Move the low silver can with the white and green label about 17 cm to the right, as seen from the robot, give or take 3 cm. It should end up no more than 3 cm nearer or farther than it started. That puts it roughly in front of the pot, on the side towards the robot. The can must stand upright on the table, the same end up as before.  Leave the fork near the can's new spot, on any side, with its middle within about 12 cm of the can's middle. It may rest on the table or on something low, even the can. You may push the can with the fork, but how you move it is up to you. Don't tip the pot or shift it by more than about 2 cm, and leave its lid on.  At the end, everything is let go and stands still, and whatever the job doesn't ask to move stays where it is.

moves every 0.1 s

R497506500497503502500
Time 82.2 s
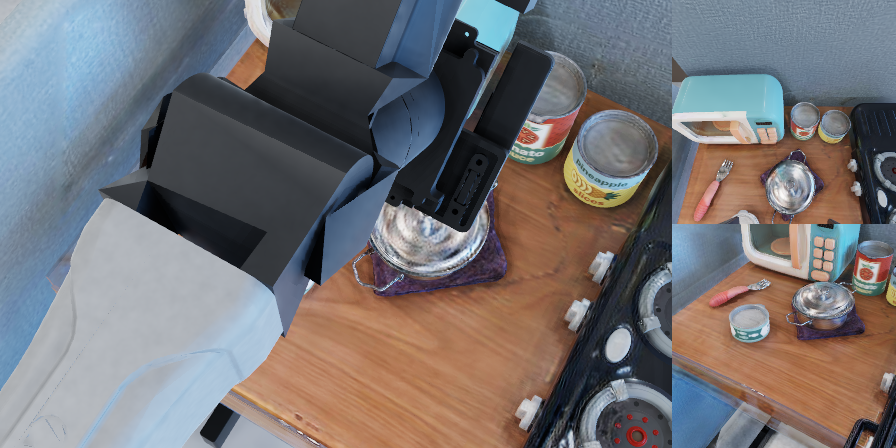C565 R511626322537568564586501449074

R493512499495505505500
R488524498490510509500
R484534499486513512500
R483542500484516514500
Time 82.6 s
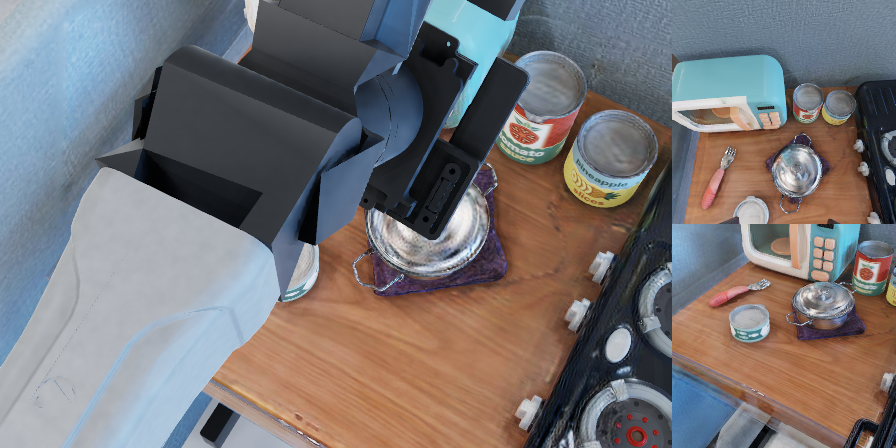C565 R506631322534576555582504443074

R484542499483518513500
R483540499484519513500
R483538499484520513500
R483538499484520513500
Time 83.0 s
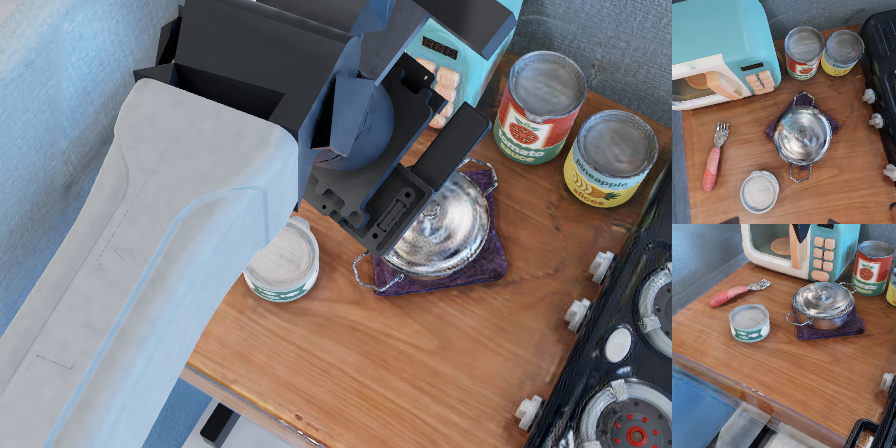C565 R500643321529589535572504431074

R483539500484520512500
R483541501486518511500
R485540501488515509500
R487535499490512506500
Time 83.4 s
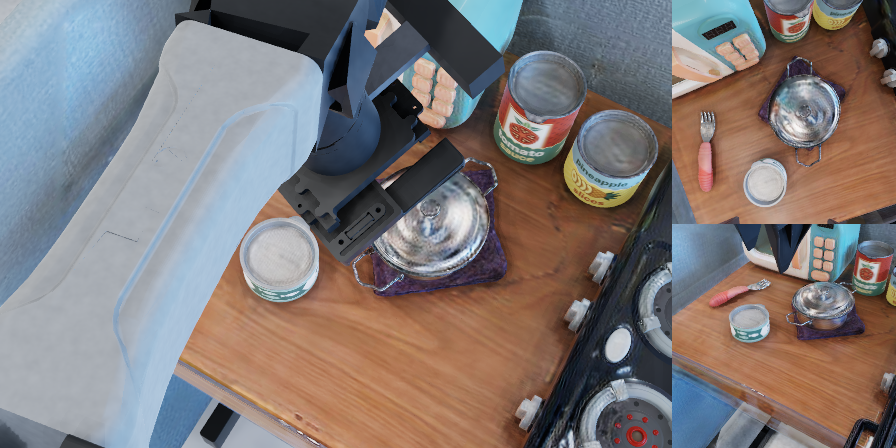C565 R496653322523595519560502420074

R488533496492508504500
R489533494494505503500
R491534492493503502500
R491532490492502502500
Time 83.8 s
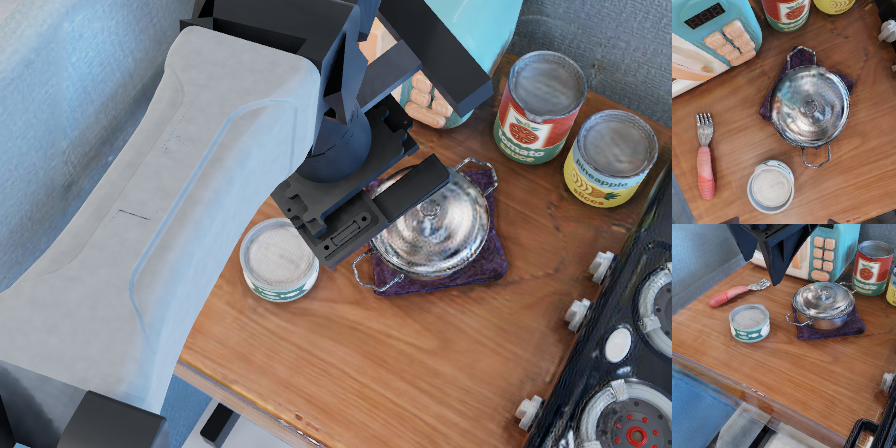C565 R494658324522596518556503417074

R491529490493501501500
R492528490493501501500
R493527489493501501500
R494526490493501501500
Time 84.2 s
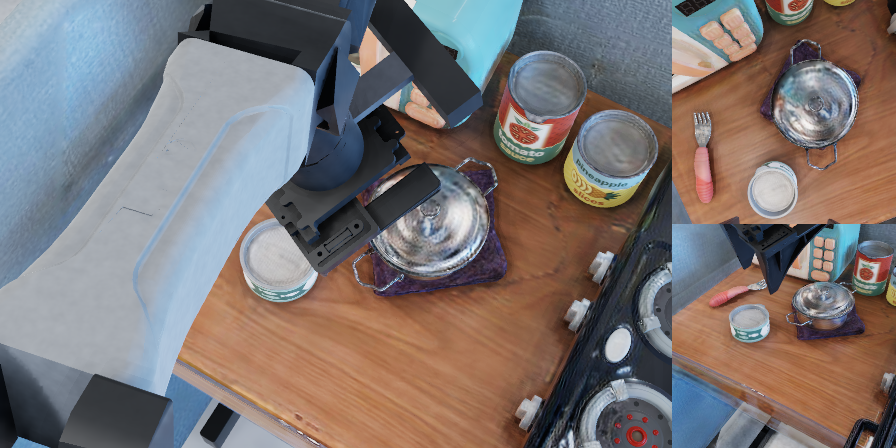C565 R493662324522596519556503417074

R493527489492501501500
R493525489492501501500
R494523488492501501500
R495520488493501501500
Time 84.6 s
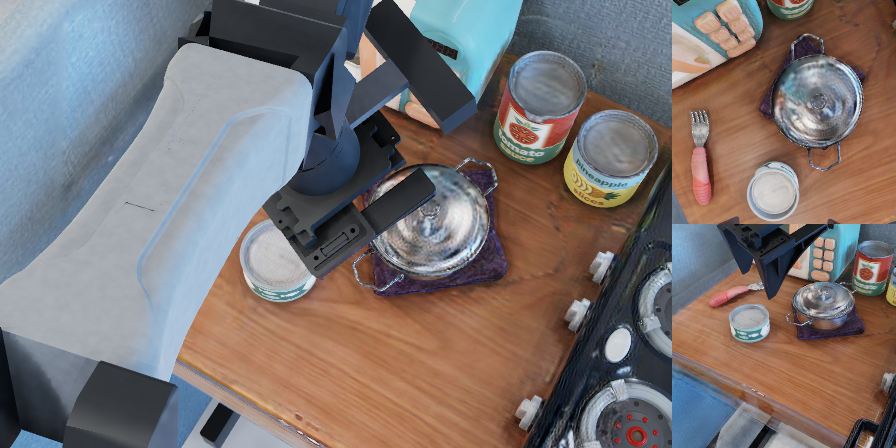C565 R493664324521596518556503417074

R496519489493500501500
R496518488493500501500
R496518489493500501500
R496515491494500500500
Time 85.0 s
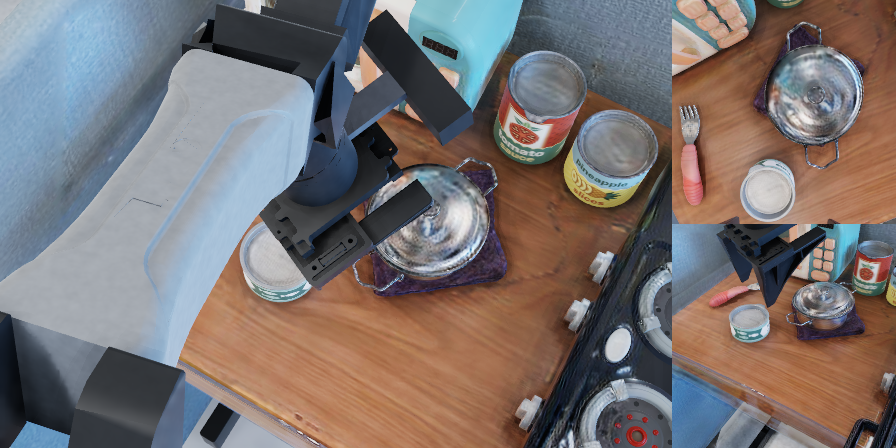C565 R492667322521597514556500417074

R498508495496501500500
R499503498
hold
hold
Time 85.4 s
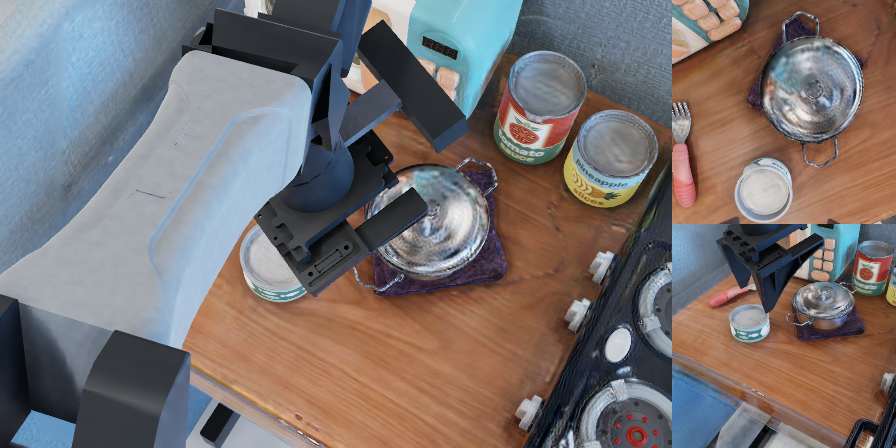C565 R492668321521597512555499417074

hold
R497507503
R494515508
R491524512
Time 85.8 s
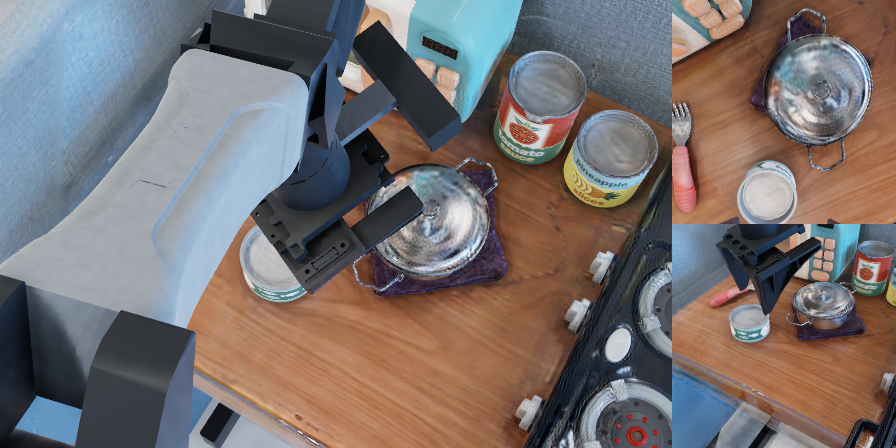C565 R491671323521597512556498417074

R491528512
R494527507
R497525503
R499520500
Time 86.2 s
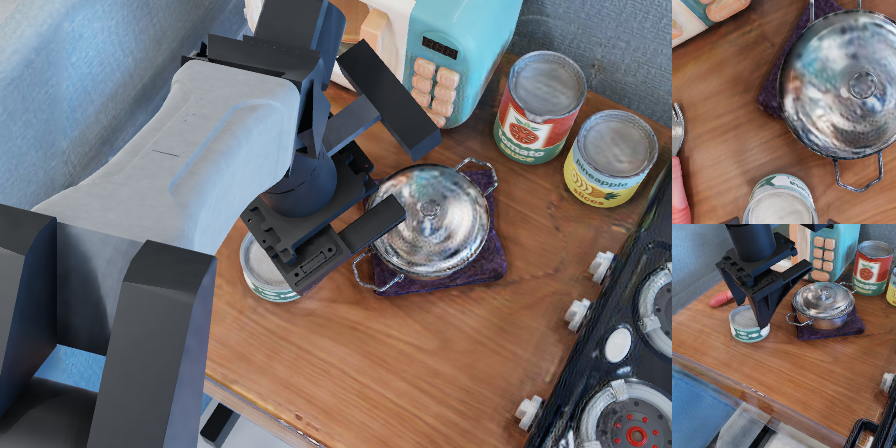C565 R489680326521597512555498417074

R500517500
R500510500
R500506500
R500502501501499500481
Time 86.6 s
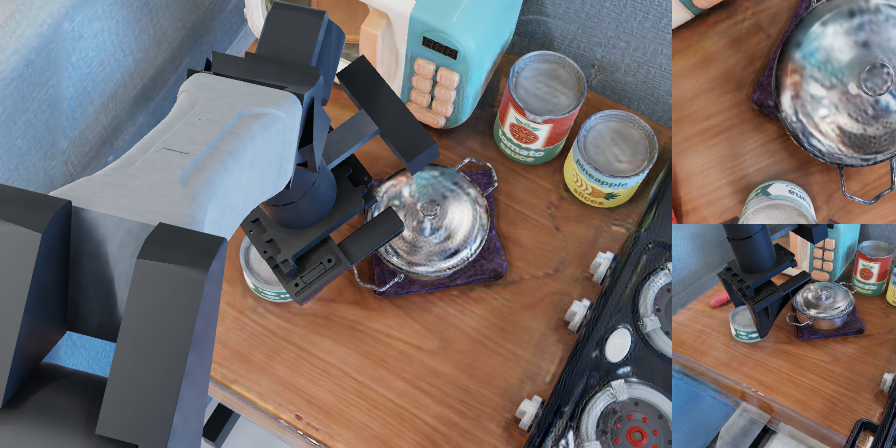C565 R489684325521597511555498417069

R500501502501499500481
R500501501501499500492
R500501501501499500493
R500501500500499500493
R500501500500499500493
R501482504503500499490
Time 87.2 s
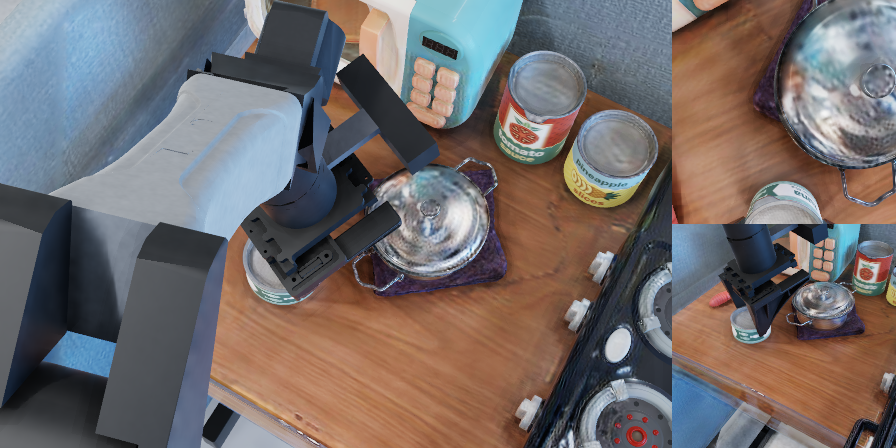C565 R489684325521597512555498417062

R502463509505500499490
R504455503503500499490
R508447504504500499504
R509457509506500499500
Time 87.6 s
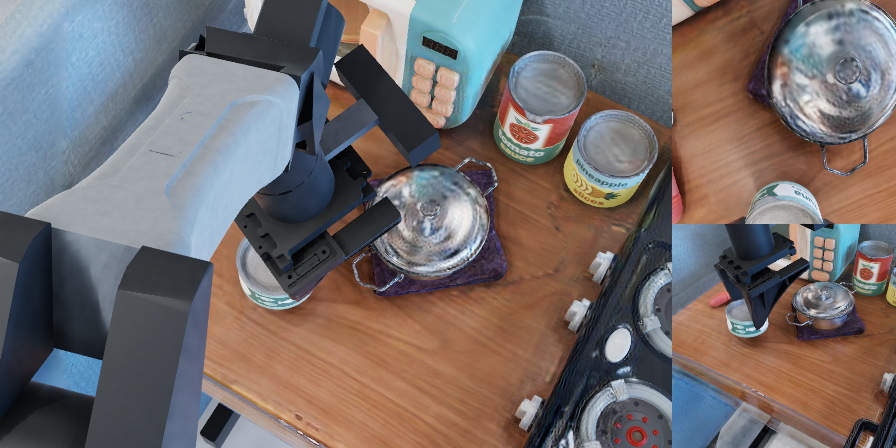C565 R488677323520598507556495417062

R508469511507500498500
R507479509505500499500
R506480507505500499500
R506480508505500499500
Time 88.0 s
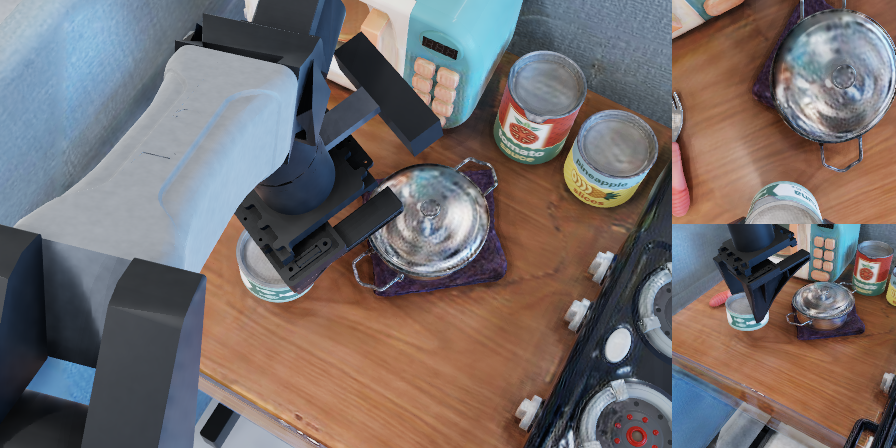C565 R488675323520598508557495418062

R506481508505501499500
R505483509505501499500
R503488505504500499500
R501495502
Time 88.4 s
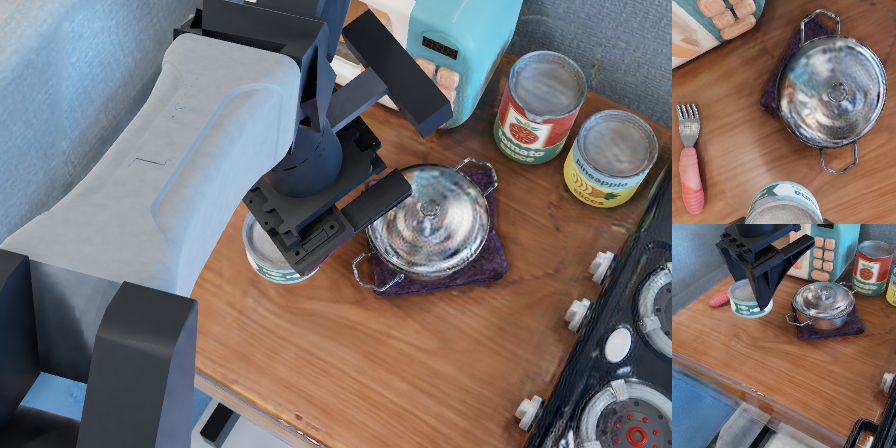C565 R490670325521597512556498417062

hold
hold
hold
R505503494499496501500
R510505489498492501500
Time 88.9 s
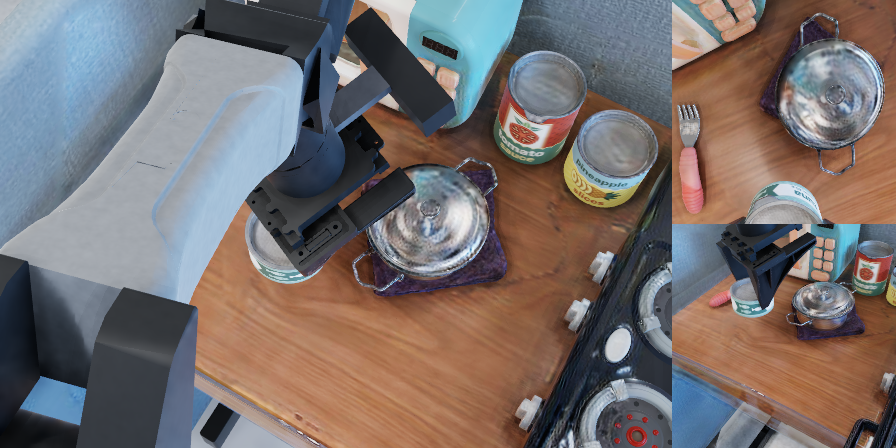C565 R491670325521597513557498418062

R518503484498486501500
R522502481499480501500
R524502479499475502500
R523503478498472502500
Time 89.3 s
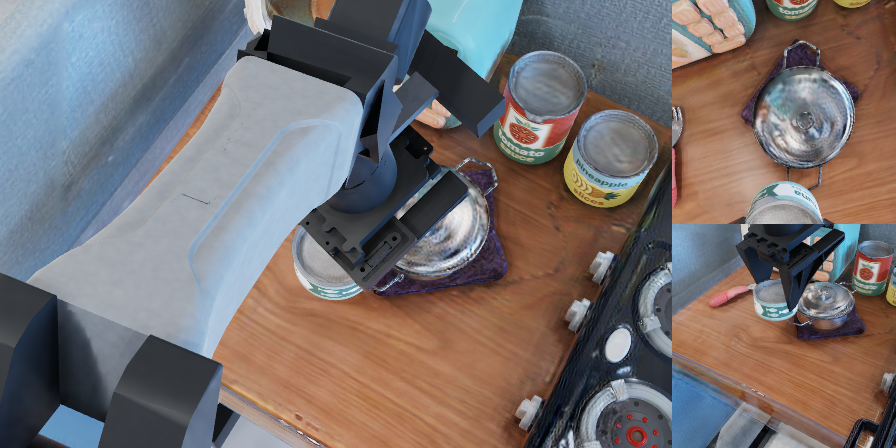C565 R501668320520597516569498428062

R526501481499471501500
R529498484500471500500
R531501482500473501500
R533503481499475502500
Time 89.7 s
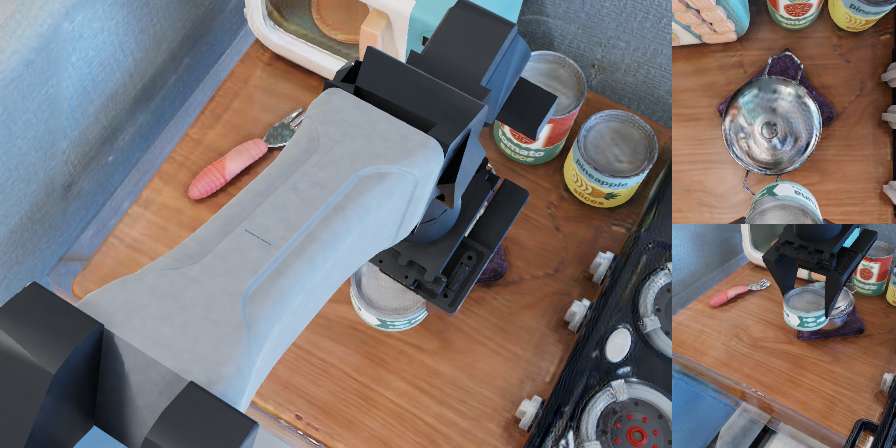C565 R512667313515597520584499445062

R530504483499477502500
R531509486500476502500
R531516488500474502500
R522532488498479503490
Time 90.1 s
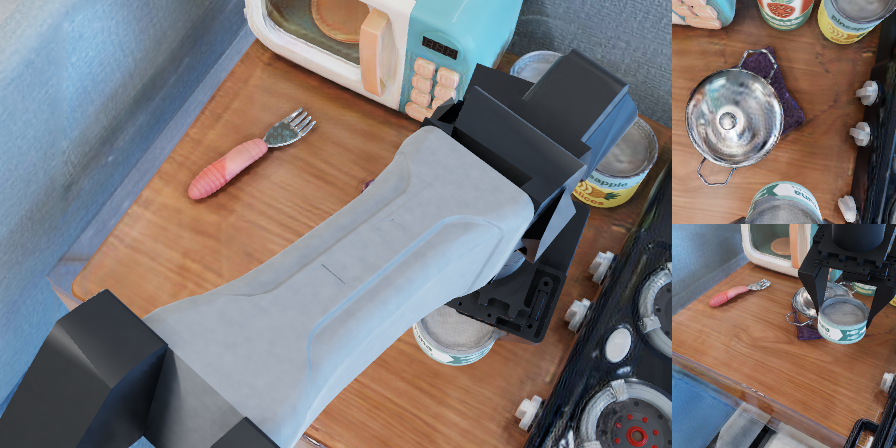C565 R523668307511597523593499462062

R512541491498485503490
R502542491497490504504
R491545488495494507500
R489543491496496506500
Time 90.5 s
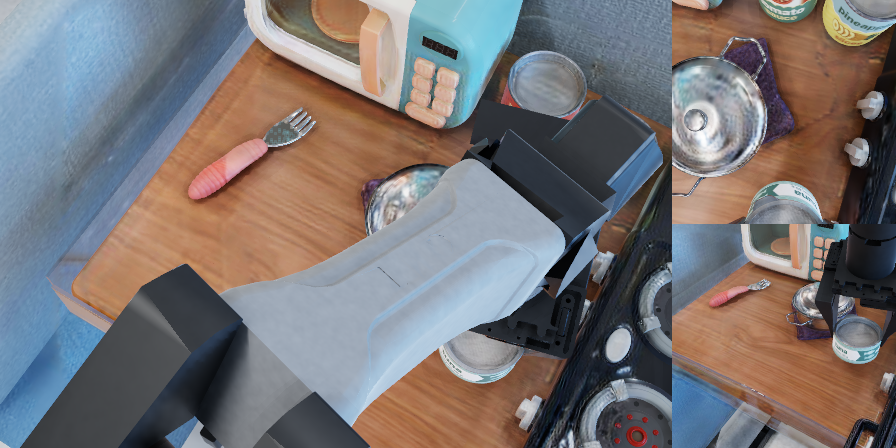C565 R527676306509596525596498471062

R490538493496498505500
R489534492496499506500
R489531492496499505500
R489527493496499505500
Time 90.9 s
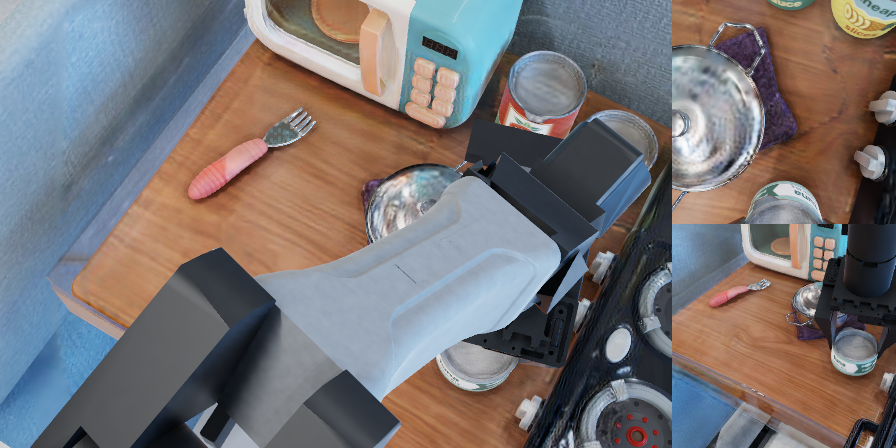C565 R527681306509597525596498472062

R492518495497500504500
R496510499499500503500
R496509499
R496509499
R496509499
R496509499
R496509499
R496509499
R496509498
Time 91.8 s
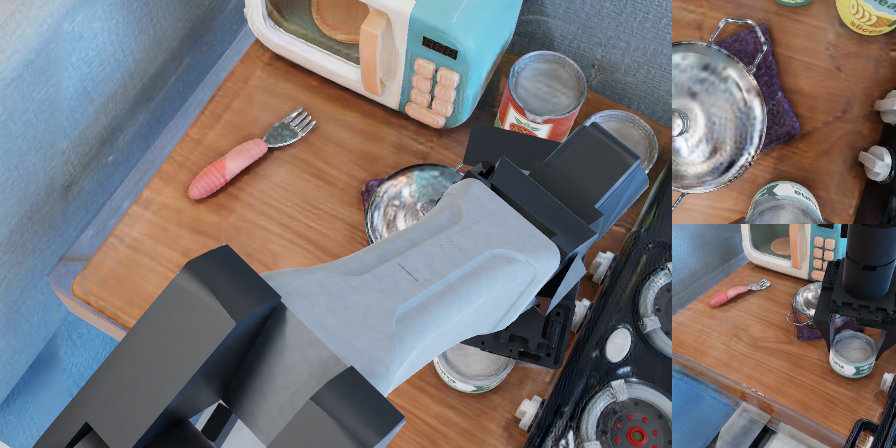C565 R527682306508597525596499472062

R497509498
R497507498
R497505497
R498503498
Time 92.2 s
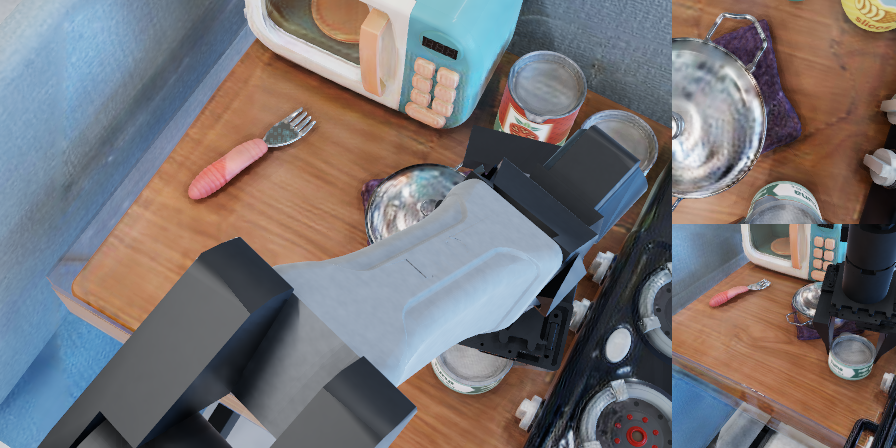C565 R526684306507597524596500473062

R498503498
R498502498
R498502498
R498502498
R498502498
R498502498
R498502498
R498502498
R498502498499500500490
R502494502501500499514
R506486506503500497513
R506481506503500497510
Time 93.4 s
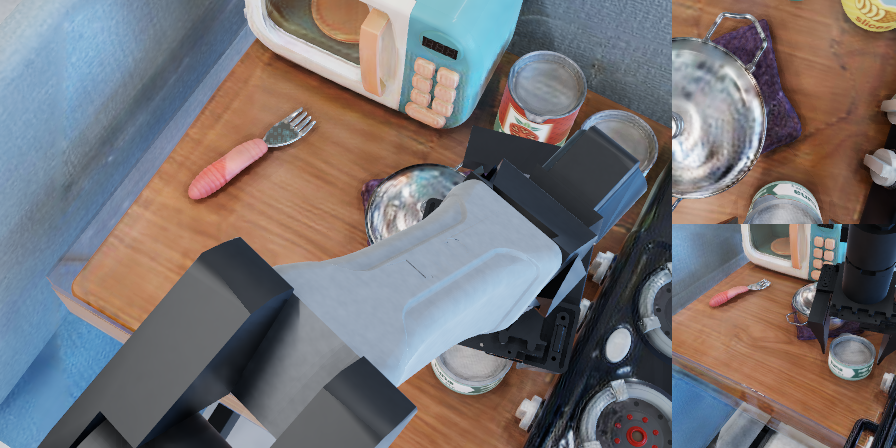C565 R526684306507597524596500473075

R506477506503500497500
R506468506503500496500
R509459508504500495500
R504444519506501493500
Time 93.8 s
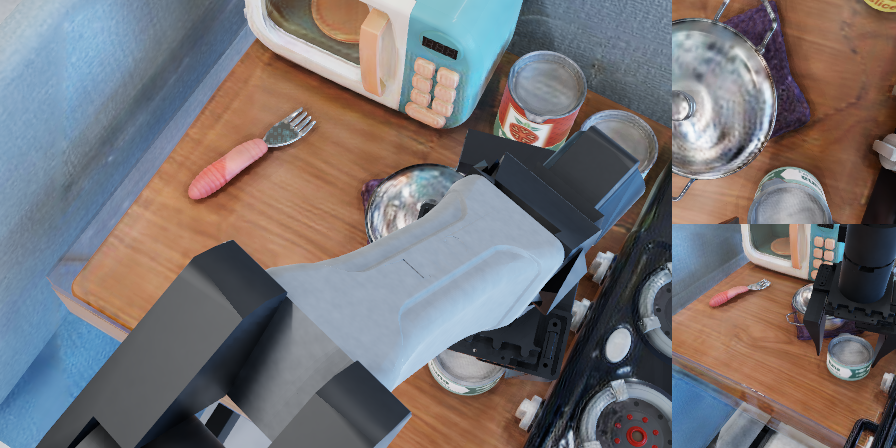C565 R524681304503598520596503472074

R499434528507502490500
R489445534508508489491
R479460538508512490491
R474473534507516492500
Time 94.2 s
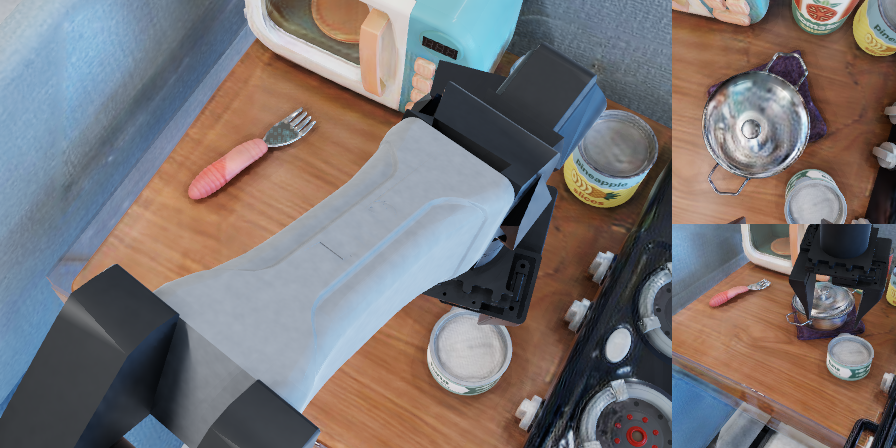C565 R517671312508597524595500469064

R477475535508518493496
R478473535510519492493
R478472536510519492500
R485473530510516493500
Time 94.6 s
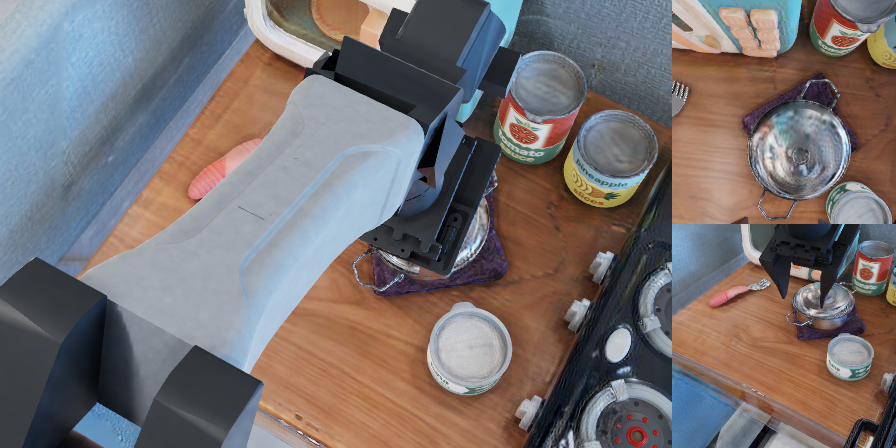C565 R508669322515595526590498457058

R486473532510516493493
R487471537511516493493
R482470545512516493500
R488472539511514494500
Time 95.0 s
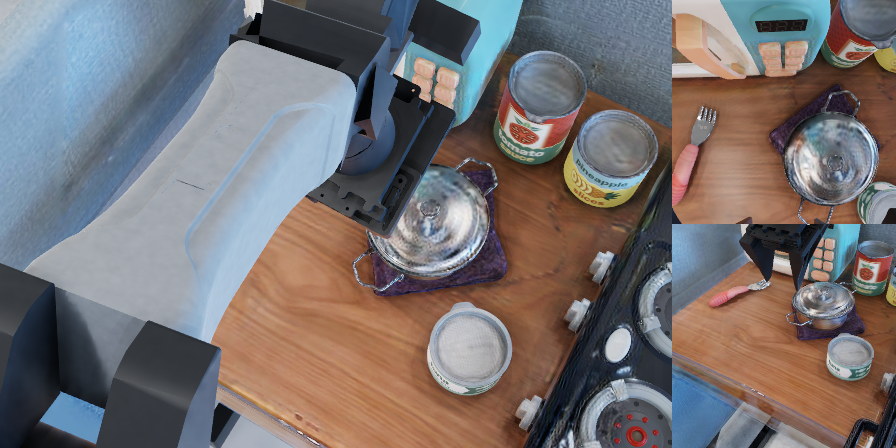C565 R501666330521593529584498446052

R485477536509515495493
R481480535507517495493
R475480538507517495500
R472482539508518495495
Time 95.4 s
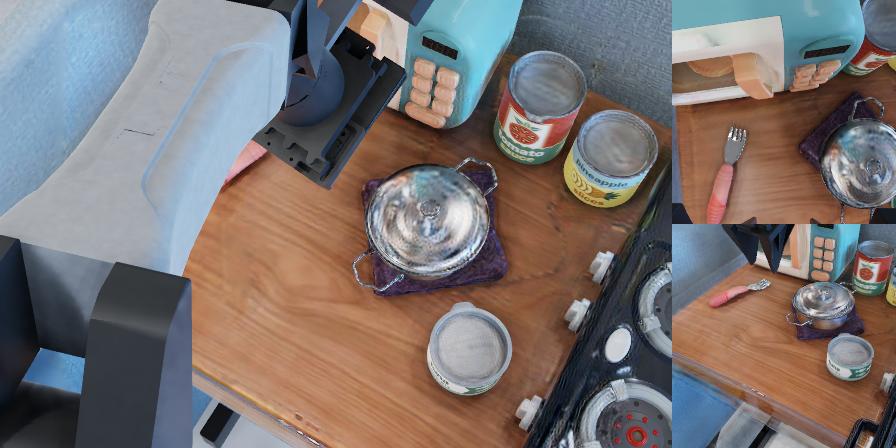C565 R492664339527592529577497437042

R474485539509520494493
R476487537510520494500
R485486528509516495500
R492493519507512496500
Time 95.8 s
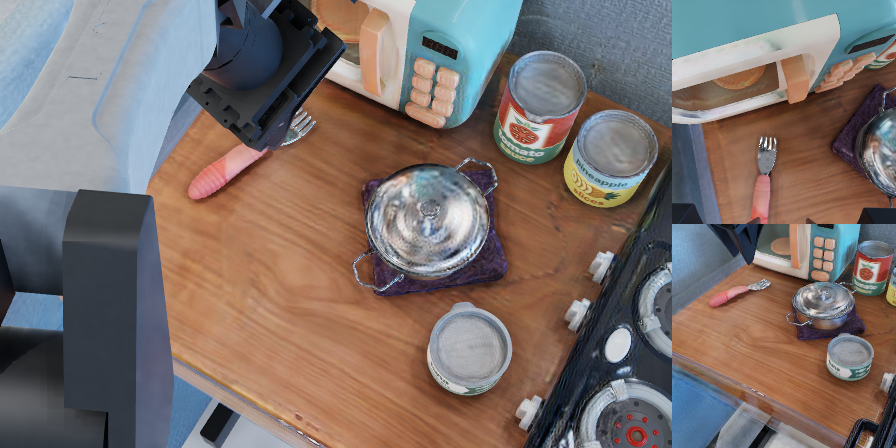C565 R484665347534590528568498426038

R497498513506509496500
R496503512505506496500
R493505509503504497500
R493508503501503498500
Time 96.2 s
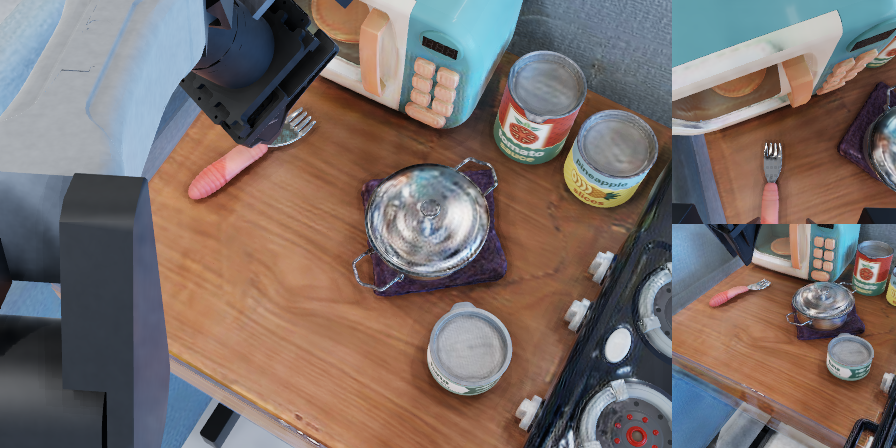C565 R483668349537588529563499423038

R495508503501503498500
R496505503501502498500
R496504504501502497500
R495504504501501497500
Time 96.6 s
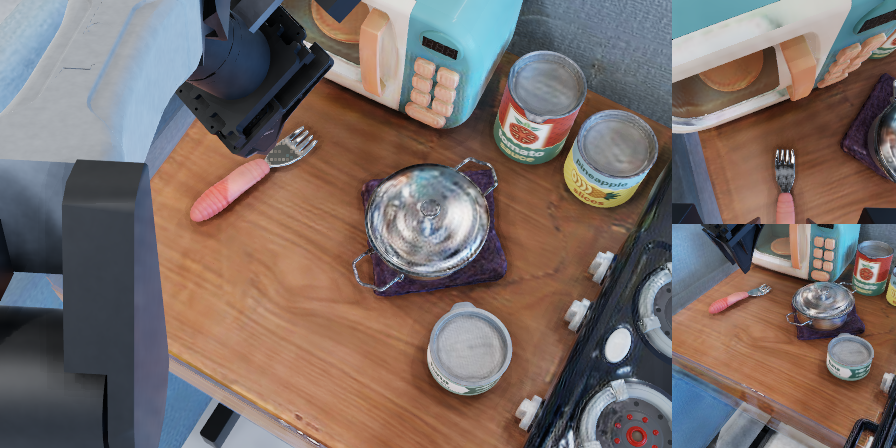C565 R482671349537589528562499422038

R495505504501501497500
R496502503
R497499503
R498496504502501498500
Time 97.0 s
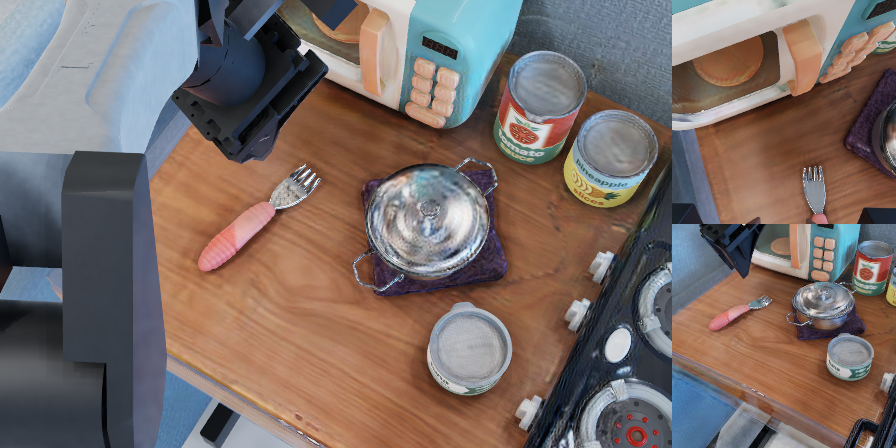C565 R482673349538589527562498422038

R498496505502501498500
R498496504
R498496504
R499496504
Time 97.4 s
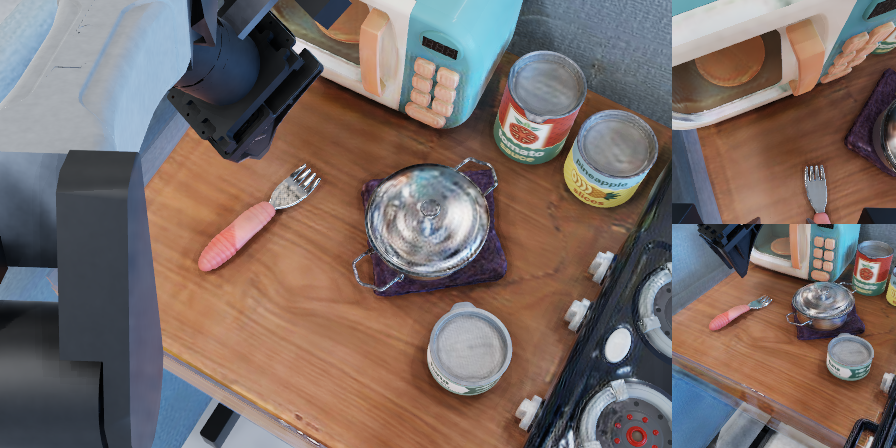C565 R481673349539588527562497421038

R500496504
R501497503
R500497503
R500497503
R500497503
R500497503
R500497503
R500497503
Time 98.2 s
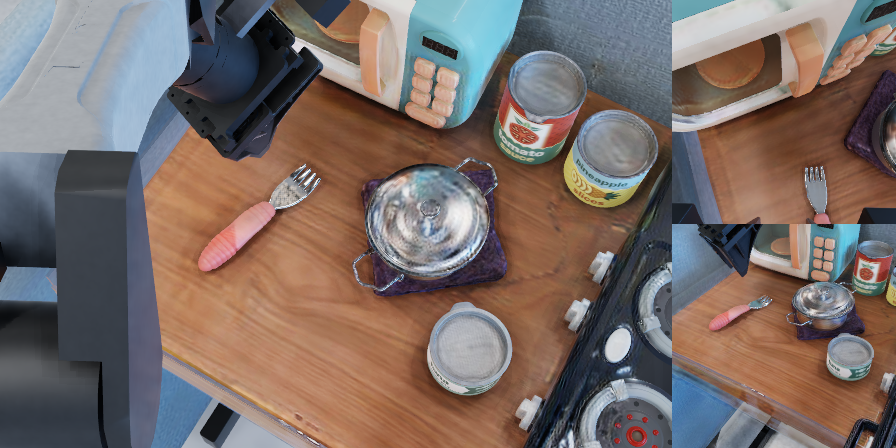C565 R481672350540588528561497421038

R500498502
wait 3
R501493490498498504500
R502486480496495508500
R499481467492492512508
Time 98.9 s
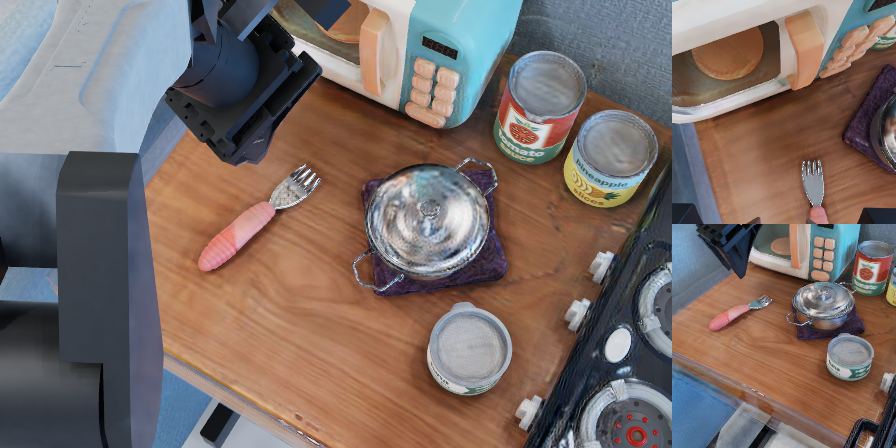C565 R481672346536590524563496422039

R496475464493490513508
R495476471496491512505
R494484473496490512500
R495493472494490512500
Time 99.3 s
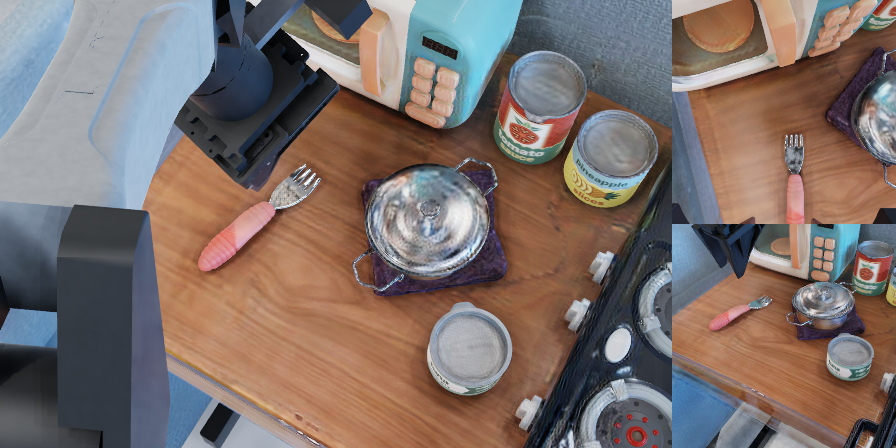C565 R480667339524595520569498428047

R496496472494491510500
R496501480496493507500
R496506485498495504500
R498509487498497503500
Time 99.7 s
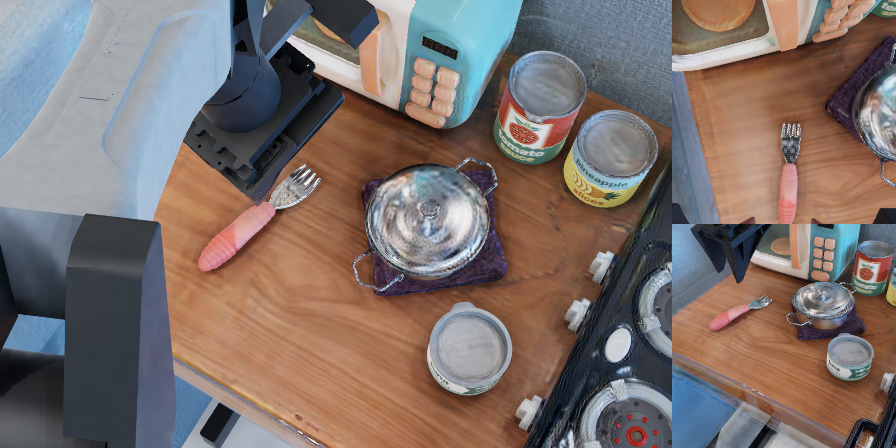C565 R480668336519597518573499432047

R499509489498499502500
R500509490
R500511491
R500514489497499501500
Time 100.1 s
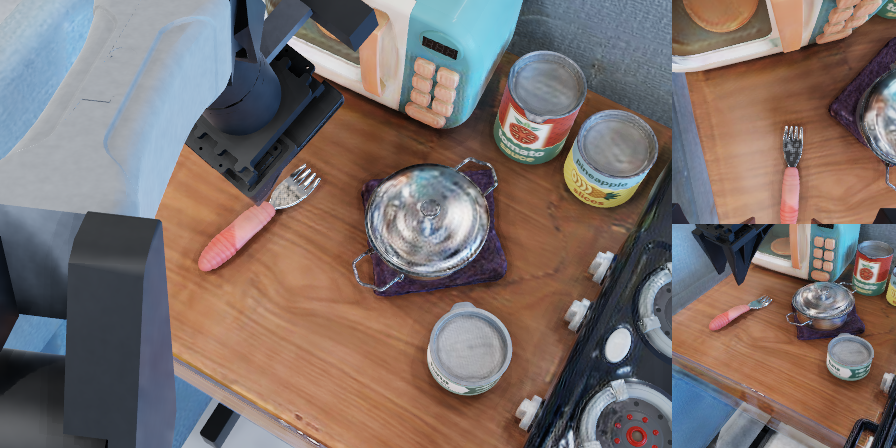C565 R480669337519596520573500432047

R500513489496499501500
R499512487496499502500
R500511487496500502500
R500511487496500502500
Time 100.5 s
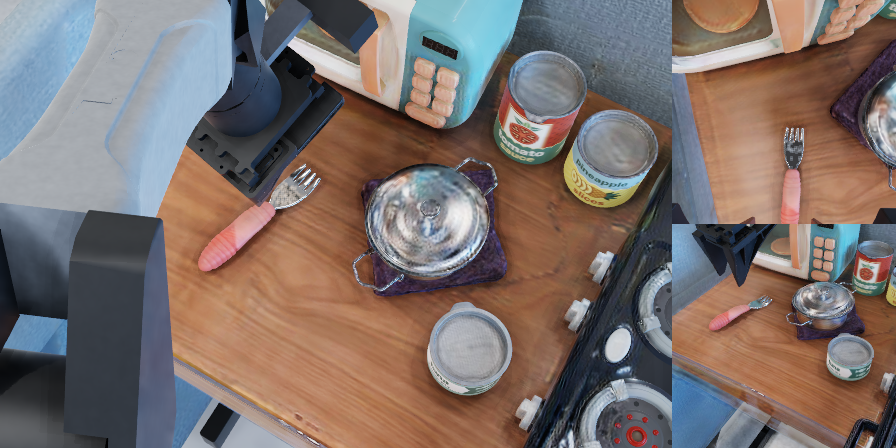C565 R480669337519596521573500432047

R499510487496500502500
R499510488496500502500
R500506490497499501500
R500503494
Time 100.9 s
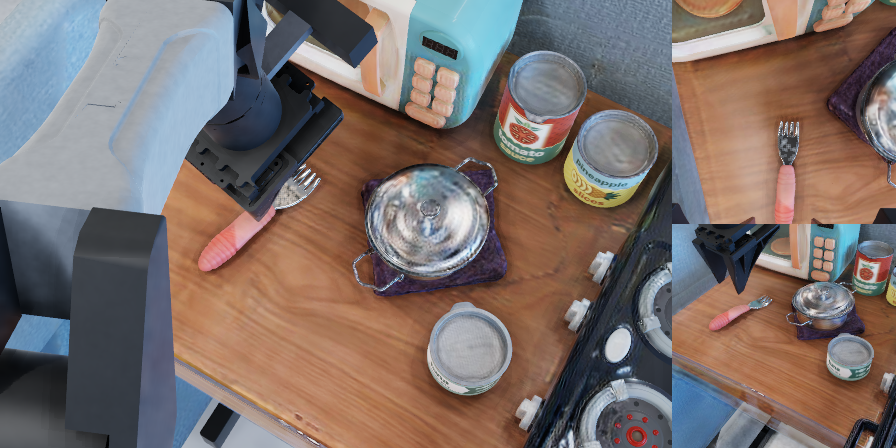C565 R480672334518597517574498432047

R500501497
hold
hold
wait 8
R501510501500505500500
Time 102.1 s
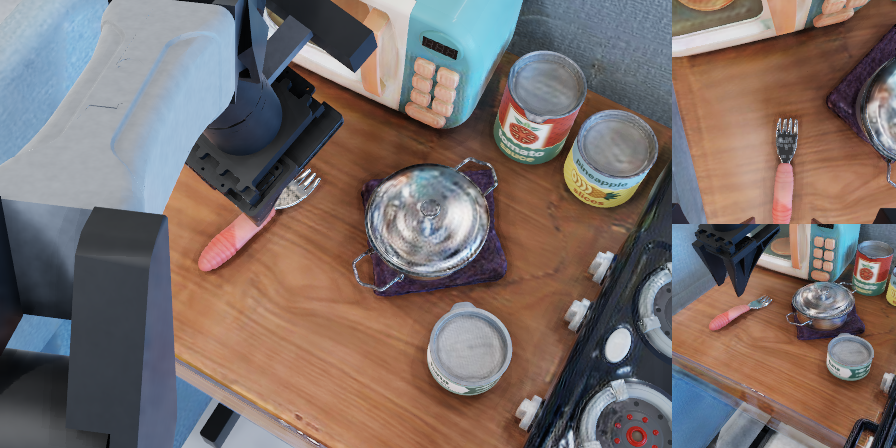C565 R480672334518597517574498433047

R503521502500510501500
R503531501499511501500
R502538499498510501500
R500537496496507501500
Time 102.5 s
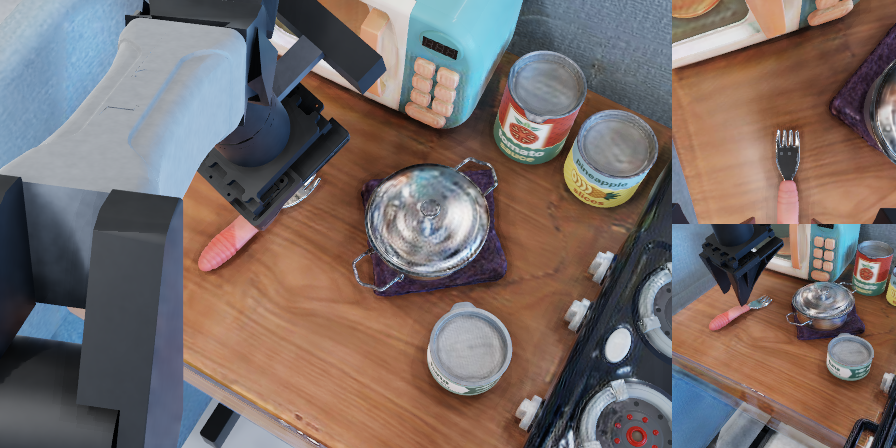C565 R481679336518596519569501427047

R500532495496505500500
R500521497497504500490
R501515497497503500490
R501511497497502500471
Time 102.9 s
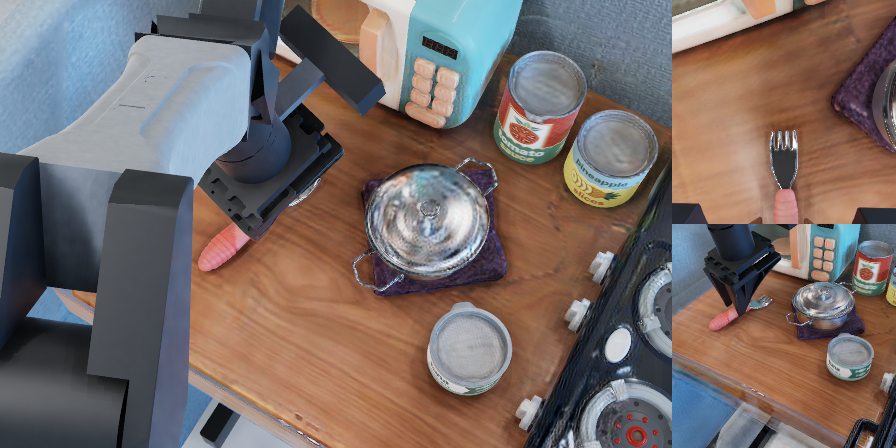C565 R480684335518597518567501426029

R501510497497502499473
R501510497497502499484
R501510497497502499491
R501510497497502499491
R501510497497502499491
R502491502499502499490
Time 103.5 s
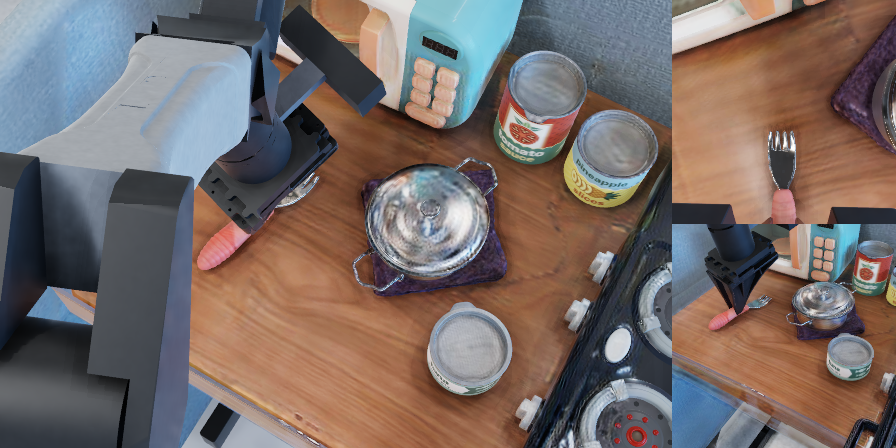C565 R480684335518597518567501426017

R503473506502501499490
R507467500500500499490
R512462497501499499490
R512466502504499498490
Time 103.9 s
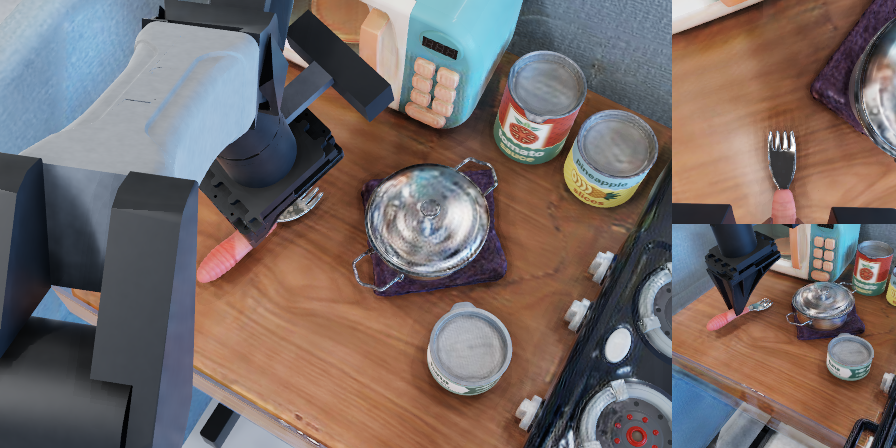C565 R482681330517598509565496424017

R509470509507498498490
R504473512507497498490
R503475512507497498490
R503476513507497498490
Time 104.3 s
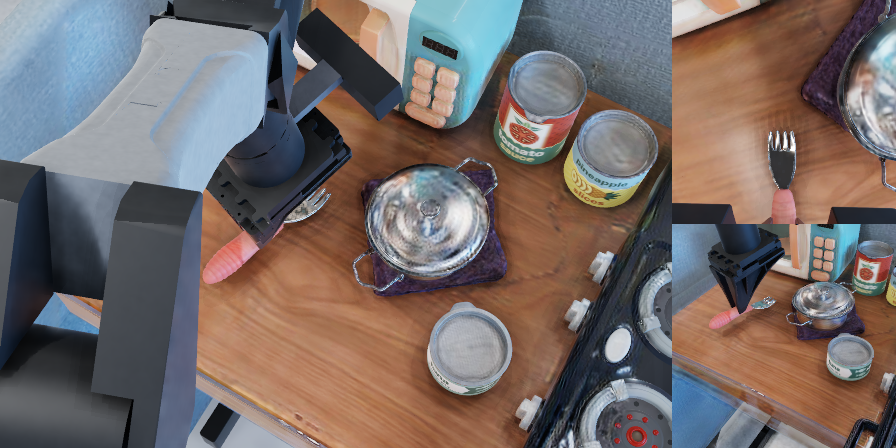C565 R483679330518598509565495425017

R502476512507497498490
R502479510506498498490
R502487506504499499490
R501496502
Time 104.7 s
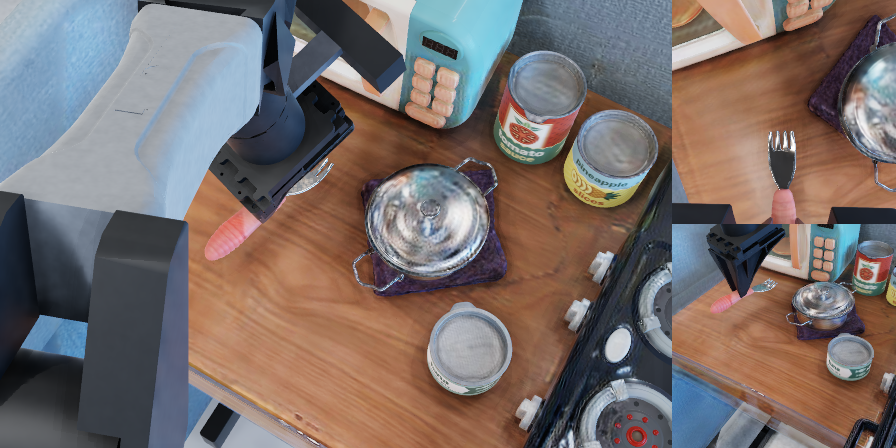C565 R483673333519597516567499426017

hold
R500502499
R500502499
R500502499
R500502499
R500502499
R500502499
R500502499
hold
R500502499
R501504492498505500490
R502506485497510500490
R504504480497516500490
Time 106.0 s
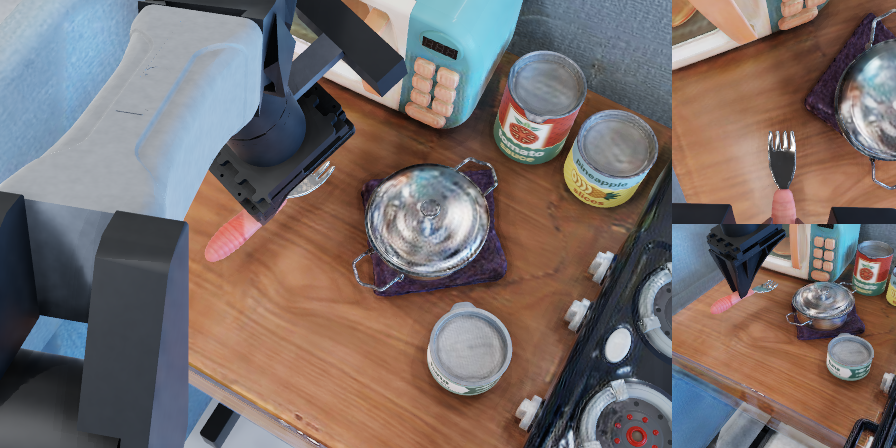C565 R484674332519597514564498423017

R507501477497522501490
R510496478499525500490
R510494481501527499490
R509496480501528499490
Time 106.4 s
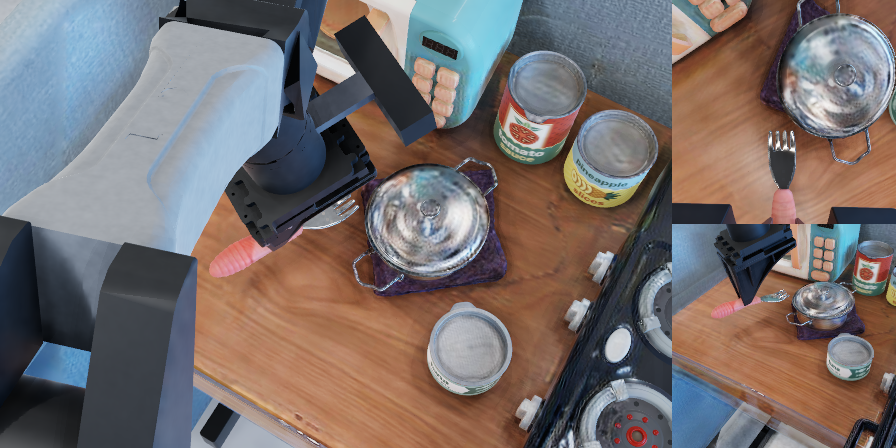C565 R487673326522597508545497411017

R508497480501528499490
R509498480500529499490
R508498481500529499490
R508499482500529499490
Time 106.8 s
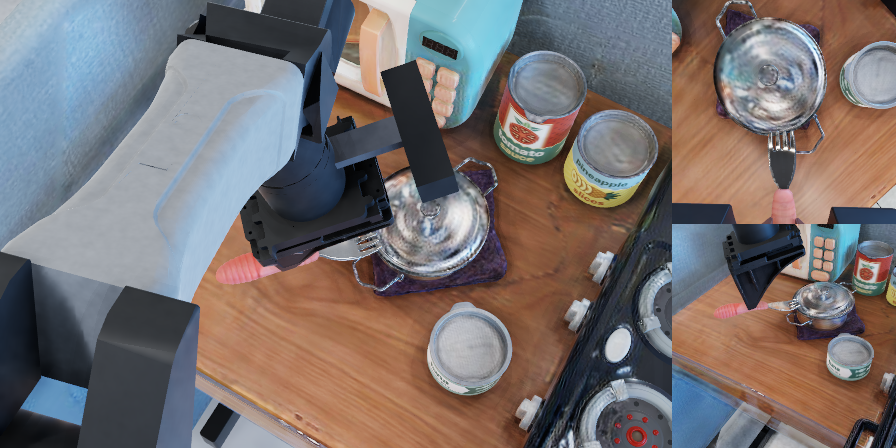C565 R490671321524597501519496402017

R508499482501529499490
R511498476501529499490
R515497470501528499490
R517498467500528499490
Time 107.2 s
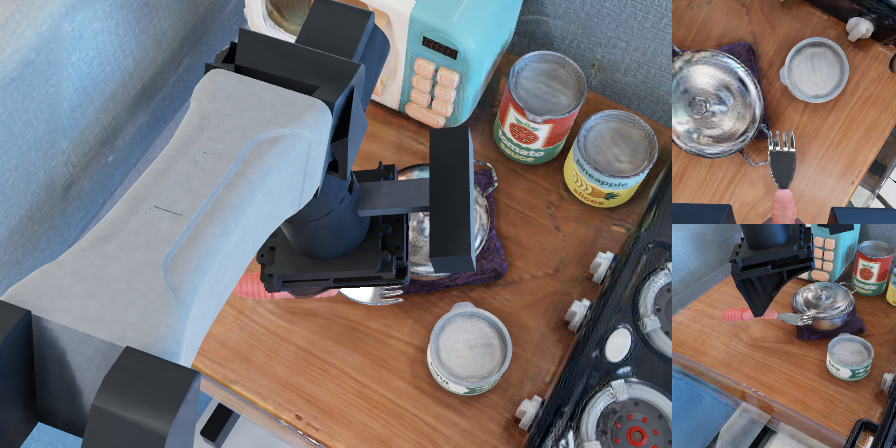C565 R494669314524597495491497400017

R516499467500528499490
R513503469500527500490
R512504471500527500490
R510508476500526500490
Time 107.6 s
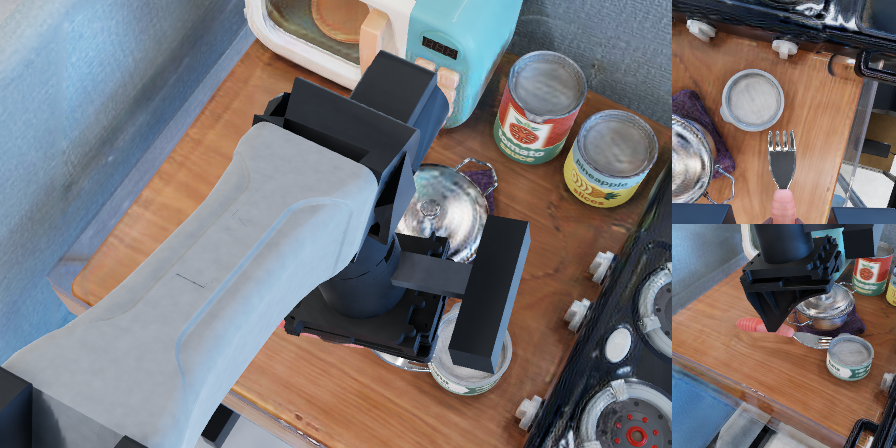C565 R500669305522597488464497407017

R509512480500525499490
R505525483499517500490
R502534484499510500490
R500533487498504501490
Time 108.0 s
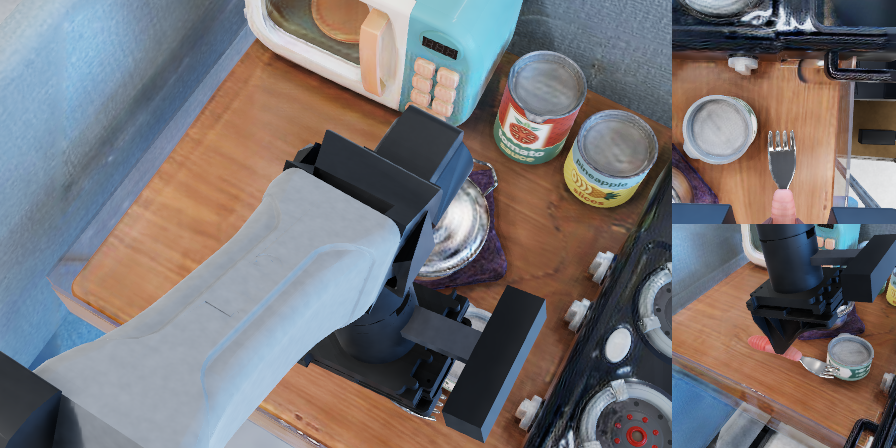C565 R502676300521597485450497413017

R498531489497502502490
R498529492497501502490
R496529491497501502490
R495526490497501502490
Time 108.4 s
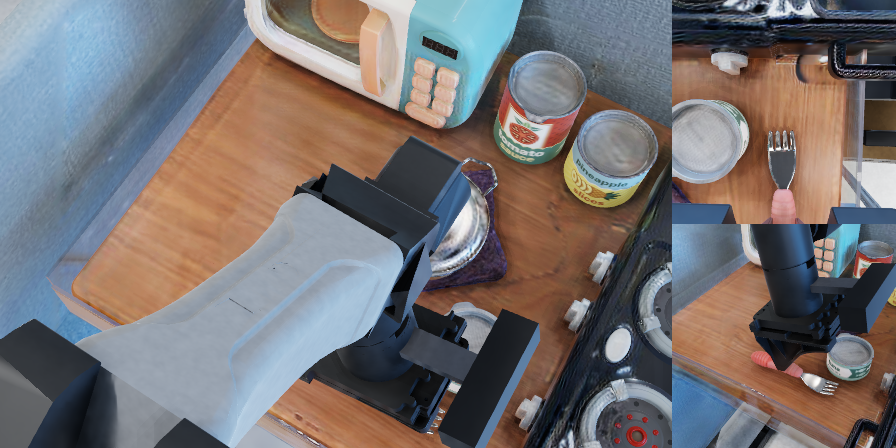C565 R503682300521597486449498414017

R495522491497501502490
R496519492497501502490
R498512495498501501490
R500508499499501500490
R500508499
R500508499
R500508499
R500508499
R500508498
R501508498
R501508499
R500508499
R500508499
R500508499
R500508499
R500508499
R501508498
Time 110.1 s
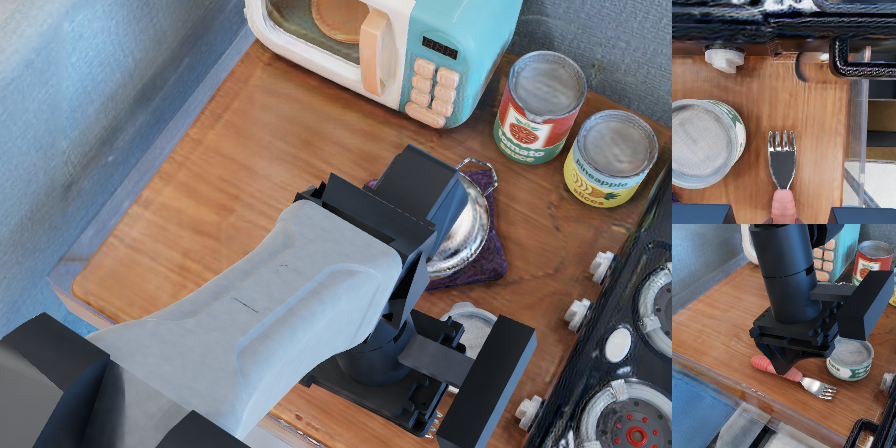C565 R503684300521597486449498414017

R504502503501501499520
R506496508503501498519
R506491508503501498516
R506487507503501498500
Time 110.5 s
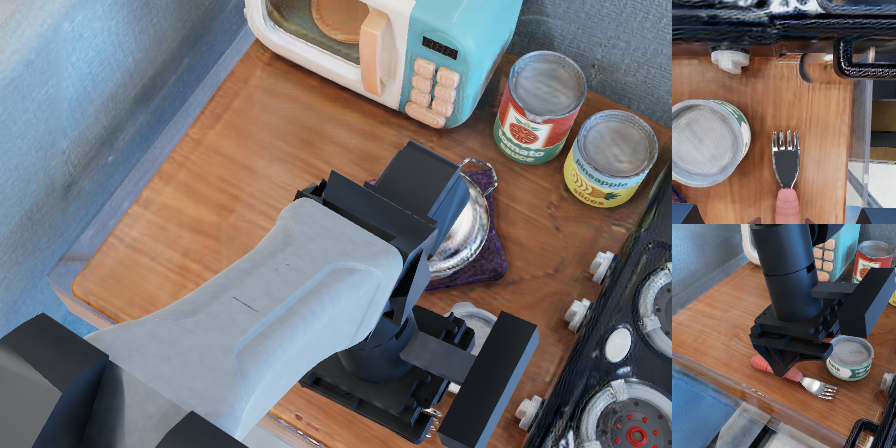C565 R503683301522597487449500414037

R504480505503501498500
R503474503
R503459504503501498500
R504447505503501498500
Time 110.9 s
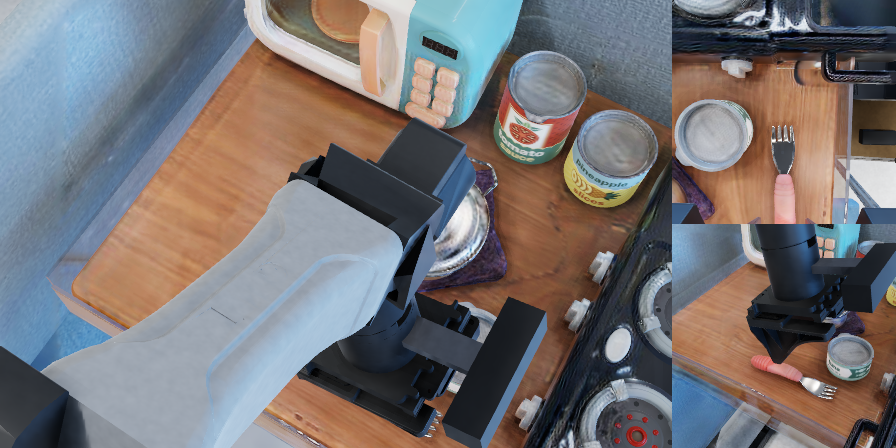C565 R503674300521597485449497414037

R503447504502501498500
R502452502501501499500
R502472501
R503487503
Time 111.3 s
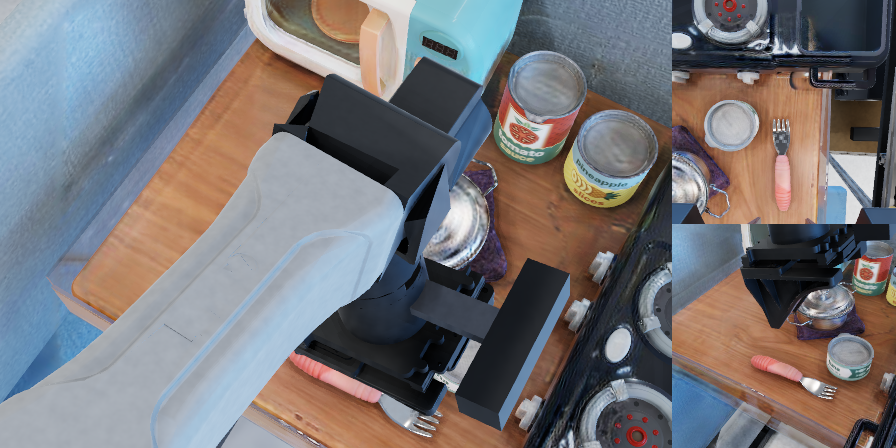C565 R503661300520597484449497414037

R502495503
R502497502
R502497502
R502497502
R502497502
R502497502
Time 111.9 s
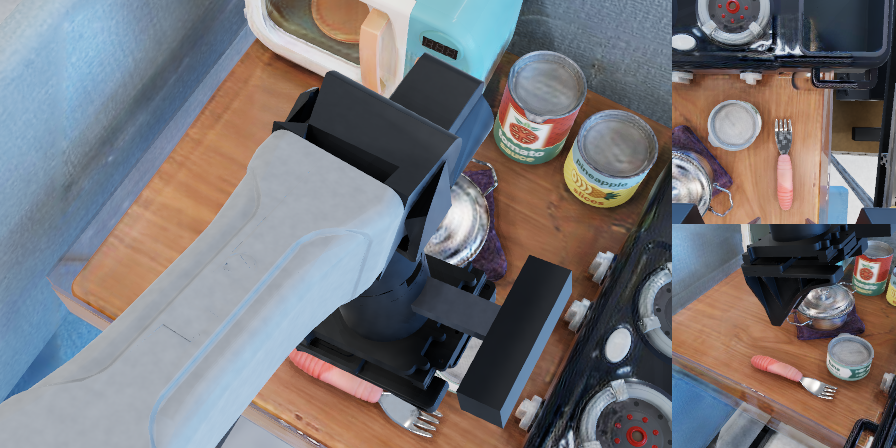C565 R503660300521597485449497414037

R501498501
hold
hold
hold
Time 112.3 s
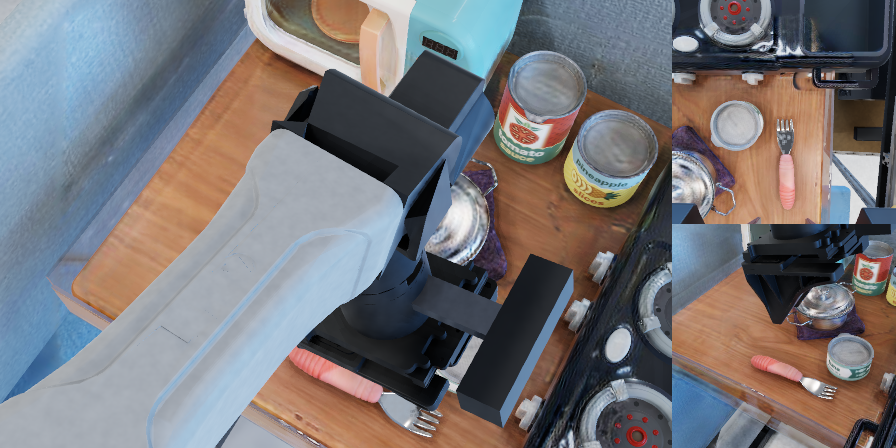C565 R503660300521597485449498414037

hold
hold
hold
hold
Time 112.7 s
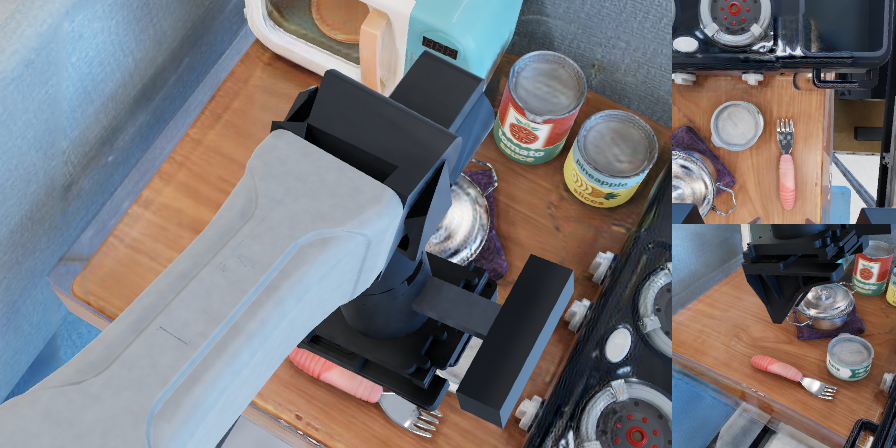C565 R503660300521597485449498414037

hold
hold
hold
hold
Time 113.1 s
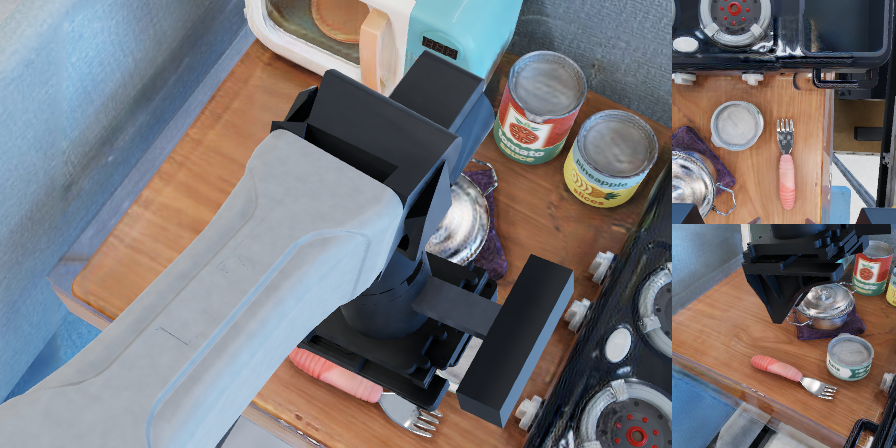C565 R503660300521597485449498414037

hold
hold
hold
hold
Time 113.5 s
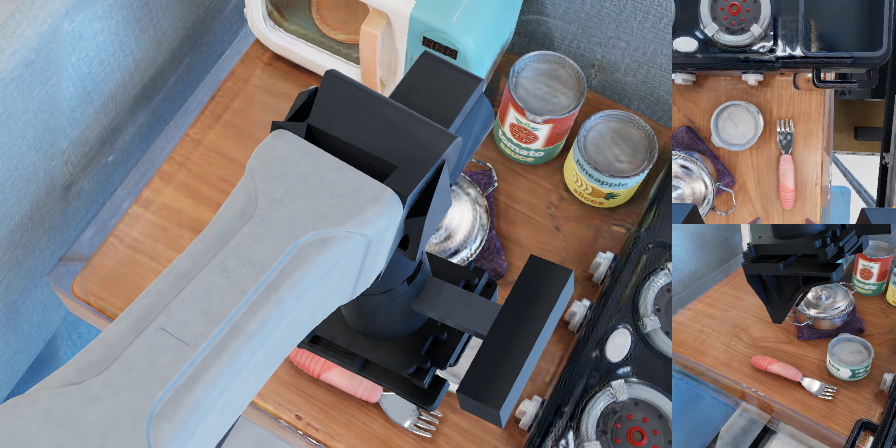C565 R503660300521597485449498414037

done
